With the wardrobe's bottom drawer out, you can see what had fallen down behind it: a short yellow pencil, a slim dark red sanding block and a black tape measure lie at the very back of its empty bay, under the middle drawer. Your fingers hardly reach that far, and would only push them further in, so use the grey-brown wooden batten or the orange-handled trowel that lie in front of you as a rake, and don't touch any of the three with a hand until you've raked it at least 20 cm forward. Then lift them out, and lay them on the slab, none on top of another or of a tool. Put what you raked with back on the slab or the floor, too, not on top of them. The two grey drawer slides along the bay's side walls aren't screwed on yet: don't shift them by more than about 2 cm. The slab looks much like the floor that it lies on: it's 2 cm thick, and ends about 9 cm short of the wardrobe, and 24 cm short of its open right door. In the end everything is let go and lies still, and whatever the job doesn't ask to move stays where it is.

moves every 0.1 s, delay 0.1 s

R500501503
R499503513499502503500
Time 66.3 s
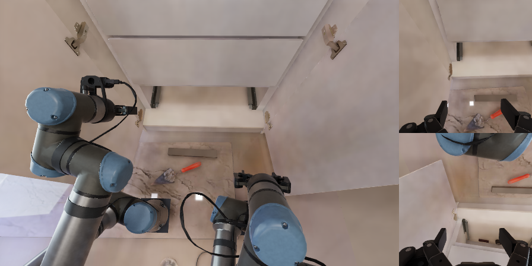C567 R549645277521588543402518510088 L429645336503587549600498498088

R499507527499503506500
R498513543498506510500
R498520555497507512500
R496528565496510515500
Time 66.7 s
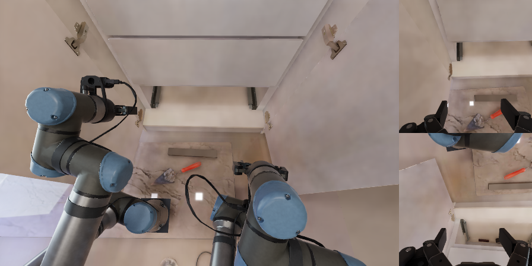C567 R549648288516590541402511515088 L429645336503587549600498498088

R495537572495511517500
R494548576494513519500
R493559578493515521500
R492569576491517522500
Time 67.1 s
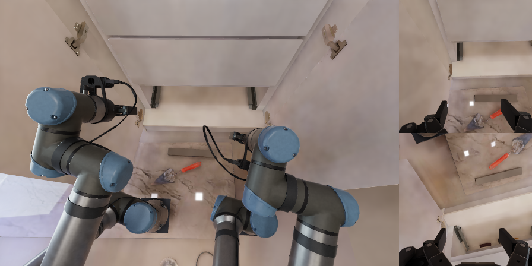C567 R547663314501594534405491529088 L429645336503587549600498498088

R490579573490519522500
R487588565488520523500
R484596555487521523500
R481600543486522523500
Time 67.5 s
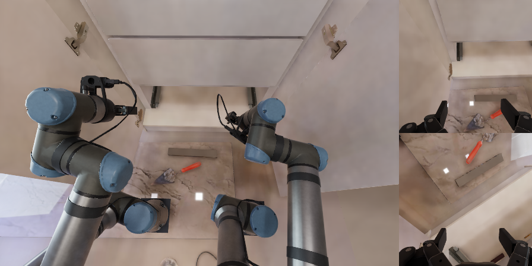C567 R542692340481595524420471553088 L429645336503587549600498498088

R479601531484523522500
R476600519483523522500
R474596508482523521500
R473591497482522520500
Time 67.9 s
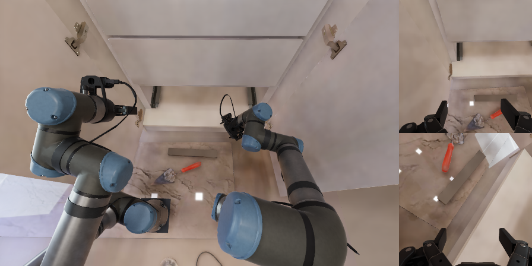C567 R534728351460591513449466579088 L429645336503587549600498498088

R472583489482521519500
R472574482482520517500
R472564477483519515500
R473555474483517514500
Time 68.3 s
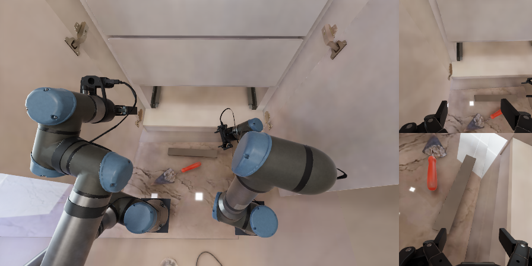C567 R524758347442581507479477595088 L429645336503587549600498498088

R475544474485515513500
R479535477487512511500
R483526480489510508500
R487518485492507506500
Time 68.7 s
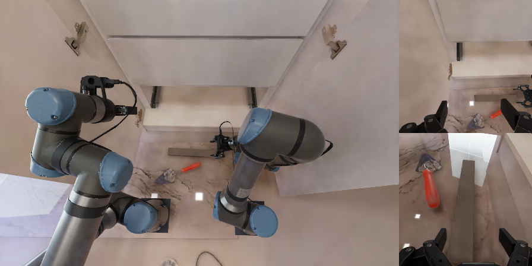C567 R516774338431573504499494600088 L429645336503587549600498498088

R492510490495505503500
R496505495498502502500
R499502499
hold
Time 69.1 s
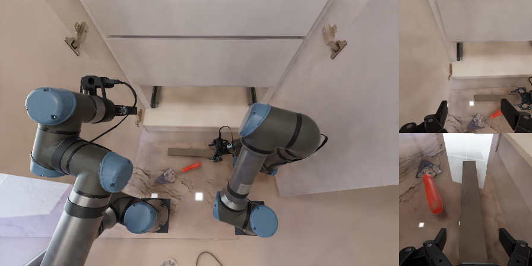C567 R513777334429570503505500600088 L429645336503587549600498498088

hold
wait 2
R501511501
R500531501
R500540501
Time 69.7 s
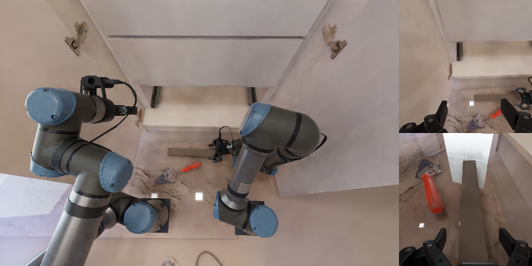C567 R513780334428570503505500600088 L429645336503587549600498498088

R499526500
R499508500
hold
hold
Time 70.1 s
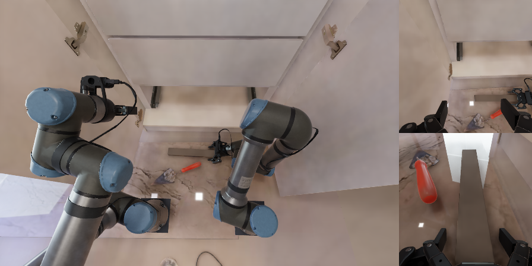C567 R513788334428570503505500600088 L429645336503587549600498498088

hold
R500500500500500500460
R500500500500500500460
R500500500500500500460
R500500500500500500460
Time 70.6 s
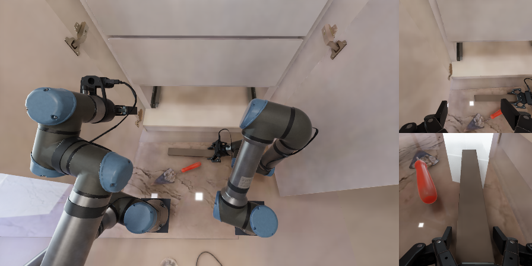C567 R513788334428570503505500600064 L429645336503587549600498498088

R500500500500500500460
R500500500500500500460
R500500500500500499460
R500500500500500499460
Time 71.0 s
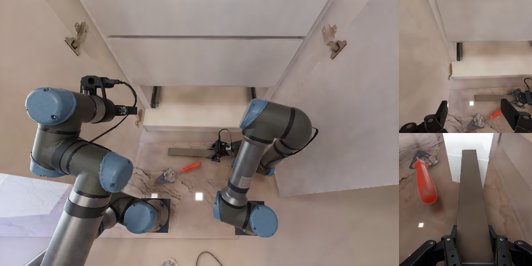C567 R513788334428570503505500600051 L429645336503587549600498498088

hold
hold
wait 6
R502496504503498499490
R506484515513494495490
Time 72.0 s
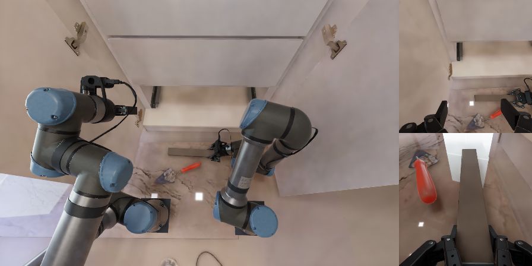C567 R513788335429570503505500600051 L429645336503587549600498498088

R510465531526487488490
R513444544539482481490
R514423552547477476490
R513404552552476472490
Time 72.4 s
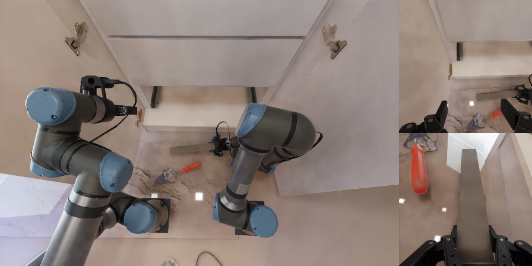C567 R517774346440578519485466593051 L429645336503587549600498498088

R509387548554476469490
R504378537554479468490
R501378524550482470490
R499389511543486474490
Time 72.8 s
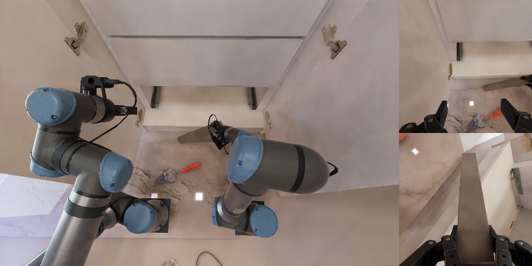C567 R520733362459572557443432545051 L429645336503587549600498498088

R498411501533491480490
R497442498521495487490
R498474498509498494490
R499494500
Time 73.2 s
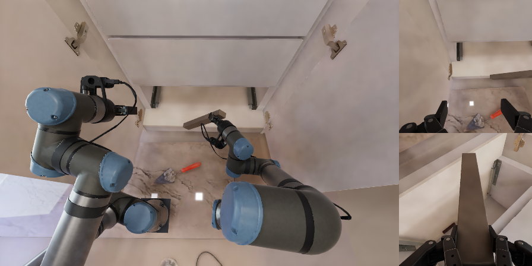C567 R519704364467554577424437512051 L429645336503587549600498498088

hold
hold
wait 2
R501499504501501501490
R503499513501504502490
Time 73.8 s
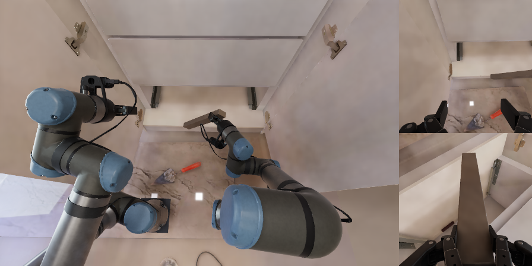C567 R519703364467554578423437511051 L429645336503587549600498498088

R507500526502509504490
R510501539504514507490
R512504548506518510490
R511507553507520513490
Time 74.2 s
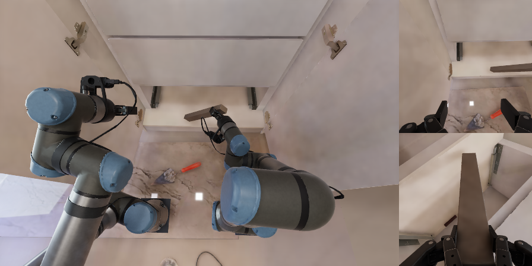C567 R522703374474549583429432518051 L429645336503587549600498498088

R510511554509522516490
R508516551511522519490
R506521544513522521490
R504525535514520523490
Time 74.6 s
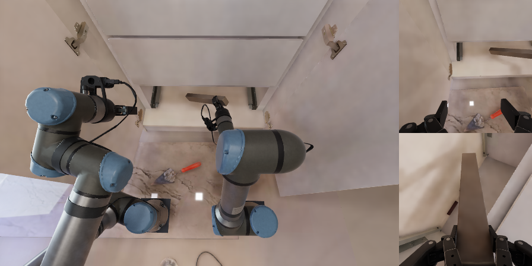C567 R525707393490534593451417525051 L429645336503587549600498498088

R503527526514518523490
R502528517513515522490
R501526509512512519490
R501522503509509515490
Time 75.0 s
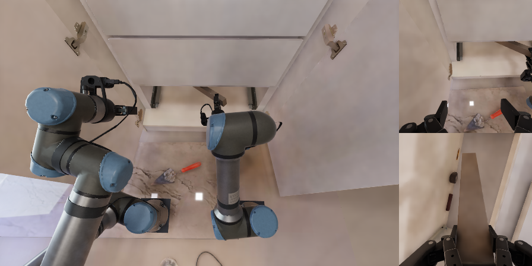C567 R526717402504517599482403517051 L429645336503587549600498498088

R501515500506505509490
R500507499502502504490
R500502500
hold
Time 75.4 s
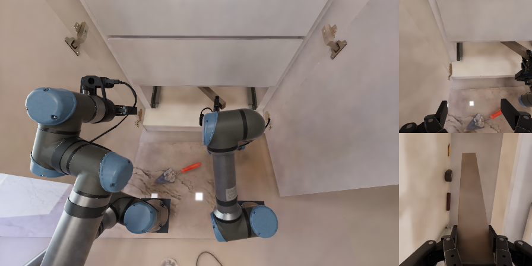C567 R526722402508510599493401511051 L429645336503587549600498498088

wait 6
R499501503
R497504511500501498490
R493508524500502497490
R487513536499503495490
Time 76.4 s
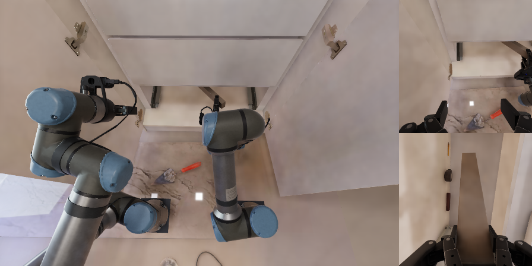C567 R526722405509510599492401511051 L429645336503587549600498498088

R482516546498504494490
R478517552497504492490
R474516556497505491490
R469514557497505491490
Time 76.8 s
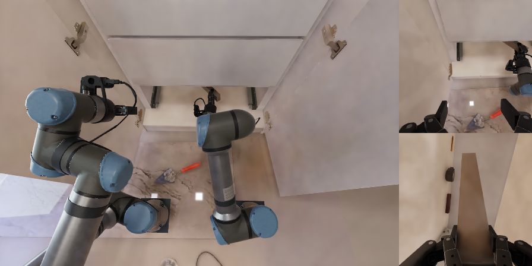C567 R519727422515511598485402514051 L429645336503587549600498498088

R464512556497505490490
R461510553497505490490
R459507547497505490490
R458503540497506490490
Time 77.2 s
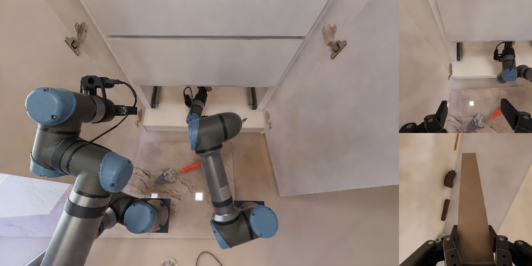C567 R507730442523512597474405518051 L429645336503587549600498498088

R459500532496505490490
R461499525497505491490
R466497519497504492490
R471498513498503494490
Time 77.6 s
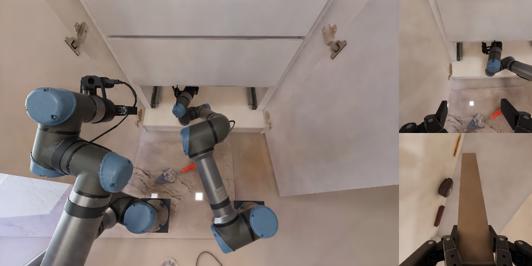C567 R492729454531513594465409524051 L429645336503587549600498498088

R479498508498502495490
R486500504499501497490
R494501501
R498502500
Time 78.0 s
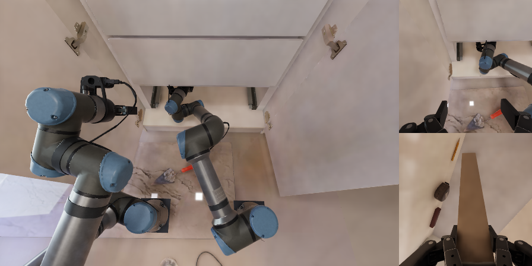C567 R485728457534513593460412526051 L429645336503587549600498498088

R499502500
R499502500
R499502500
R499503499
R499502499
hold
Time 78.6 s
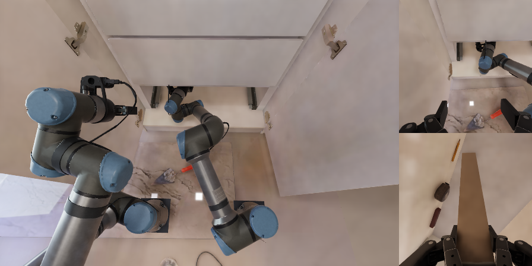C567 R485728457534513593460412527051 L429645336503587549600498498088

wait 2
R498498504499498494490
R495495508498497489490
R493494511498495485490
R493494511498495485490
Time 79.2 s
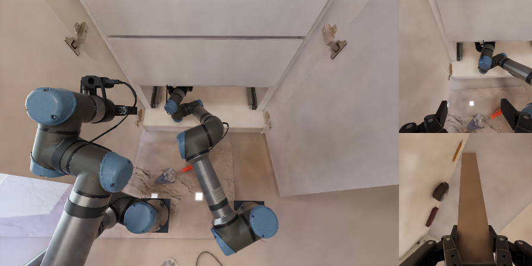C567 R483728459532511594452416527051 L429645336503587549600498498088

R493495511498495484490
R492494512497495484490
R492494510498495485490
R491494508498494485490
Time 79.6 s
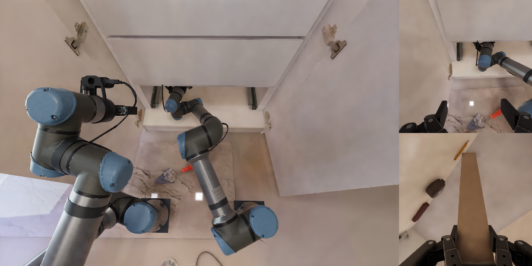C567 R480726463528508596435429525051 L429645336503587549600498498088

R491493506500495485490
R490493505499495484490
R490495504500495484490
R488495503499494484490
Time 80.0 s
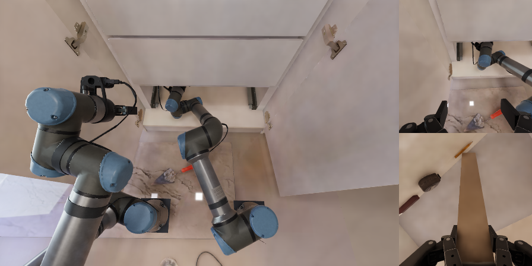C567 R477723465523504597421443521051 L429645336503587549600498498088

R488495504500494485490
R488496504499494485490
R488497504499495484490
R488498503499495484490
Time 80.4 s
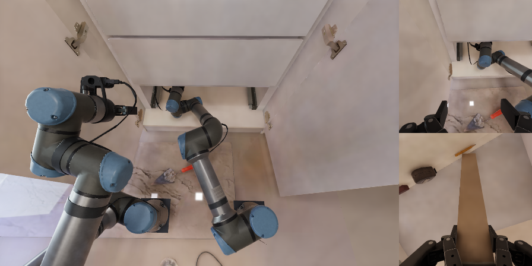C567 R472721466516500599410460514051 L429645336503587549600498498088

R488499503499495484490
R487500502499494485490
R487501501498494485490
R488502500498495485490
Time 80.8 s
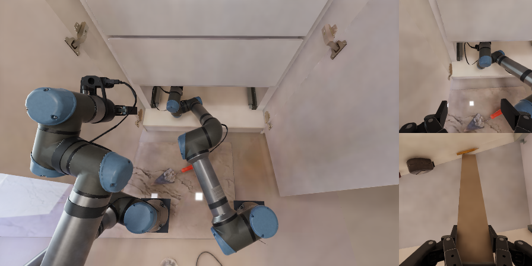C567 R467721466509499600403479508051 L429645336503587549600498498088

R487503499498495484490
R487501499499495484490
R491501499499496490490
R496499499500498496490
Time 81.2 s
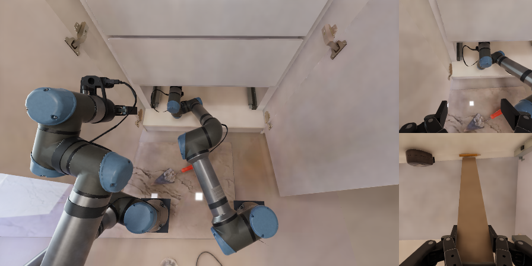C567 R462722466502500600400498502051 L429645336503587549600498498088

R500498500
R500497500
R500498495
R500499489
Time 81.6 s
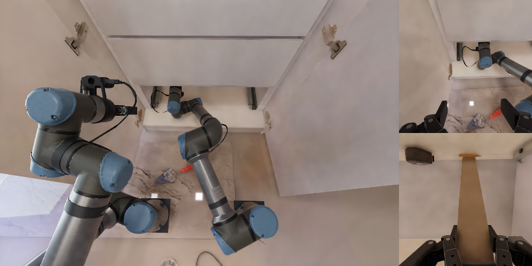C567 R462722466501500600400500501051 L429645336503587549600498498088

R500498484
R499497483
R500497483
R499498483
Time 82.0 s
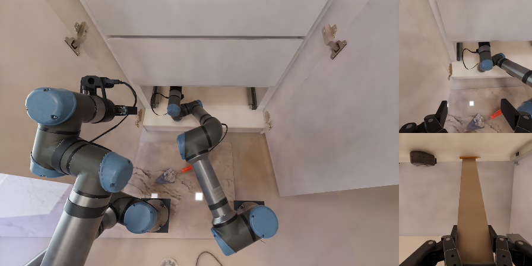C567 R462723460501500600400500501051 L429645336503587549600498498088

R499497484
R499497488
R500497488
R500498487
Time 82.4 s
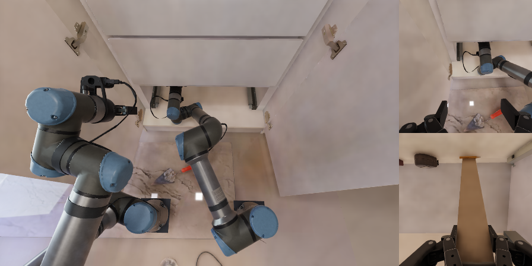C567 R462723455501500600400500501051 L429645336503587549600498498088

R499498484
R499498484
R499497483
R499497483
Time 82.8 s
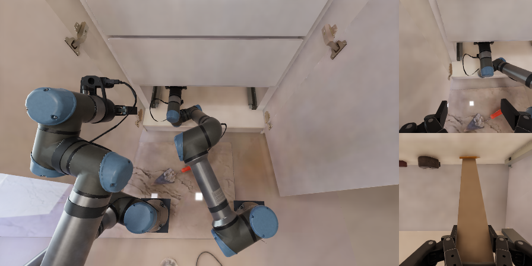C567 R462723449501500600400500501051 L429645336503587549600498498088

R499497483
R500498488
R500498488
R500498487
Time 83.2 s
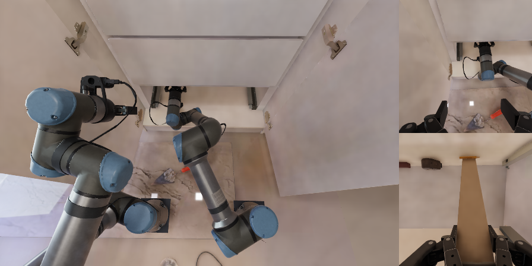C567 R462723444501500600400500501051 L429645336503587549600498498088

R499497484
R499497484
R499497483
R499498483
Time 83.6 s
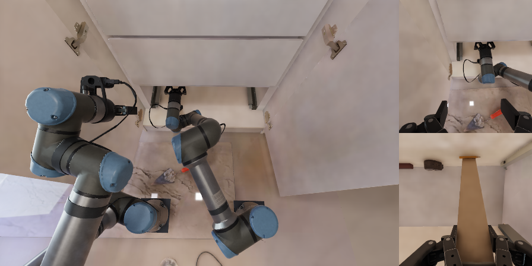C567 R462722439501500600400500501051 L429645336503587549600498498088

R499498483
R499498488
R500498488
R500498487
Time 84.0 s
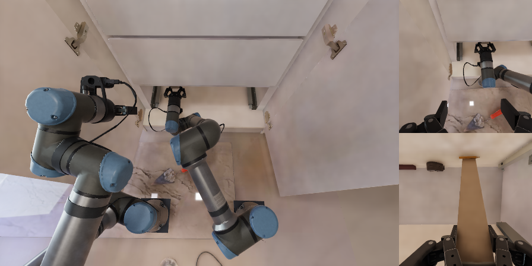C567 R461723433501500600400500501051 L429645336503587549600498498088

R500498483
R499498483
R499498483
R499498484
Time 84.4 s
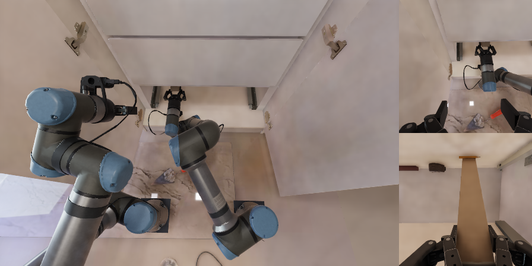C567 R461723428501500600400500501051 L429645336503587549600498498088

R499498484
R500497488
R500496488499500500490
R500494487498500500490
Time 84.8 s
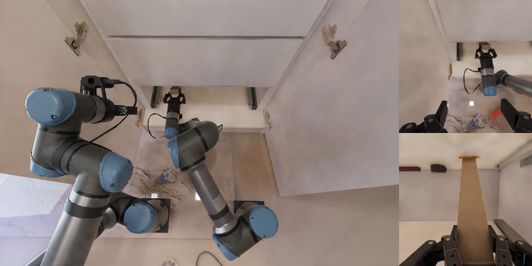C567 R461722422501500600400500501051 L429645336503587549600498498088

R499493484497500500490
R499492485497500500490
R499493485496500500490
R499493485496500500490
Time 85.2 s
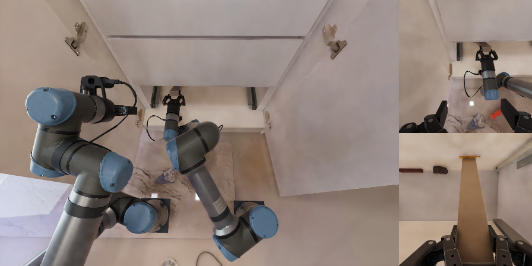C567 R461721417501504600400500501051 L429645336503587549600498498088

R499493484497500500490
R500494490
R500494490497500501490
R500492489496500501490
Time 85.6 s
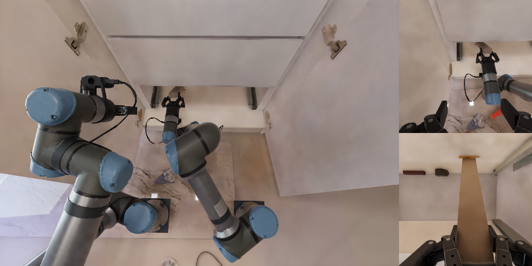C567 R461719412501508600400500501051 L429645336503587549600498498088

R499491485494500501490
R499490486495500500490
R500491486495500500490
R500490486495500500490
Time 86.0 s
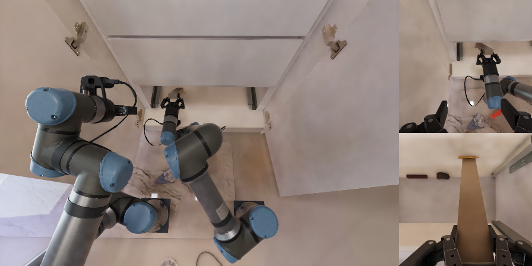C567 R461716408501514599400500501051 L429645336503587549600498498088

R500491485495500500490
R499492489496500500490
R500493489496500500490
R499493489495500501490
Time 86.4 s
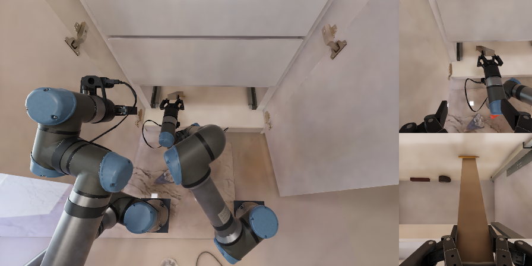C567 R461714403501520598400500501051 L429645336503587549600498498088

R500492485494500501490
R499491485495500500490
R500491485495500500490
R499491485495500500490
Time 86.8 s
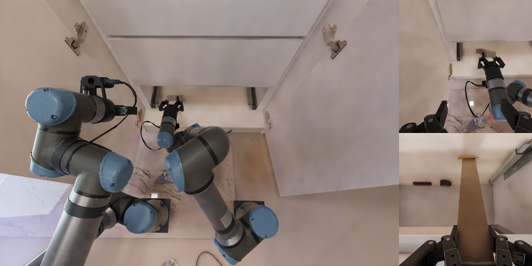C567 R461711398501527596400500501051 L429645336503587549600498498088

R500492487495500501490
R499492486494500500490
R500493486494500500490
R499492484493500500490
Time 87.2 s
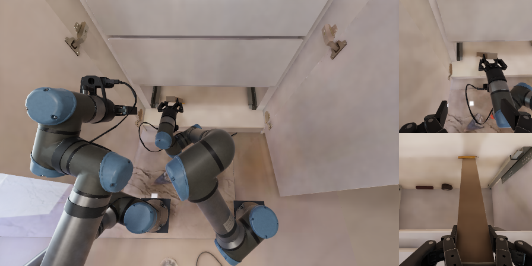C567 R461709393501533594400500502051 L429645336503587549600498498088

R500493485494500501490
R500492484494500501490
R500493484494500500490
R499494489496500500490
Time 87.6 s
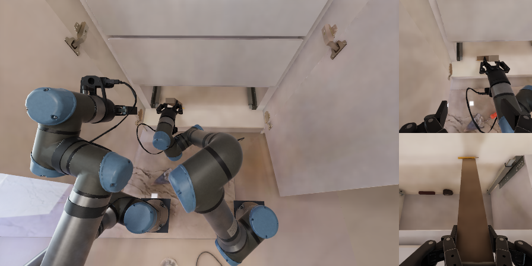C567 R461706388501541591400500502051 L429645336503587549600498498088

R499496490496500500490
R500496489496500501490
R500495486495500500490
R500496487496500500490
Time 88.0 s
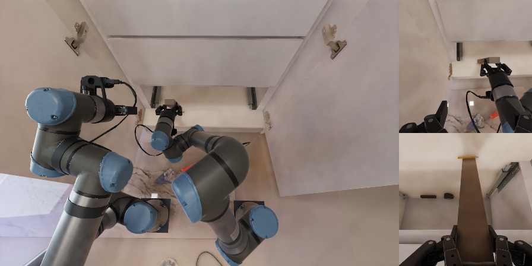C567 R461705384501546589400500502051 L429645336503587549600498498088

R499497489496500500490
R500497490497500501490
R499497491497500501490
R500497491497500500490
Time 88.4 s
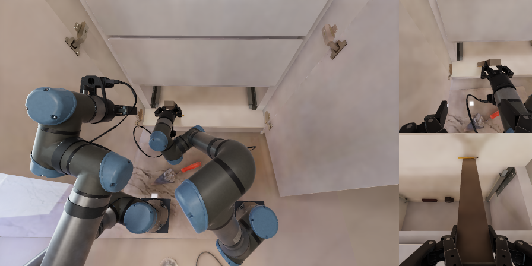C567 R461704380501550586400500502051 L429645336503587549600498498088

R500497492
R500497493498500500490
R500498495
R500498497
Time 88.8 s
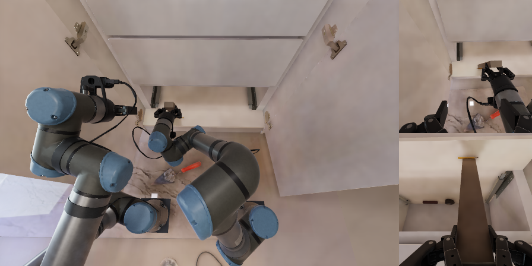C567 R461703377502553585400500502051 L429645336503587549600498498088

hold
R500494503
R500490507
R500486511
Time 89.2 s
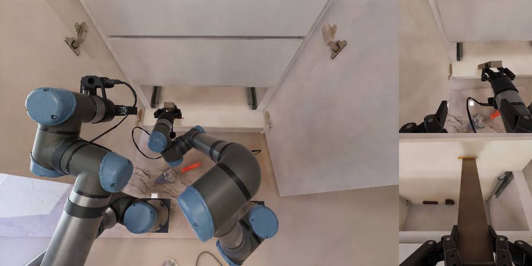C567 R461703377501553585400500502051 L429645336503587549600498498088

R500490508
R500494504
R500498501
R500498501
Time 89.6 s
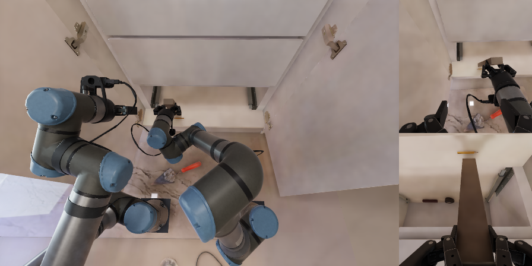C567 R461700379501553585400500502051 L429645336503587549600498498088

R500498501
hold
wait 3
R492499498502499505490
R472498492507498517490
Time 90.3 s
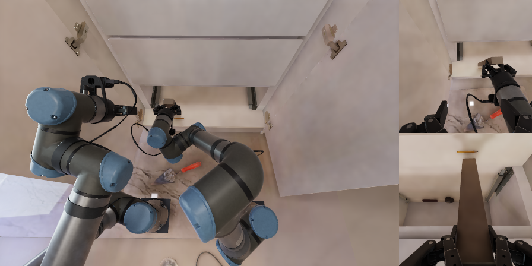C567 R460699380501553585400499502051 L429645336503587549600498498088

R456497484510497528490
R459499483509497526490
R479500490504499514490
R494502496501500503490
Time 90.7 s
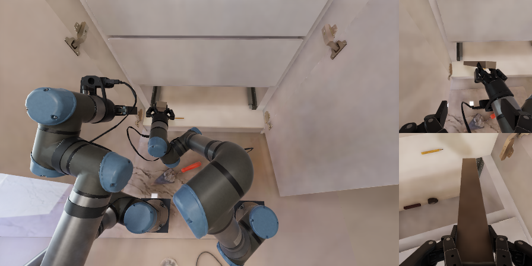C567 R448697375485542590404471497051 L429645336503587549600498498088

R499503499
hold
hold
hold
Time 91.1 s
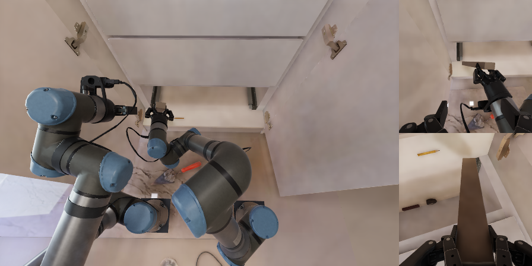C567 R447698375485541590405470497051 L429645336503587549600498498088

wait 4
R503501504500502502490
R511504515502507507490
R524510531505514514490
R538516545508521521490
R551523552510526526490
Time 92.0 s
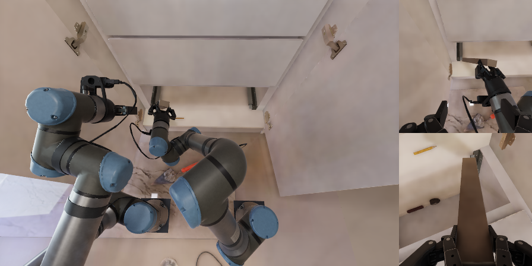C567 R452700382490536593409459506051 L429645336503587549600498498088

R563528552513529530490
R572535548515530532490
R578539540518529534490
R579542531519527532490
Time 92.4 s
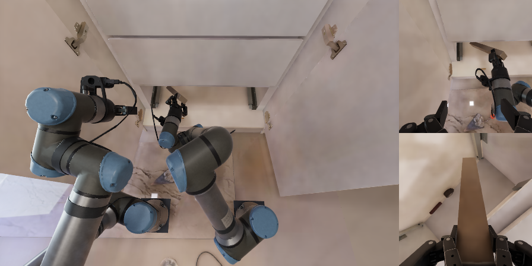C567 R475711400514521597437426525051 L429645336503587549600498498088

R576541520519524529490
R567538511517521525490
R553531505514516520490
R533520502509510512490
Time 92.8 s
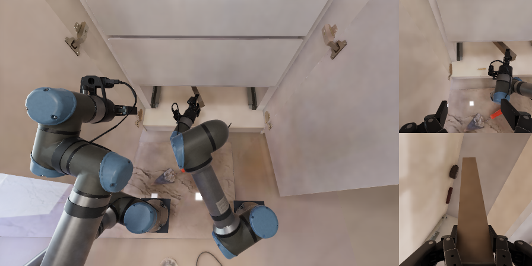C567 R501725407537508592475405519051 L429645336503587549600498498088

R515509500504504505490
R504502500
hold
hold
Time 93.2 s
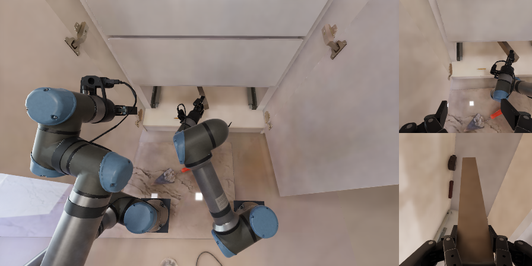C567 R507728407542506590483402514051 L429645336503587549600498498088

hold
R506500507500500499490
R519501526498499497490
R539501550496497495490
R560501570494495493490
R578500578493494492490
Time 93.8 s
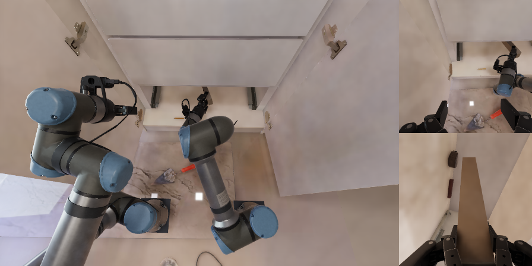C567 R516729419541507591479404517051 L429645336503587549600498498088

R591499577493494492490
R597499569494495492490
R593498556495495492490
R577499541496496494490
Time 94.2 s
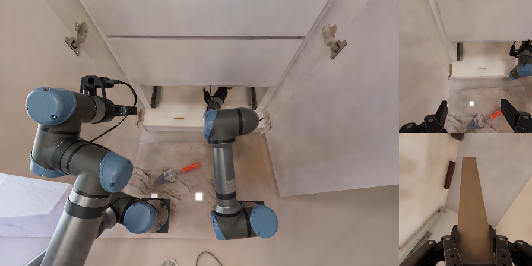C567 R548728446535511593468408523051 L429645336503587549600498498088

R551499524497497496490
R522499510
R506500502
hold
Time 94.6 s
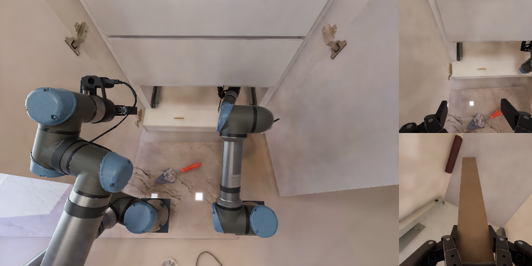C567 R565728454532512594463410524051 L429645336503587549600498498088

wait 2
R498497504499498494490
R496495507499497488490
R494494510498495484490
R493495510498495484490
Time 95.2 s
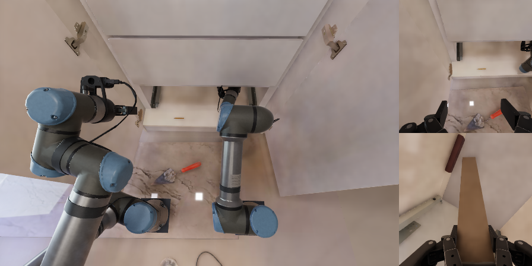C567 R564727456531510595454414524051 L429645336503587549600498498088

R491495510497495484490
R492496510498496484490
R491496509498495484490
R490495507498495484490
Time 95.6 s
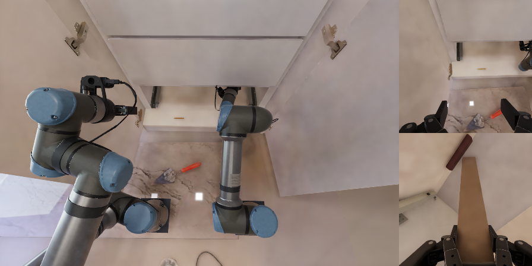C567 R561725459527507596437426523051 L429645336503587549600498498088

R490494505499495484490
R491494504499495484490
R489494504500494484490
R489493504500495484490
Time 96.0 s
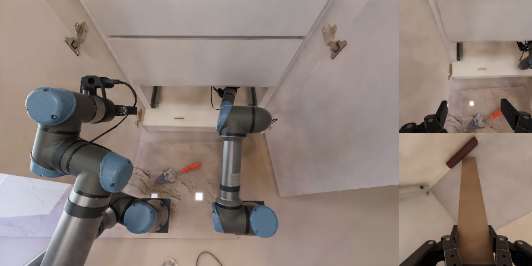C567 R558723461522504598422441520051 L429645336503587549600498498088

R489494504500495484490
R488495503499495484490
R487496503499495483490
R488497503500495484490
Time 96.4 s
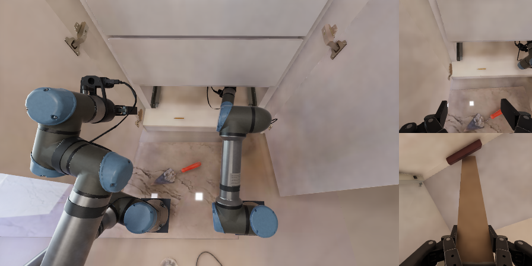C567 R554721463516500599410459514051 L429645336503587549600498498088

R487498503500495484490
R486498502500495484490
R487499502499495483490
R486500502499495484490
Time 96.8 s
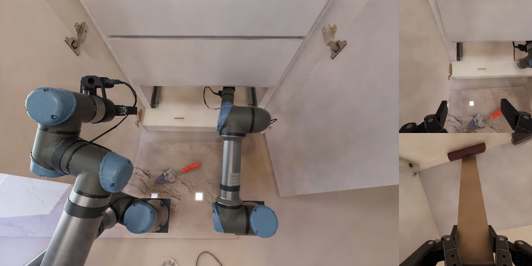C567 R549721464509498600403478509051 L429645336503587549600498498088

R486501503499494484490
R487502503499495484490
R491501502500497490490
R497501500500499496490
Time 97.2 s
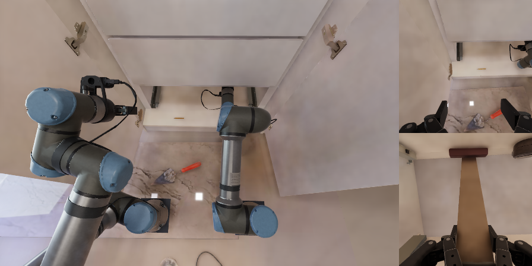C567 R544721464502498600400498502051 L429645336503587549600498498088

hold
hold
R500499494
R500499488
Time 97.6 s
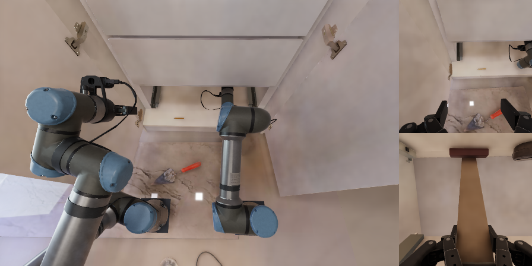C567 R544721464502498600400500502051 L429645336503587549600498498088

R500499484
R500498484
R499498484
R499498483
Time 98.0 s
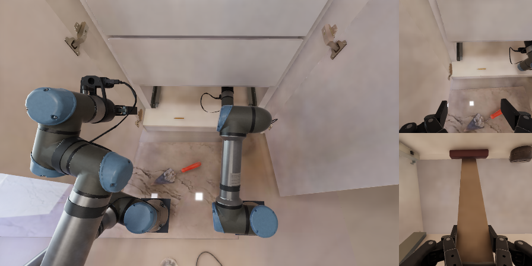C567 R544722459502498600400500502051 L429645336503587549600498498088

R500498483
R500498487
R500498488
R499498487
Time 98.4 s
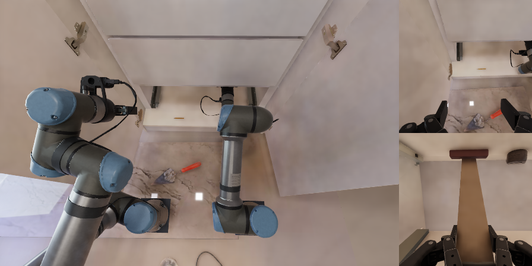C567 R544722453502498600400500502051 L429645336503587549600498498088

R500498484
R500497484
R500498483
R499498483
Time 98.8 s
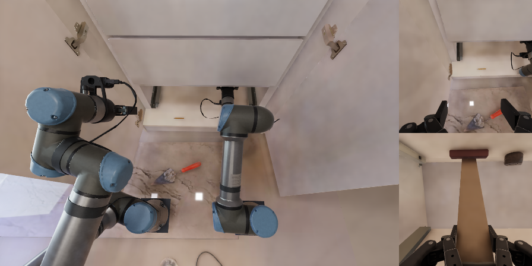C567 R544721448502498600400500502051 L429645336503587549600498498088

R500498483
R500498488
R500498488
R499498487
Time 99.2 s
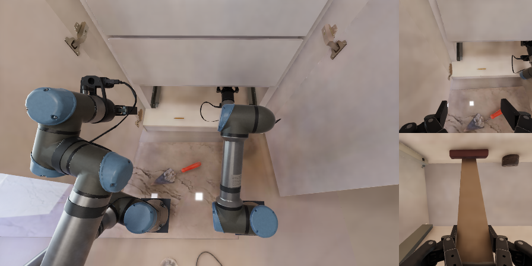C567 R544721443502498600400500502051 L429645336503587549600498498088

R500498483
R500498483
R500498484
R499498484
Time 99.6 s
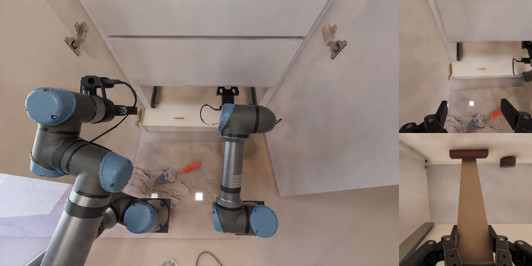C567 R543721437502498600400500502051 L429645336503587549600498498088

R500498484
R500498487
R500498488
R499498486
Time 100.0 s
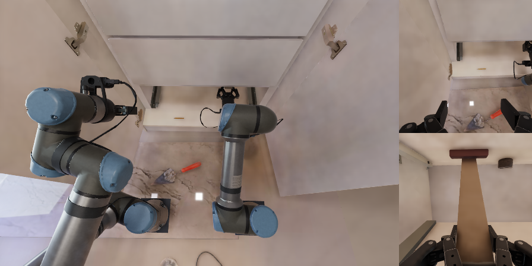C567 R543721432502498600400500502051 L429645336503587549600498498088

R500499483
R500498483
R500498484
R499498484
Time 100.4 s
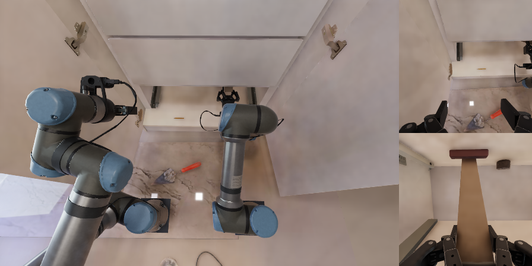C567 R543721426502498600400500502051 L429645336503587549600498498088

R500499484
R500499488
R500497488499500500490
R499494487498500500490
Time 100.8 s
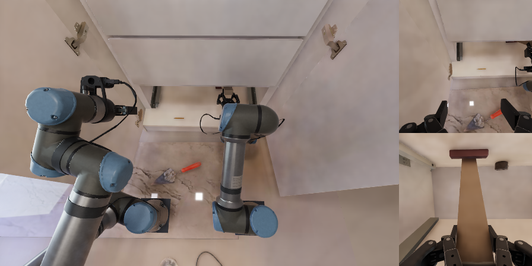C567 R543722421502498600400500502051 L429645336503587549600498498088

R500493484497500500490
R500493484
R500494484497500500490
R499494484
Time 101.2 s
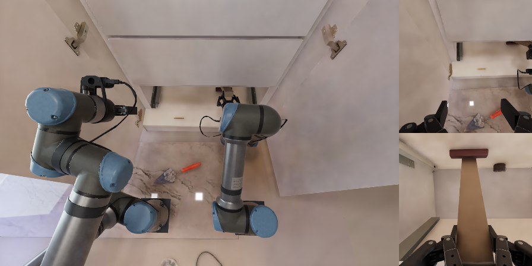C567 R543720415502501600400500502051 L429645336503587549600498498088

R500494485497500500490
R500496490
R500494490496500500490
R499493489495500500490
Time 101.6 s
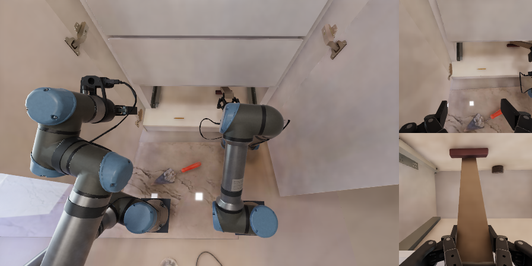C567 R543718410502504600400500502051 L429645336503587549600498498088

R500491485494500500490
R500491486495500500490
R500491486495500500490
R499490486494500500490
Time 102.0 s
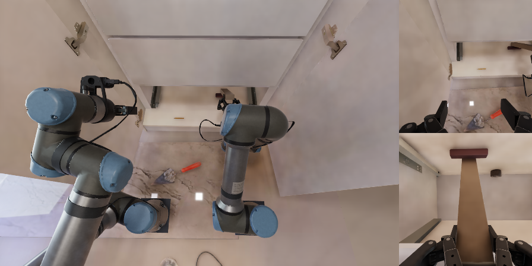C567 R543716406502511599400500502051 L429645336503587549600498498088

R500491486494500500490
R500491486494500500490
R500491486495500500490
R499490486494500500490
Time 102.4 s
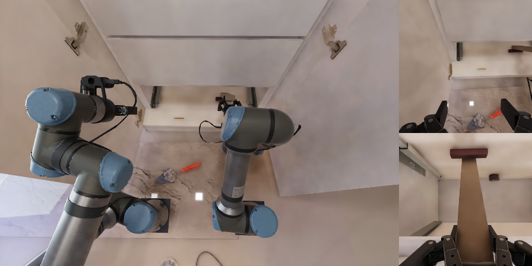C567 R543713401502519598400500502051 L429645336503587549600498498088

R500491486494500500490
R500491486494500500490
R500491485494500500490
R499492489495500500490
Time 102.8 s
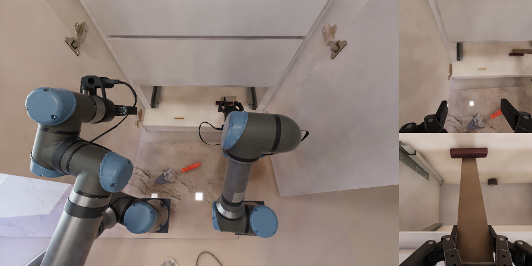C567 R543710395502526596400500502051 L429645336503587549600498498088

R500493489495500500490
R500493488495500500490
R500492485494499500490
R499492485493499500490
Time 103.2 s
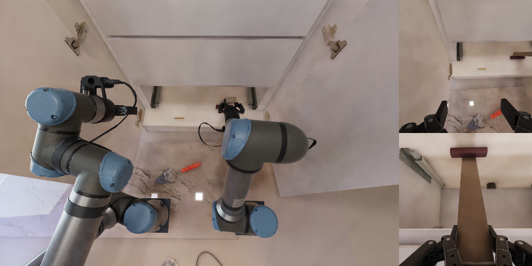C567 R543707391502533594400500502051 L429645336503587549600498498088

R500492485493500500490
R499492486494500500490
R499493487494500500490
R499494488494500500490
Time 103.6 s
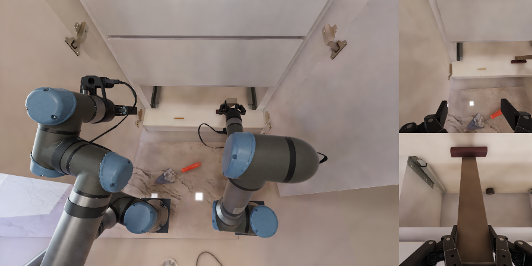C567 R543705386502541591400500502051 L429645336503587549600498498088

R500495488494500500490
R500496489495500500490
R499496490496500500490
R500496491496500500490
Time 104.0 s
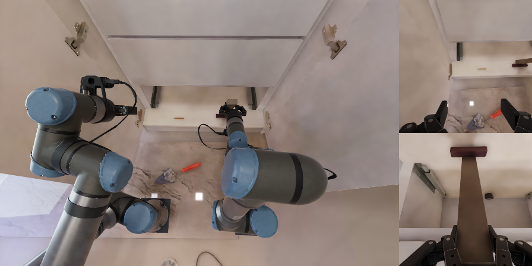C567 R543703382502547588400500502051 L429645336503587549600498498088

R500496492496500500490
R499497492497500500490
R499497493497500500490
R499499495
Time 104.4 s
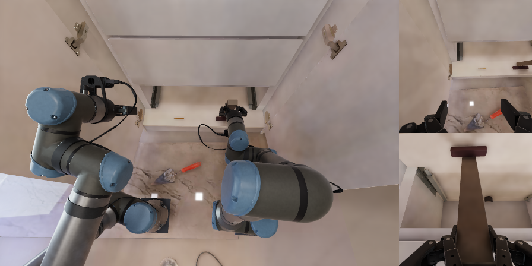C567 R543702379502551586400500502051 L429645336503587549600498498088

R500499498
hold
R500495503
R500490507
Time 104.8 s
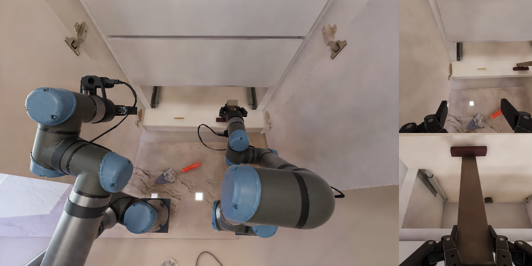C567 R543701378502553585400500502051 L429645336503587549600498498088

R500486510
R500490508
R499495504
R499498501
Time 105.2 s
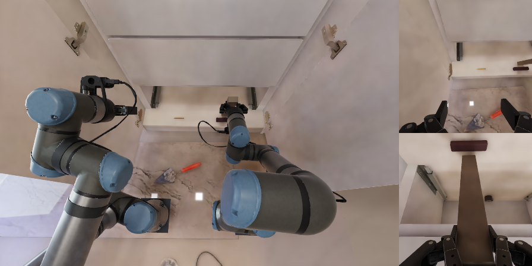C567 R543698381502553585400500502051 L429645336503587549600498498088

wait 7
R500500501500500501490
R498500503501502503490
R495500508502503505490
R491501512504505508490
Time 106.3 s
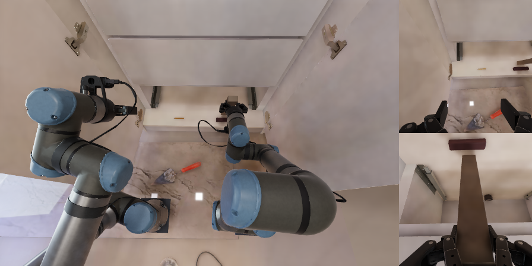C567 R542698382501552585400498503051 L429645336503587549600498498088

R487502516505506510490
R484504518506508513490
R480505520506509515490
R477507521507510518490
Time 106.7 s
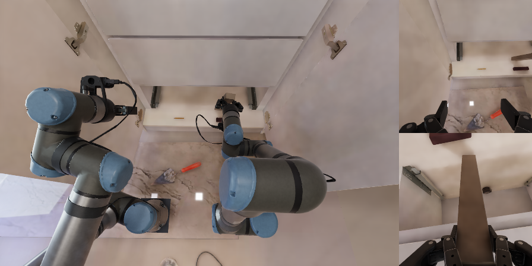C567 R537698388502547588402484511051 L429645336503587549600498498088

R473509520508510520490
R470511519510510522490
R467513517510509523490
R464516515510509525490
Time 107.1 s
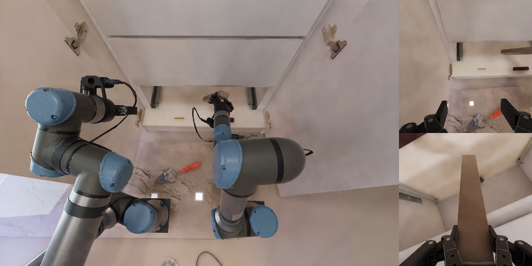C567 R527701395503537593411458519051 L429645336503587549600498498088

R463518511510509526490
R462521507510509527490
R462522503510507528490
R463524499510506528490
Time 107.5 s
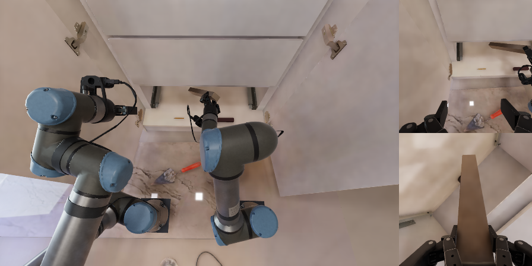C567 R514707399503526597433429521051 L429645336503587549600498498088

R464525495510505528490
R466526492509505527490
R469526489509504526490
R473525488508503524490
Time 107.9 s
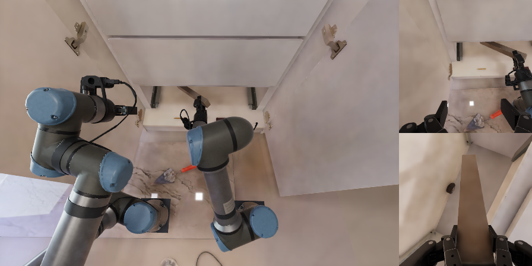C567 R501716397502514599464408514051 L429645336503587549600498498088

R477524487507502521490
R481521487505502519490
R485518488504502515490
R490514490503501511490
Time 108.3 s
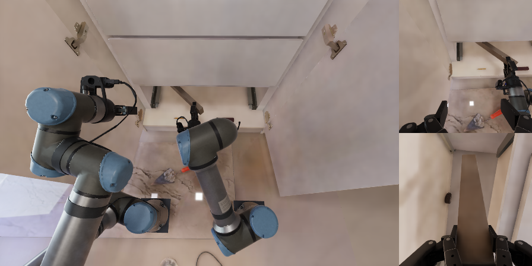C567 R492723393502507600490401507051 L429645336503587549600498498088

R494509494502500507490
R498504497501500503490
hold
hold
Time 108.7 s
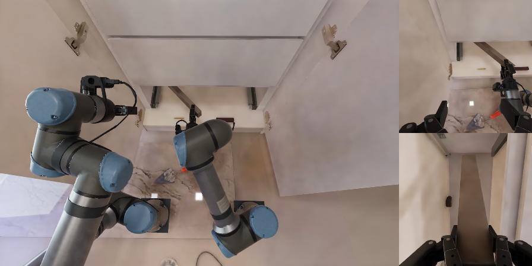C567 R490726391502504600498400504051 L429645336503587549600498498088

hold
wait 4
R502502508499501499490
R507504529499503495490
R517507559498507491490
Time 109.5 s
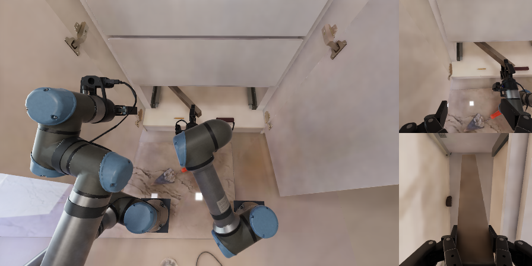C567 R490727392503505600497400505051 L429645336503587549600498498088

R529507585498511486490
R541505600496513484490
R550500604495514482490
R557496599494513483490
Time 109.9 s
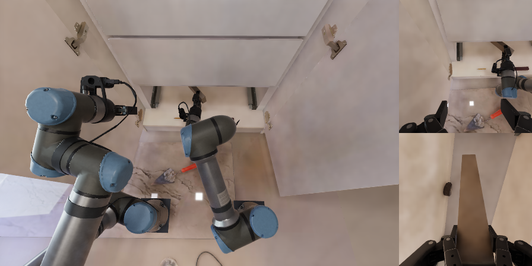C567 R501728423517506598481402510051 L429645336503587549600498498088

R557492585495512484490
R551492567495509488490
R534494541497506492490
R517497518498503497490
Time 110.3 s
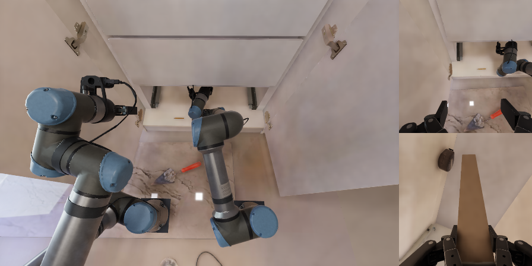C567 R519726452532508594465408519051 L429645336503587549600498498088

R505500504
hold
hold
hold
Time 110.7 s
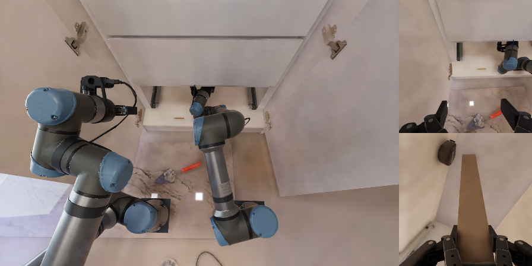C567 R522726455534508594464409521051 L429645336503587549600498498088

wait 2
R499497504499499494490
R497494508498497488490
R494494511497496483490
R494497511497495483490
R493498511496495484490
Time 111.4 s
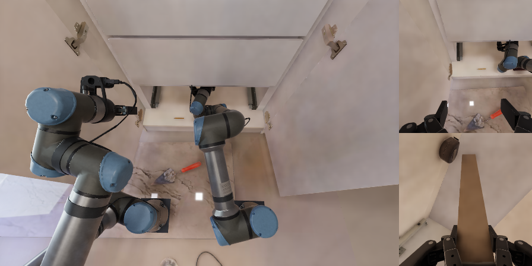C567 R521724457531506595450416522051 L429645336503587549600498498088

R492498511496495484490
R491498509497496484490
R491497508498496484490
R491495506498495484490
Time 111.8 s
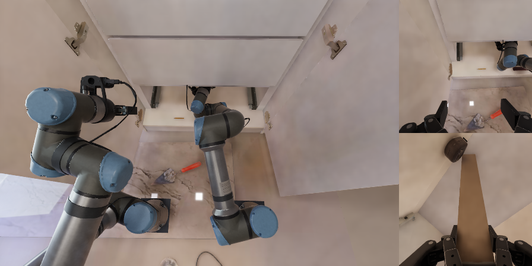C567 R518723461527504596433429522051 L429645336503587549600498498088

R490494505498494484490
R489495503499494483490
R488495503500495483490
R488496503499495483490
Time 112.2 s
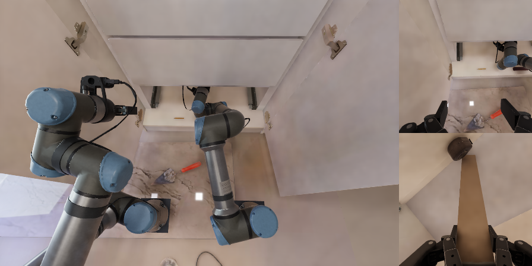C567 R514720462521501598419445518051 L429645336503587549600498498088

R487497503499495484490
R486499502498494484490
R486499501499495484490
R486501501498495484490
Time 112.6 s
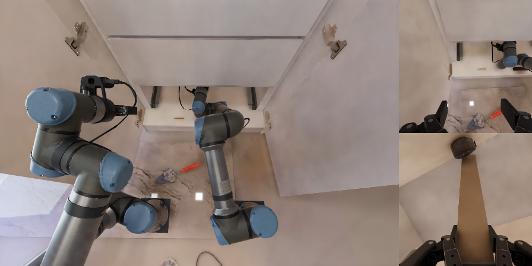C567 R510719463514498599408463512051 L429645336503587549600498498088

R486501501498495484490
R485503501498494484490
R485504500498494483490
R486504499498494483490
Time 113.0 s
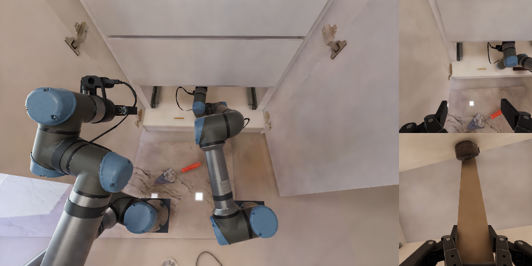C567 R505719464507498600402483507051 L429645336503587549600498498088

R487507498498495483490
R492504498498497490490
R497501499499499496490
hold
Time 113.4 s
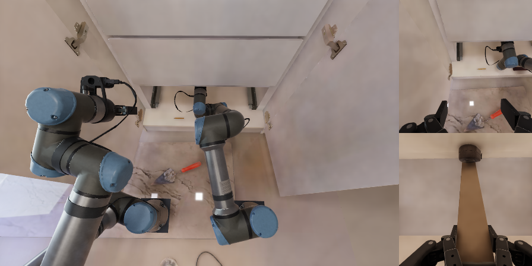C567 R501721463502500600400500502051 L429645336503587549600498498088

hold
R499500494
R499500488
R499499483
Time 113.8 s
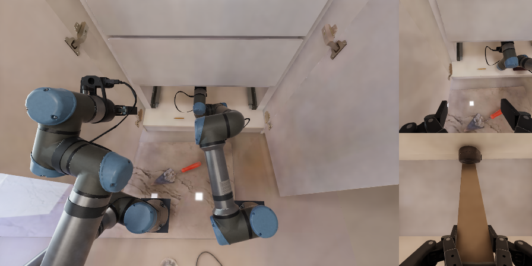C567 R501721462502500600400500502051 L429645336503587549600498498088

R499499483
R499499483
R499499484
R499499484
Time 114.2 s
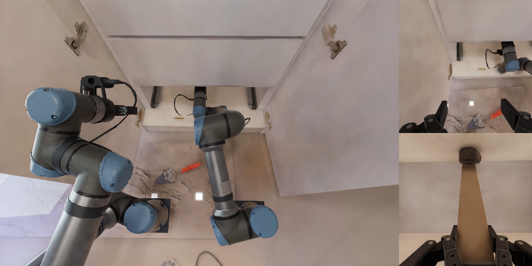C567 R501721456502500600400500502051 L429645336503587549600498498088

R499499488
R499499488
R499499487
R499499483
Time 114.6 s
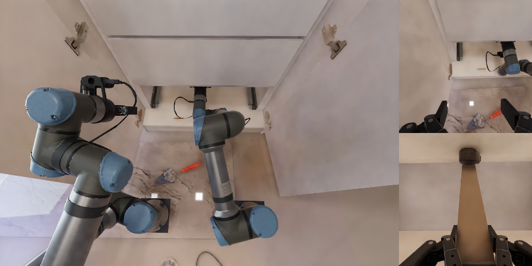C567 R501721451502500600400500502051 L429645336503587549600498498088

R499499483
R499499483
R499499483
R499500483
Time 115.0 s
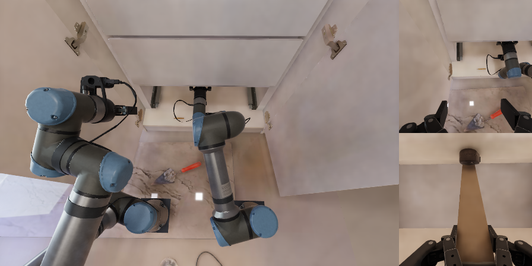C567 R501721445502500600400500502051 L429645336503587549600498498088

R499500488
R499500488
R500499487
R500499483
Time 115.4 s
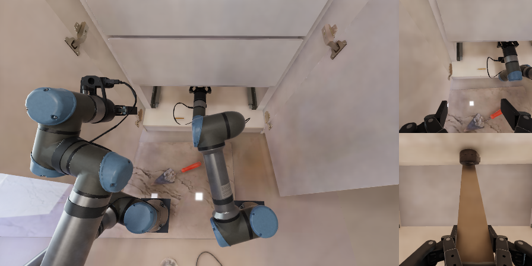C567 R501721440502500600400500502051 L429645336503587549600498498088

R499499484
R499500483
R499500483
R499500483
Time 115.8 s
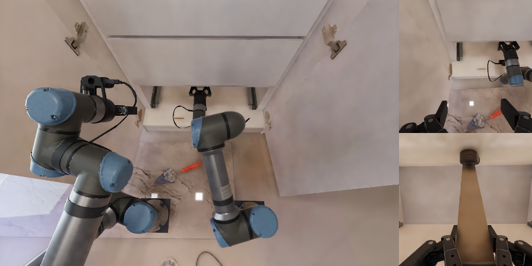C567 R501721434502500600400500502051 L429645336503587549600498498088

R499500488
R499500488
R500500487
R499500484
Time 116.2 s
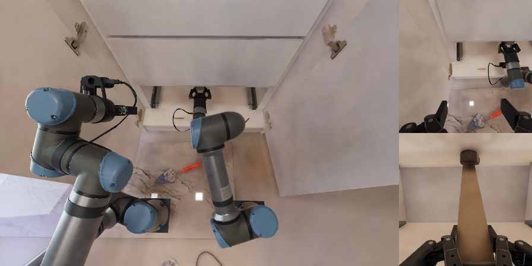C567 R501721430502500600400500502051 L429645336503587549600498498088

R499500484
R499500483
R500499483
R499499483
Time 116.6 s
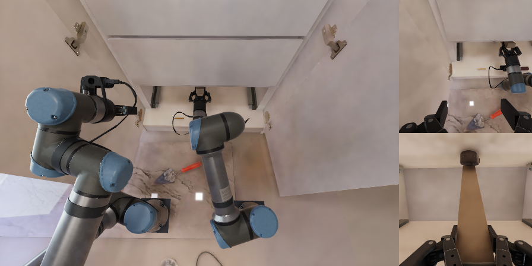C567 R500721424502500600400500502051 L429645336503587549600498498088

R499500488
R499498488
R500496487498500500490
R499495484
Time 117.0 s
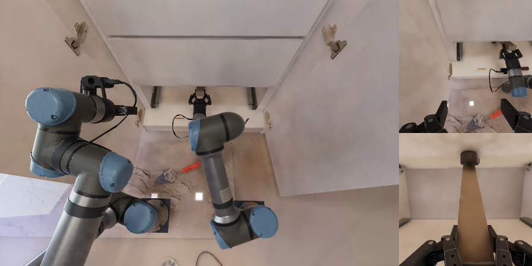C567 R500721419502500600400500502051 L429645336503587549600498498088

R499495484497500500490
R499496484497500500490
R500495484496500500490
R500496485496500500490
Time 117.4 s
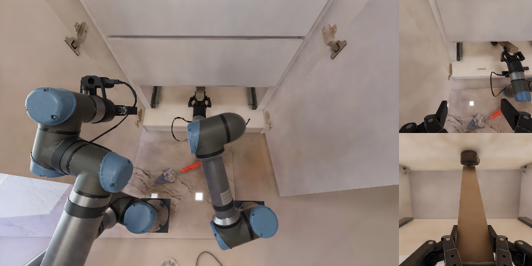C567 R500719413502504600400500502051 L429645336503587549600498498088

R499494485496500500490
R499493486495500500490
R499492486494500500490
R500492486493500500490
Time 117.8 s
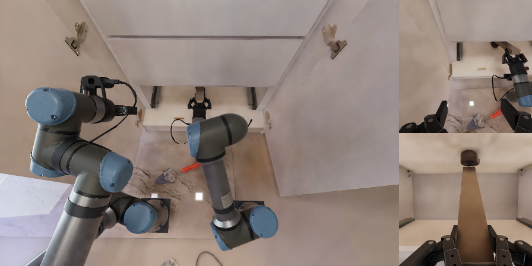C567 R500717408502509600400500502051 L429645336503587549600498498088

R499492486494500500490
R499492486494500500490
R499493488495500501490
R500493488494500501490
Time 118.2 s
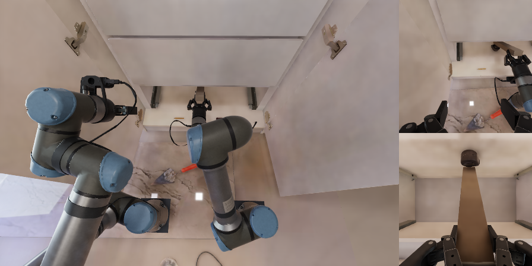C567 R500714403502517599400500502051 L429645336503587549600498498088

R500493487494500500490
R499492485493500500490
R499492485494500500490
R499492486494500500490
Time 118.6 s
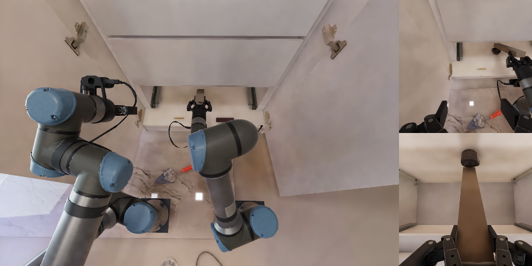C567 R500711398502525597400500502051 L429645336503587549600498498088

R500492487494500500490
R500492486493500500490
R500492485493500501490
R499493485492499500490
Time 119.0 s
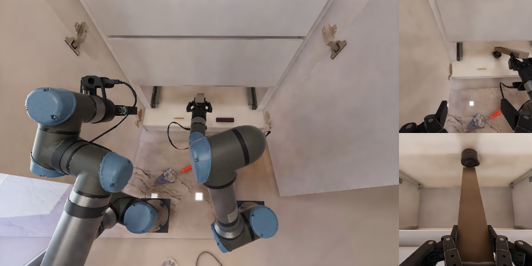C567 R500708393502532595400500502051 L429645336503587549600498498088

R499493485492500501490
R499493486493500500490
R499494489495500500490
R500495490495500500490
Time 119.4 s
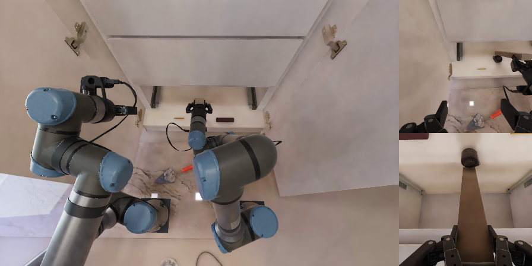C567 R500705388502541591400500502051 L429645336503587549600498498088

R500496489494500500490
R499496488494500500490
R499496490495500500490
R499497491495500501490
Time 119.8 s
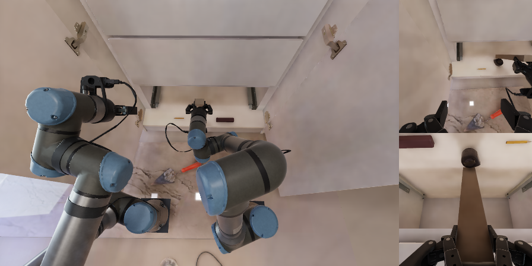C567 R500704385502547588400500502051 L429645336503587549600498498088

R500497492496500501490
R499497492496499500490
R500498493497500500490
R500498494497500500490
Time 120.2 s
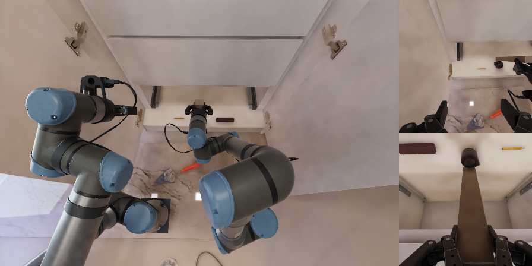C567 R500702382501552586400500502051 L429645336503587549600498498088

R500500497
hold
R500496504
R500491507
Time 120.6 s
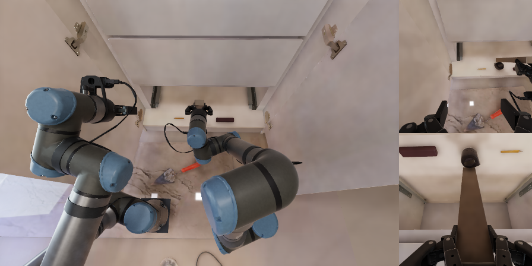C567 R500702381501553585400500502051 L429645336503587549600498498088

R500487511
R500490507
R500495504
hold
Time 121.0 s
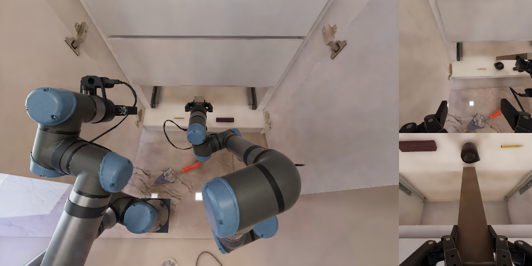C567 R500699383501553585400500502051 L429645336503587549600498498088

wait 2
R501498501
R504495501499500501490
R508489500497501503490
R513483499496502506490
R516478498495502508490
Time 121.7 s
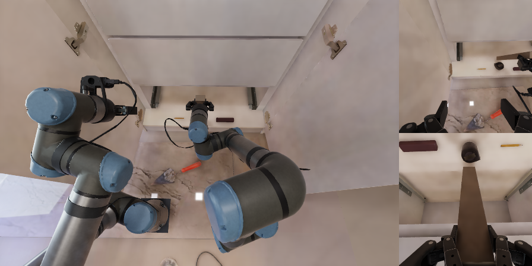C567 R501696384501555583400497502051 L429645336503587549600498498088

R520473495494503509490
R523471490493503510490
R525467485492505512490
R526466480492505514490
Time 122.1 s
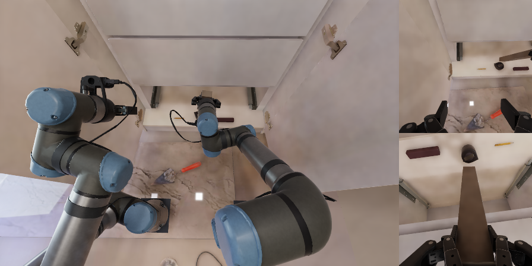C567 R509686381497562579401486507051 L429645336503587549600498498088

R526465473491506515490
R526464467491506516490
R524465460490507517490
R520467454491508518490
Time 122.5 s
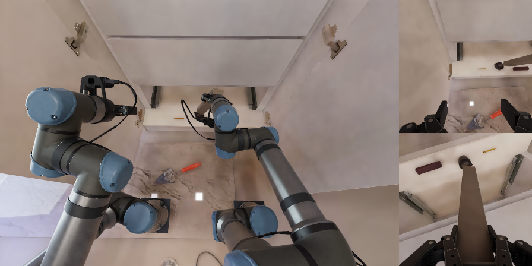C567 R518674371490569572406469517051 L429645336503587549600498498088

R516469450491508519490
R511472447491508519490
R507474445491508519490
R501477445492509518490
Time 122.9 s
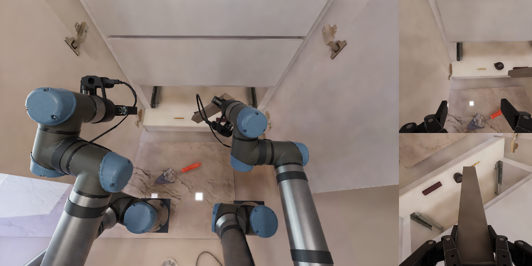C567 R524662353480574564418451530051 L429645336503587549600498498088

R497480446493509518490
R493484449493508517490
R491488453494507516490
R490490459495507514490
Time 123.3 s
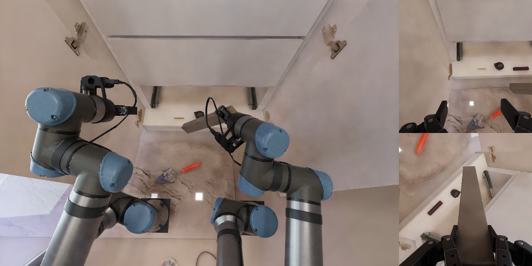C567 R523655334470574560435438543051 L429645336503587549600498498088

R489492466496506512490
R490495472496505510490
R492497480497504508490
R495498488498503505490
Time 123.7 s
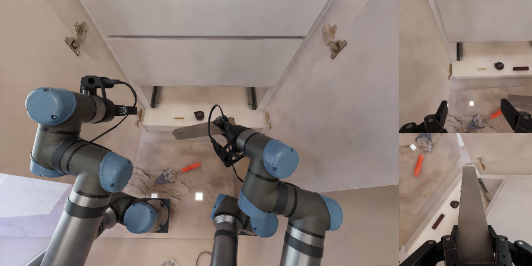C567 R519652321463572559448432551051 L429645336503587549600498498088

R497499495
hold
hold
hold
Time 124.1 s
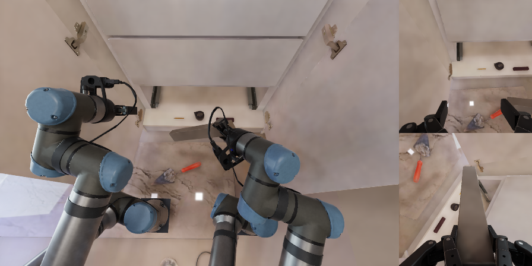C567 R518652319462572558451431553051 L429645336503587549600498498088

hold
R501502501
R503507506498499500490
R506516512494498499490
R509527519490497499490
R511537523487497499490
R513546527485496500490
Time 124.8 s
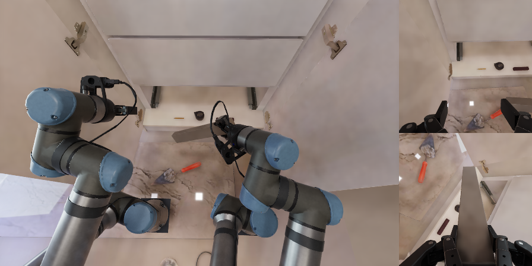C567 R521659324461577551449436557051 L429645336503587549600498498088

R513555528483494500490
R514563526481493500490
R514571523479492500490
R513579519478491501490
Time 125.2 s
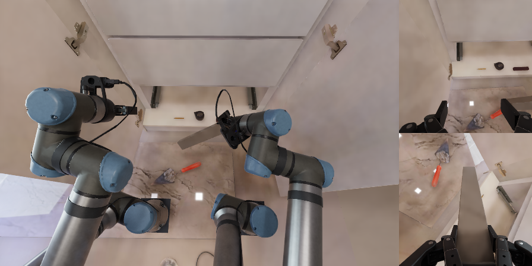C567 R525679334459586530444450566051 L429645336503587549600498498088

R510585513477490502490
R508589505476490502490
R506591496475489502490
R505592488475488503490
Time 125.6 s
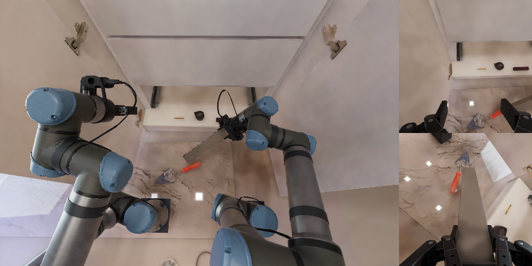C567 R529710338455589499437469571051 L429645336503587549600498498088

R502590480476488505490
R500587472477488506490
R498581466478489506490
R497575461478489506490
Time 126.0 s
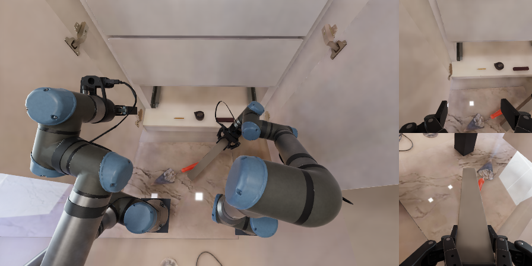C567 R530742330453581465427487567051 L429645336503587549600498498088

R496567458479490506490
R496559457481490507490
R495549458484492506490
R496540462486493506490
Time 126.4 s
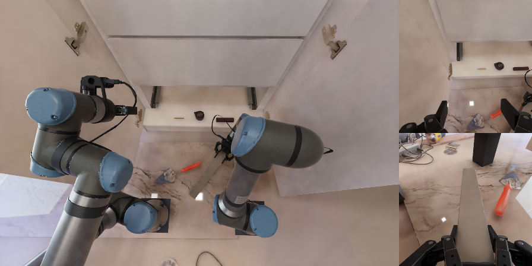C567 R529766315453566441420497559051 L429645336503587549600498498088

R496531467489495505490
R497523474491496504490
R498513483495497502490
R499506491497499501490
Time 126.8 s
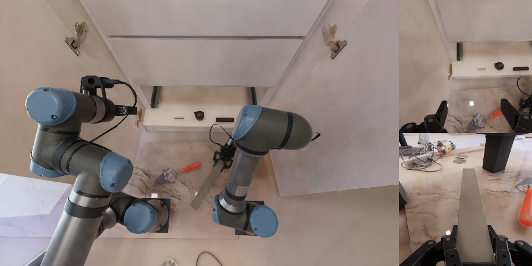C567 R528777304454554430416500555051 L429645336503587549600498498088

R500501497
R499500498
hold
hold
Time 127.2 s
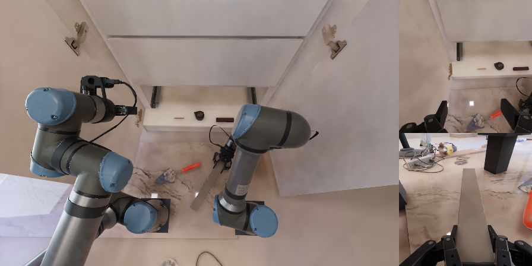C567 R528778303454553429416500554051 L429645336503587549600498498088

hold
R500508499
R500523500501500500490
R500530500
R500520500
R500506500
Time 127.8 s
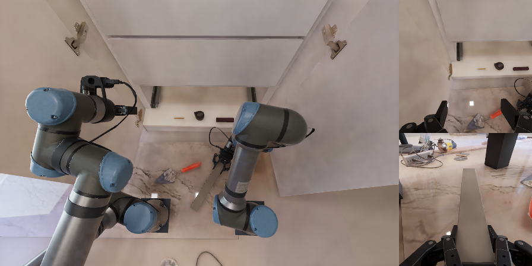C567 R527785303454554429416500554051 L429645336503587549600498498088

hold
hold
hold
R500499501500500499536
R500499501500500499536
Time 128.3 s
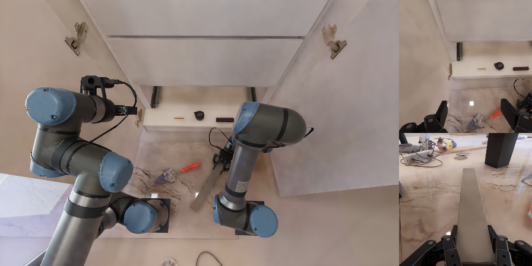C567 R527786303454554429416500554051 L429645336503587549600498498088

R500493501500500500536
R500488500500499500529
R500483500500500500518
R500484499500500500506
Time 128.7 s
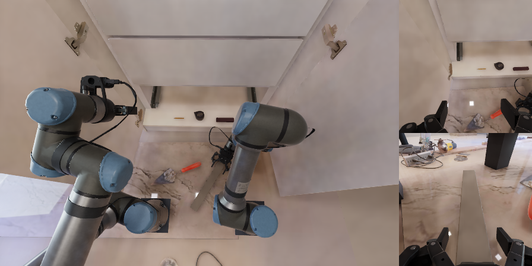C567 R527783303455554429416500554084 L429645336503587549600498498088

R500484499
R500484500
R500483500
R500487500
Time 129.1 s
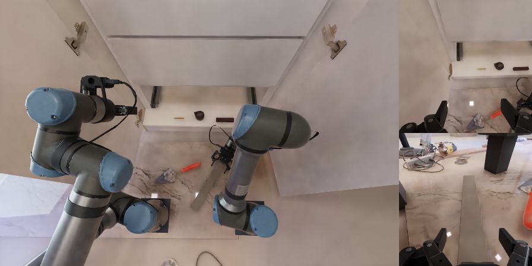C567 R527777303454554429416500554087 L429645336503587549600498498088

R500493499
hold
hold
hold
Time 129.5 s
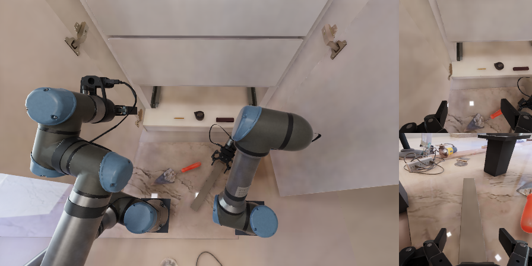C567 R527774303454554429416500554087 L429645336503587549600498498088

hold
R499501504503496500500
R495502515512487503500
R488502531522473506500
R478498545531461510500
R467492554534453511500
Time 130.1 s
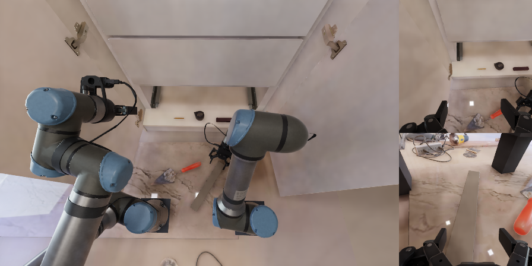C567 R525775310466564431407487534087 L429645336503587549600498498088

R456484556535451512500
R450479552531453511500
R452477541525460509500
R466483526516473505500
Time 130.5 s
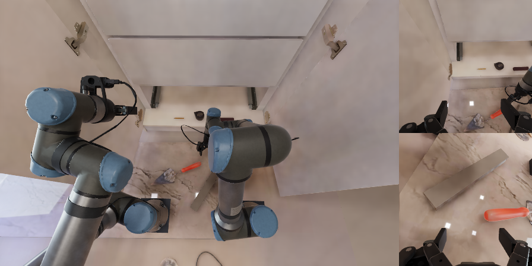C567 R509769329491587451409473468087 L429645336503587549600498498088

R483491512507488502500
R496498503502497501500
hold
hold
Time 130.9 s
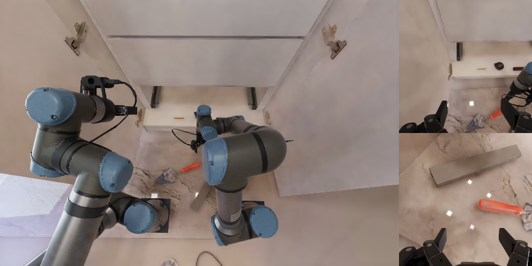C567 R503766334496591459417474450087 L429645336503587549600498498088

hold
R498499506501498500500
R491498521504492502500
R482496543508484504500
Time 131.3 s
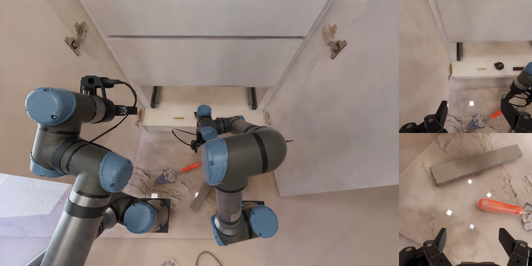C567 R502766335496591460418474448087 L429645336503587549600498498088

R472494561512476506500
R463490575515470507500
R454487581517465507500
R448483582517463506500
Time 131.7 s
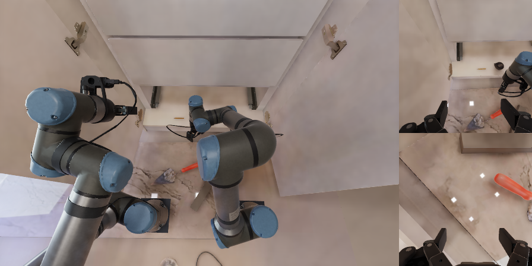C567 R492763357499596474440479423087 L429645336503587549600498498088

R444481577517463504500
R445480568516466503500
R450481556514470502500
R460484542511477501500
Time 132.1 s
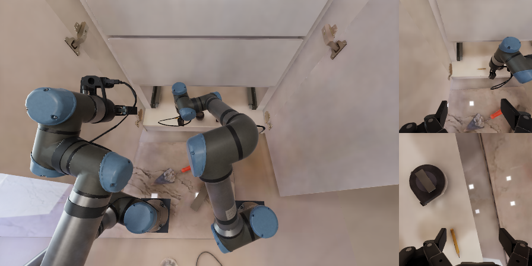C567 R472755385501600495482495402087 L429645336503587549600498498088

R474490526507485501500
R488496511503494500500
R497500502
hold
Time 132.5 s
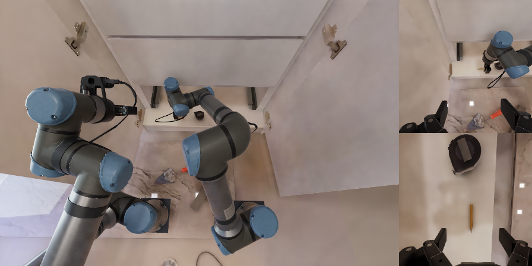C567 R463751394500600503499503400087 L429645336503587549600498498088

hold
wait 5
R499517501
R499548502
R499561500
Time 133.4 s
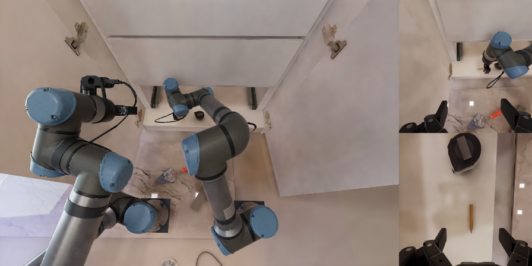C567 R463755394500600503499503400087 L429645336503587549600498498088

R500541498
R501513498
hold
hold
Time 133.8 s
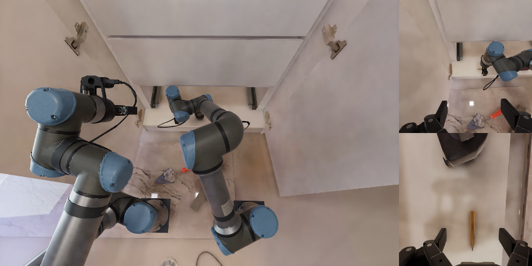C567 R463768394500600503499503400087 L429645336503587549600498498088

hold
R500500500500500500460
R500500500500500500460
R500500500500500500460
R500500500500500500460
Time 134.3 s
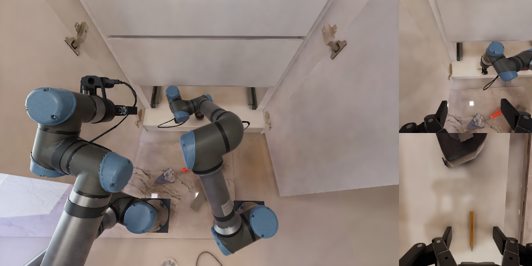C567 R463768394501600503499503400064 L429645336503587549600498498088

R500500500500500500460
R500500500500500500460
R500500500500500500468
R500499500500500500483
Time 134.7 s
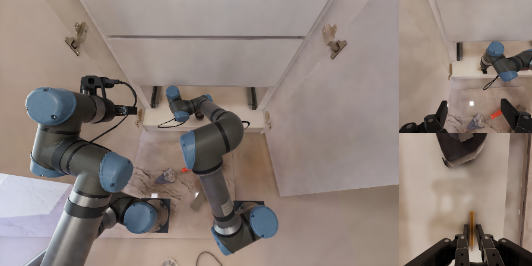C567 R463768394501600503499503400012 L429645336503587549600498498088

R500499500500500500493
R500499500500500500493
R500499500500500500493
hold
R500494499
R500488497
R500486492
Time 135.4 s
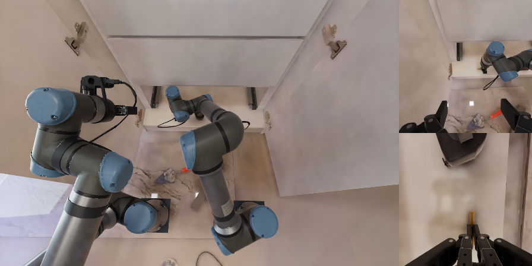C567 R463767394501600503499503400007 L429645336503587549600498498088

R500488488
R499490486
R499490487
R499493492
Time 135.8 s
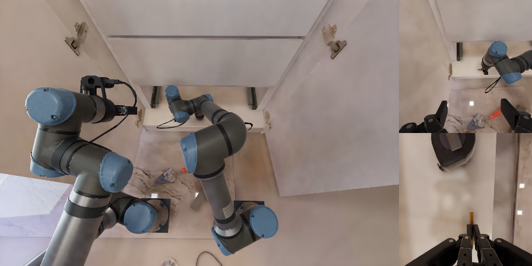C567 R463763390501600503499503400007 L429645336503587549600498498088

R499493492
R499492490
R499490486
R499490486
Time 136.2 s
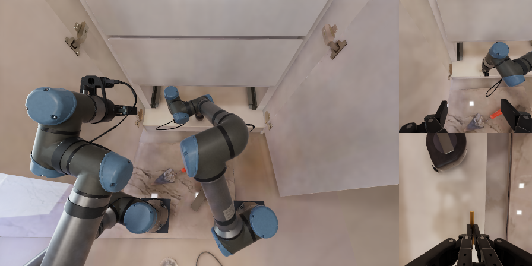C567 R463760386501600503499503400007 L429645336503587549600498498088

R499493491
R499497496
hold
hold
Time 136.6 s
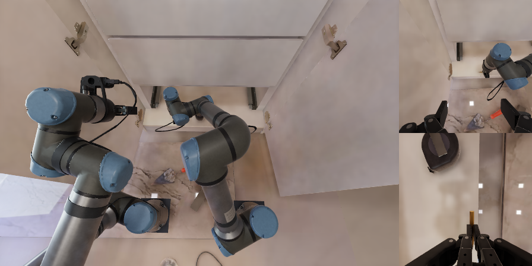C567 R463757383500600503499503400007 L429645336503587549600498498088

hold
R497509492
R492529471
R488554442
R489570418
R494569409
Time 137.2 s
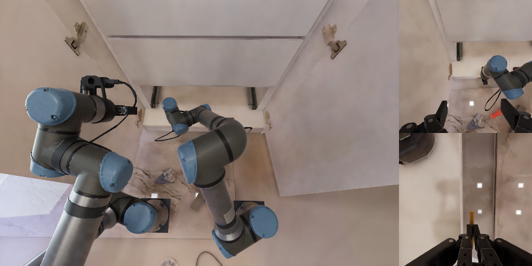C567 R460769370500600503499503400007 L429645336503587549600498498088

R499557415
R502536440
R502517472
R501504493
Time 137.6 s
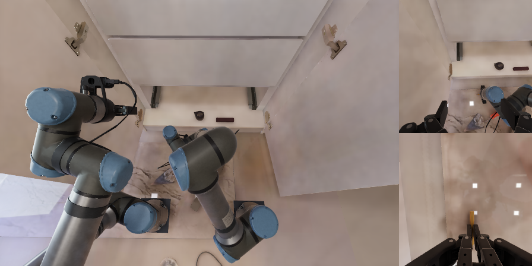C567 R460788344500600503499503400007 L429645336503587549600498498088

hold
hold
hold
R500500500500500500540
R500500500500500500540
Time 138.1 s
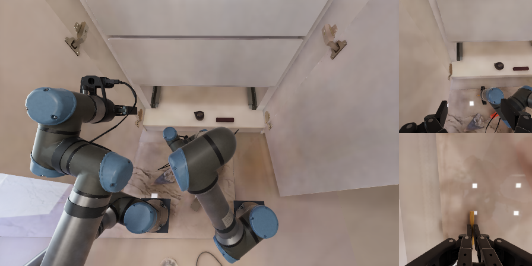C567 R460788343500600503499503400007 L429645336503587549600498498088

R500494500500500500540
R500488500500500500540
R500483500500500500540
R500482500500500500540
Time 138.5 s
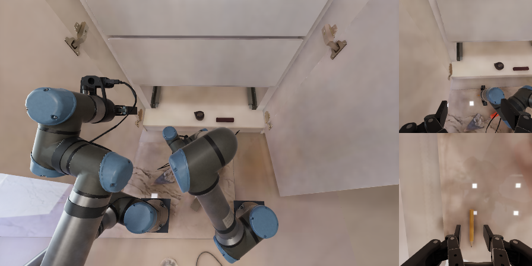C567 R460786343501600503499503400048 L429645336503587549600498498088

R500482500500500500534
R500483500500500500522
R500483500500500500510
R500484500
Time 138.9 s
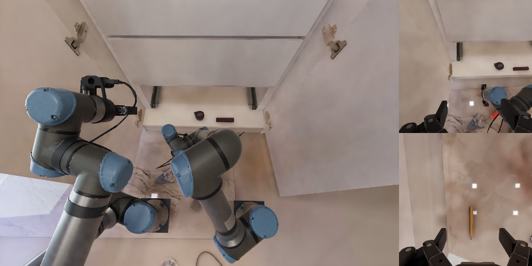C567 R460779343501600503499503400088 L429645336503587549600498498088

R500490500
R500496500
hold
hold
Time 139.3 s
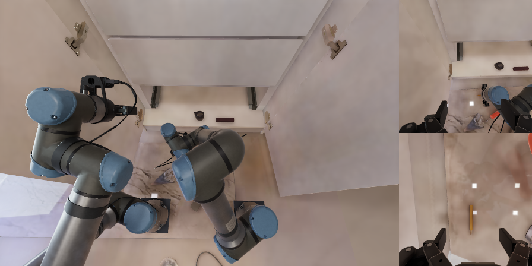C567 R460776343501600503499503400087 L429645336503587549600498498088

R507491519501500501500
R529467564502500501500
R562436616504500501500
R551448591503500500500
R569439592504500500500
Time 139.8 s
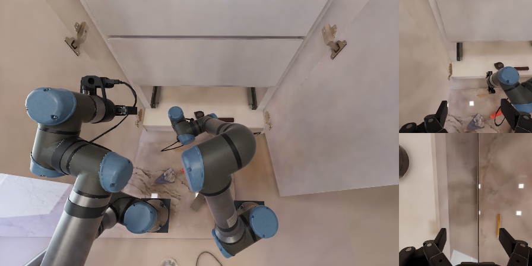C567 R472763367500600506499506400087 L429645336503587549600498498088

R580436584504500500500
R571443574504500500500
R543466538
R515488513
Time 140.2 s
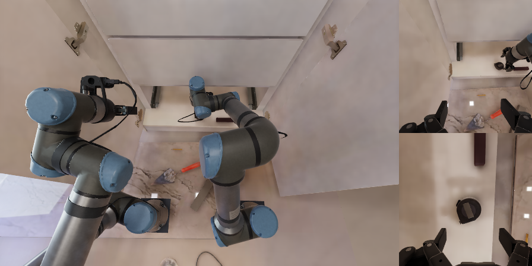C567 R496743394500600510499510400087 L429645336503587549600498498088

R513490511
hold
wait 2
R499516502
R498552503
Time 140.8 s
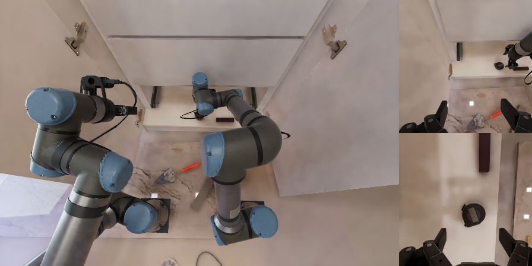C567 R499741397500599510499510401087 L429645336503587549600498498088

R498585501
R499581497
R500544497
R500513498
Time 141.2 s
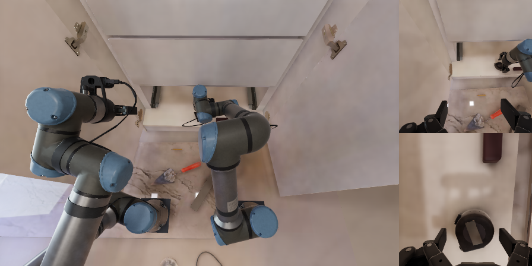C567 R499765398500599510499510401087 L429645336503587549600498498088

hold
hold
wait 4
R500501500500500500460
R500501500500500500460
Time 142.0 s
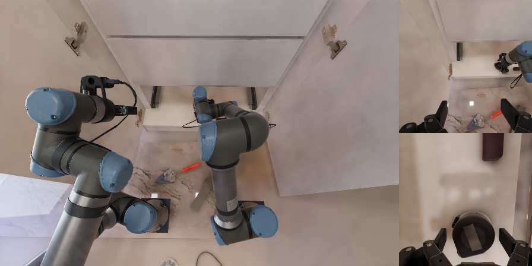C567 R499766397500599510499510401087 L429645336503587549600498498088

R500501500500500500460
R500500500500500500460
R500500500500500500460
R500500500500500500460
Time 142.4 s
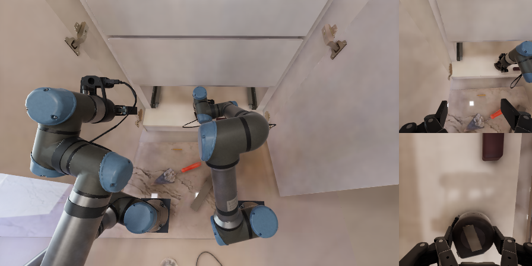C567 R499767397500599510499510401067 L429645336503587549600498498088

R500494499500500500460
R500488499
R500485497
R500485497
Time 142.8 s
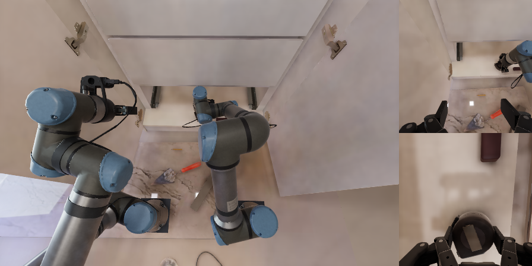C567 R499765397500600510499510400067 L429645336503587549600498498088

R500490497
R499494500
R499498501
R500498501
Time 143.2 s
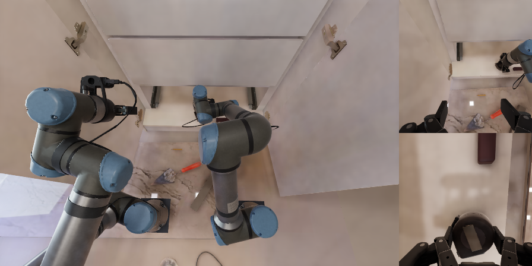C567 R499762396500600510499510400067 L429645336503587549600498498088

R500498501
R500498501
R500498501
R500498501
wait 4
R490500487502499499490
R469500455507497498490
R453499424510494498490
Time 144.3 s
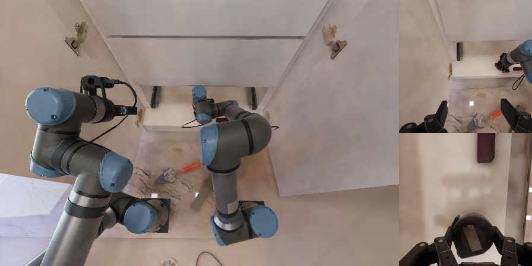C567 R497762393501599512500512401067 L429645336503587549600498498088

R459498427509494498490
R480498460505497499490
R495500489
hold
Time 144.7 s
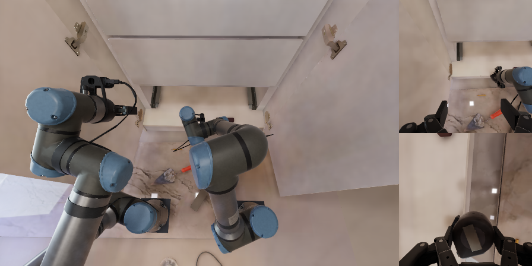C567 R485761373502598521505521402067 L429645336503587549600498498088

hold
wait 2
R499521478498501501490
R498560428493503502490
R500588379489506502490
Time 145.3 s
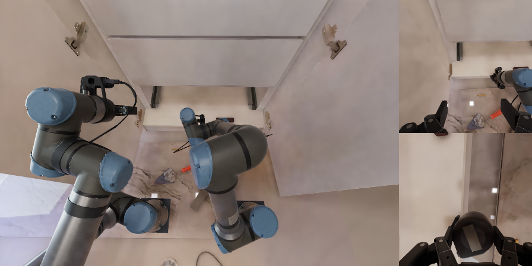C567 R485765368501598520504520402067 L429645336503587549600498498088

R502562408492504501490
R504536436495503501490
R502512477
R502511480
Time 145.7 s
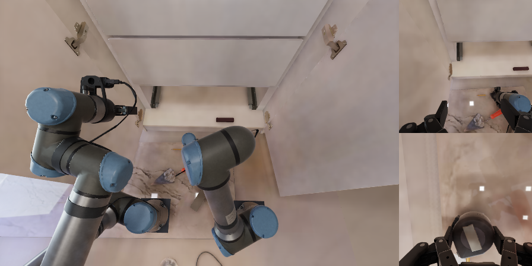C567 R486786338500599511499511401067 L429645336503587549600498498088

hold
hold
hold
R500500500500500500521
R500499500500500500521
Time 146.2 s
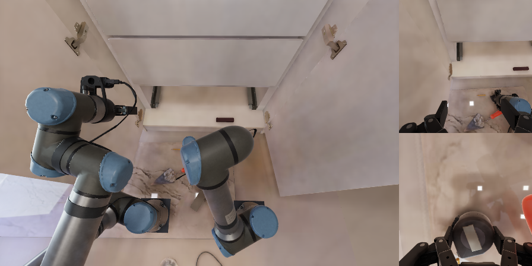C567 R486787335500599511499511401067 L429645336503587549600498498088

R500493500500500500521
R500487500500500500515
R500483500
R500483500
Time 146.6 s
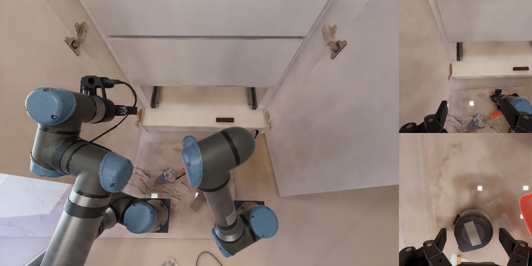C567 R486784335500599511499511401087 L429645336503587549600498498088

R500483500
R500483500
R500483499
R500484499
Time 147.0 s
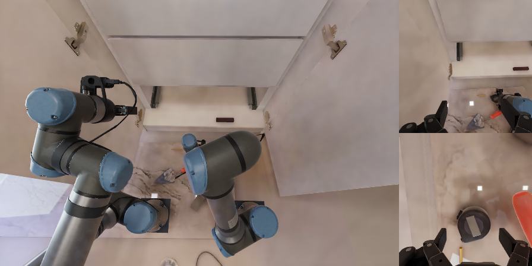C567 R486778335500599511499511401087 L429645336503587549600498498088

R500490499
R500496499
hold
hold
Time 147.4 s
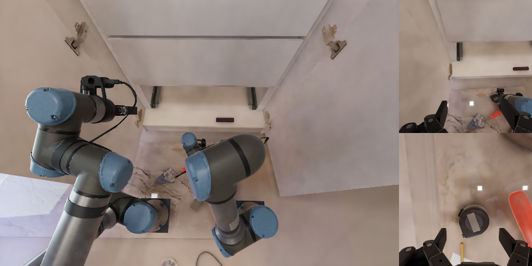C567 R486775335500599511499511401087 L429645336503587549600498498088

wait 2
R504498508
R515492529498500499500
R533482559497500499500
R554471583496500499500
R574462593496500499500
R590455592496500500500
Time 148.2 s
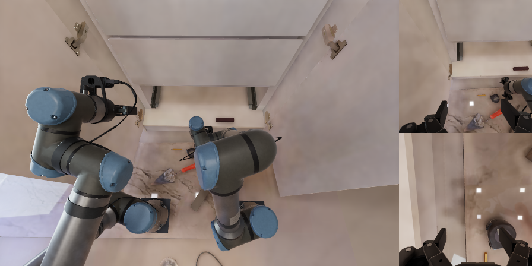C567 R499768357501600506499506400087 L429645336503587549600498498088

R599451583496500500500
R598452566496500501500
R583458547497500501500
R556471527
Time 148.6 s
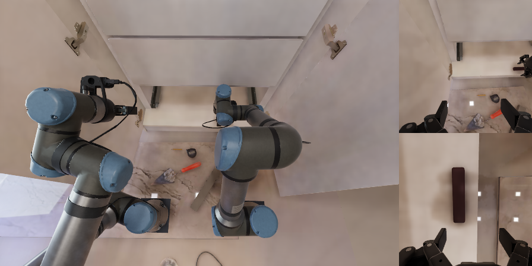C567 R533751385501600501499501400087 L429645336503587549600498498088

R525487512
R507496504
hold
hold
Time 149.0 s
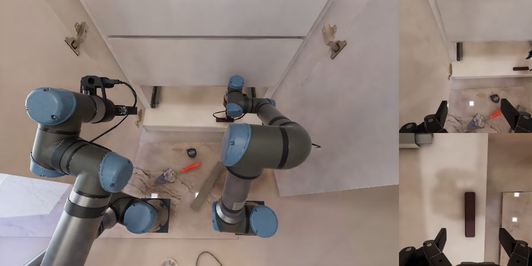C567 R543746390500600500499500400087 L429645336503587549600498498088

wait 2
R500522502
R499564502
R499582499
R499554496
R499516497
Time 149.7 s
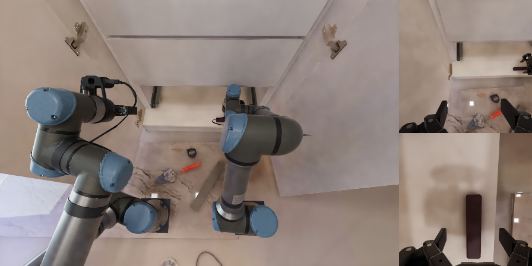C567 R543765390500600501499501400087 L429645336503587549600498498088

hold
hold
hold
R499500500499500500460
R499500500499500500460
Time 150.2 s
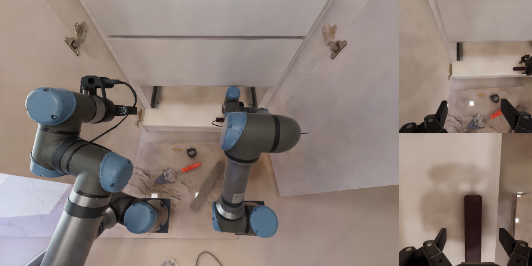C567 R543767390500600500499500400087 L429645336503587549600498498088

R500500500500500500460
R500501499500500500460
R500501499500500500460
R500500501500500500460
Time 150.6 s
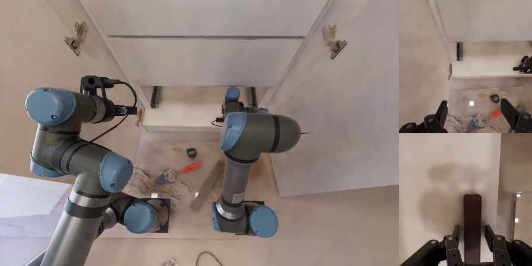C567 R543767390500600500499500400039 L429645336503587549600498498088

R500500501500500500468
R500500501500500500472
R500500500500500500472
R500500500500500500472
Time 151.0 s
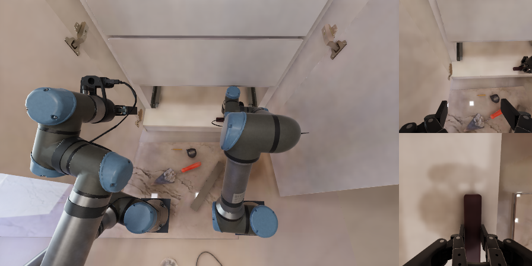C567 R543767390500600500499500400028 L429645336503587549600498498088

R500494498
R500489496
R500489496
R500491493
R500492490
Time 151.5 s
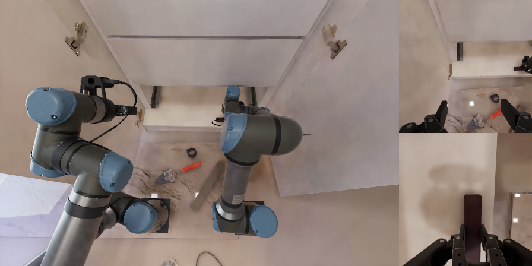C567 R543764389500600500499500400028 L429645336503587549600498498088

R500489487
R501489487
R501488487
R500492491
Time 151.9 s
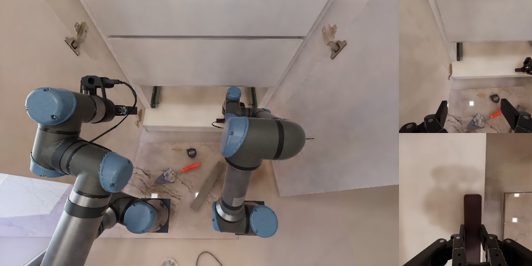C567 R543761384500600500499500400028 L429645336503587549600498498088

R500492492
R500491490
R500488487
R500489487
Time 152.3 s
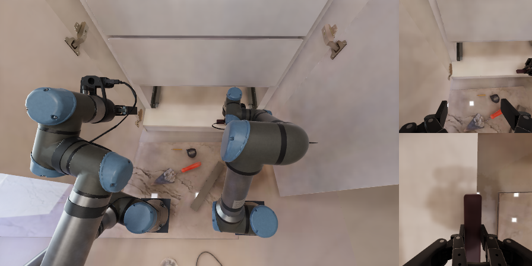C567 R543758381500600500499500400028 L429645336503587549600498498088

R500489487
R500492491
R500495495
R501499499
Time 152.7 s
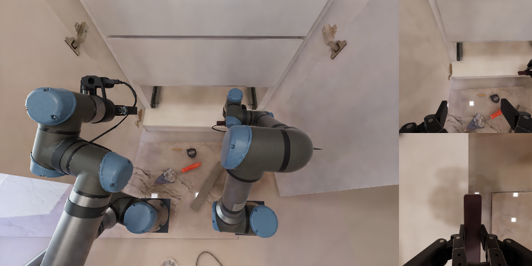C567 R543755377500600500499500400028 L429645336503587549600498498088

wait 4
R497506497
R490521487
R481542472
R473557455
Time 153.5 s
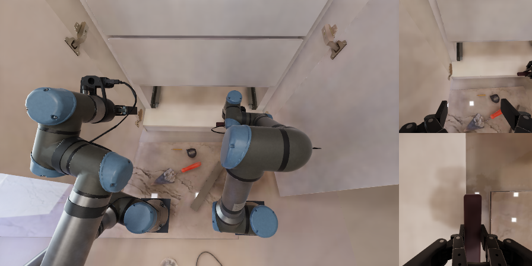C567 R541759374500600500499500400028 L429645336503587549600498498088

R470562443
R471558436
R476549436
R482536445
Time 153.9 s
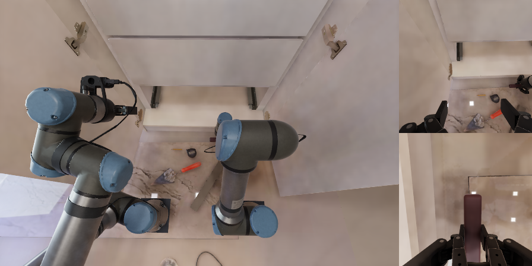C567 R531780354500600500499500400028 L429645336503587549600498498088

R488522463
R494510483
R498503496
hold
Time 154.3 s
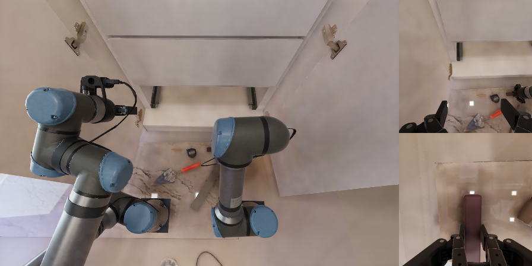C567 R527787342500600500499500400028 L429645336503587549600498498088

hold
hold
R500500500500500500540
R500499500500500500540
R500493500500500500540
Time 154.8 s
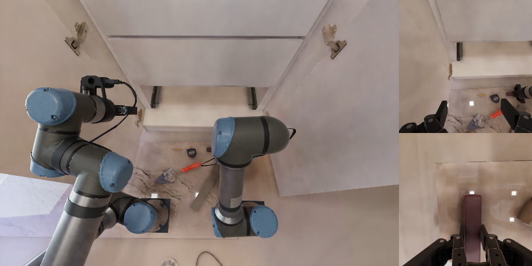C567 R527787342500600500499500400032 L429645336503587549600498498088

R500487500500500500540
R500482501500500500540
R500483500500500500528
R500483500500500500516
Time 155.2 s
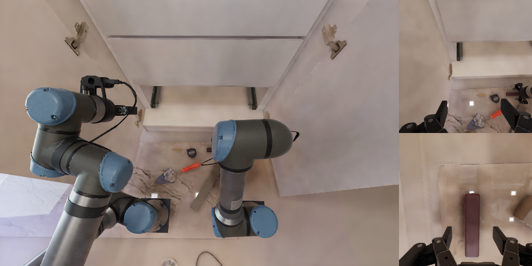C567 R527783342500600500499500400077 L429645336503587549600498498088

R500483500
R500483500
R500484499
R500490499
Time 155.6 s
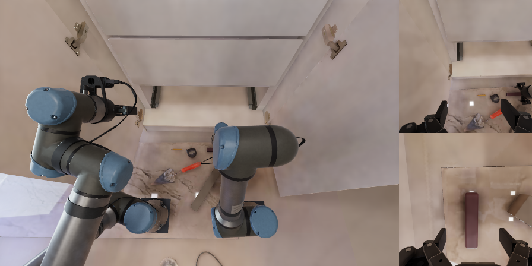C567 R527777342500600500499500400087 L429645336503587549600498498088

R500496499
hold
hold
R500494501
R500479502
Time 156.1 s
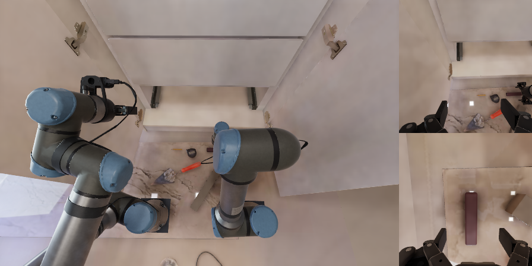C567 R527775342500600500499500400087 L429645336503587549600498498088

R500457504
R500438503
R500427499
R500424492
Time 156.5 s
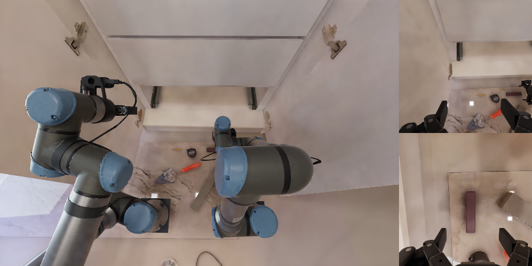C567 R527760342500600499499499400087 L429645336503587549600498498088

R500428487
R500441485
R500461488
R500482494
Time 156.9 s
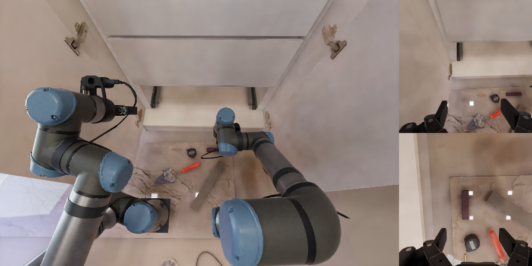C567 R527736337500600499499499400087 L429645336503587549600498498088

R500495499
hold
hold
hold
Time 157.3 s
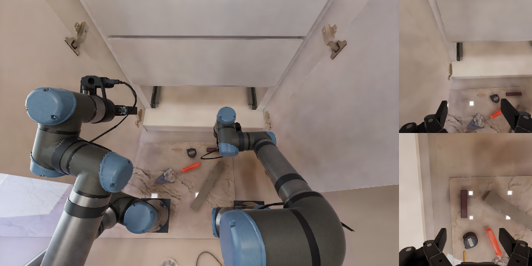C567 R527733336500600500499500400087 L429645336503587549600498498088

hold
hold
hold
hold
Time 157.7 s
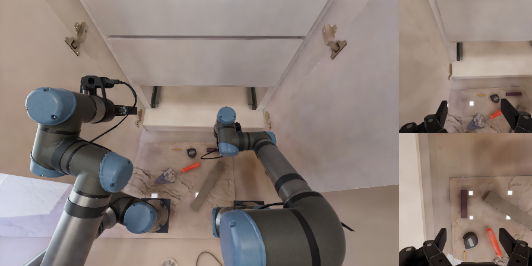C567 R527733337500600500499500400087 L429645336503587549600498498088

hold
hold
hold
hold
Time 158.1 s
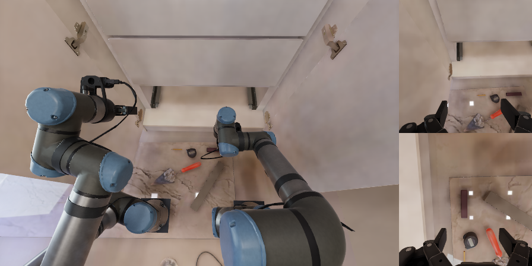C567 R527733337500600500499500400087 L429645336503587549600498498088

hold
hold
hold
hold
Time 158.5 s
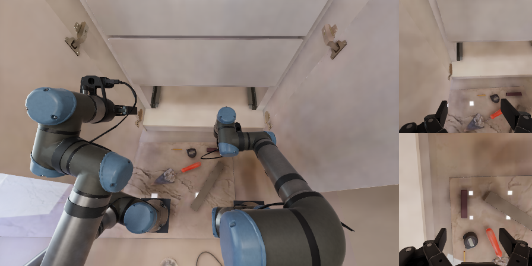C567 R527733337500600500499500400087 L429645336503587549600498498088

done
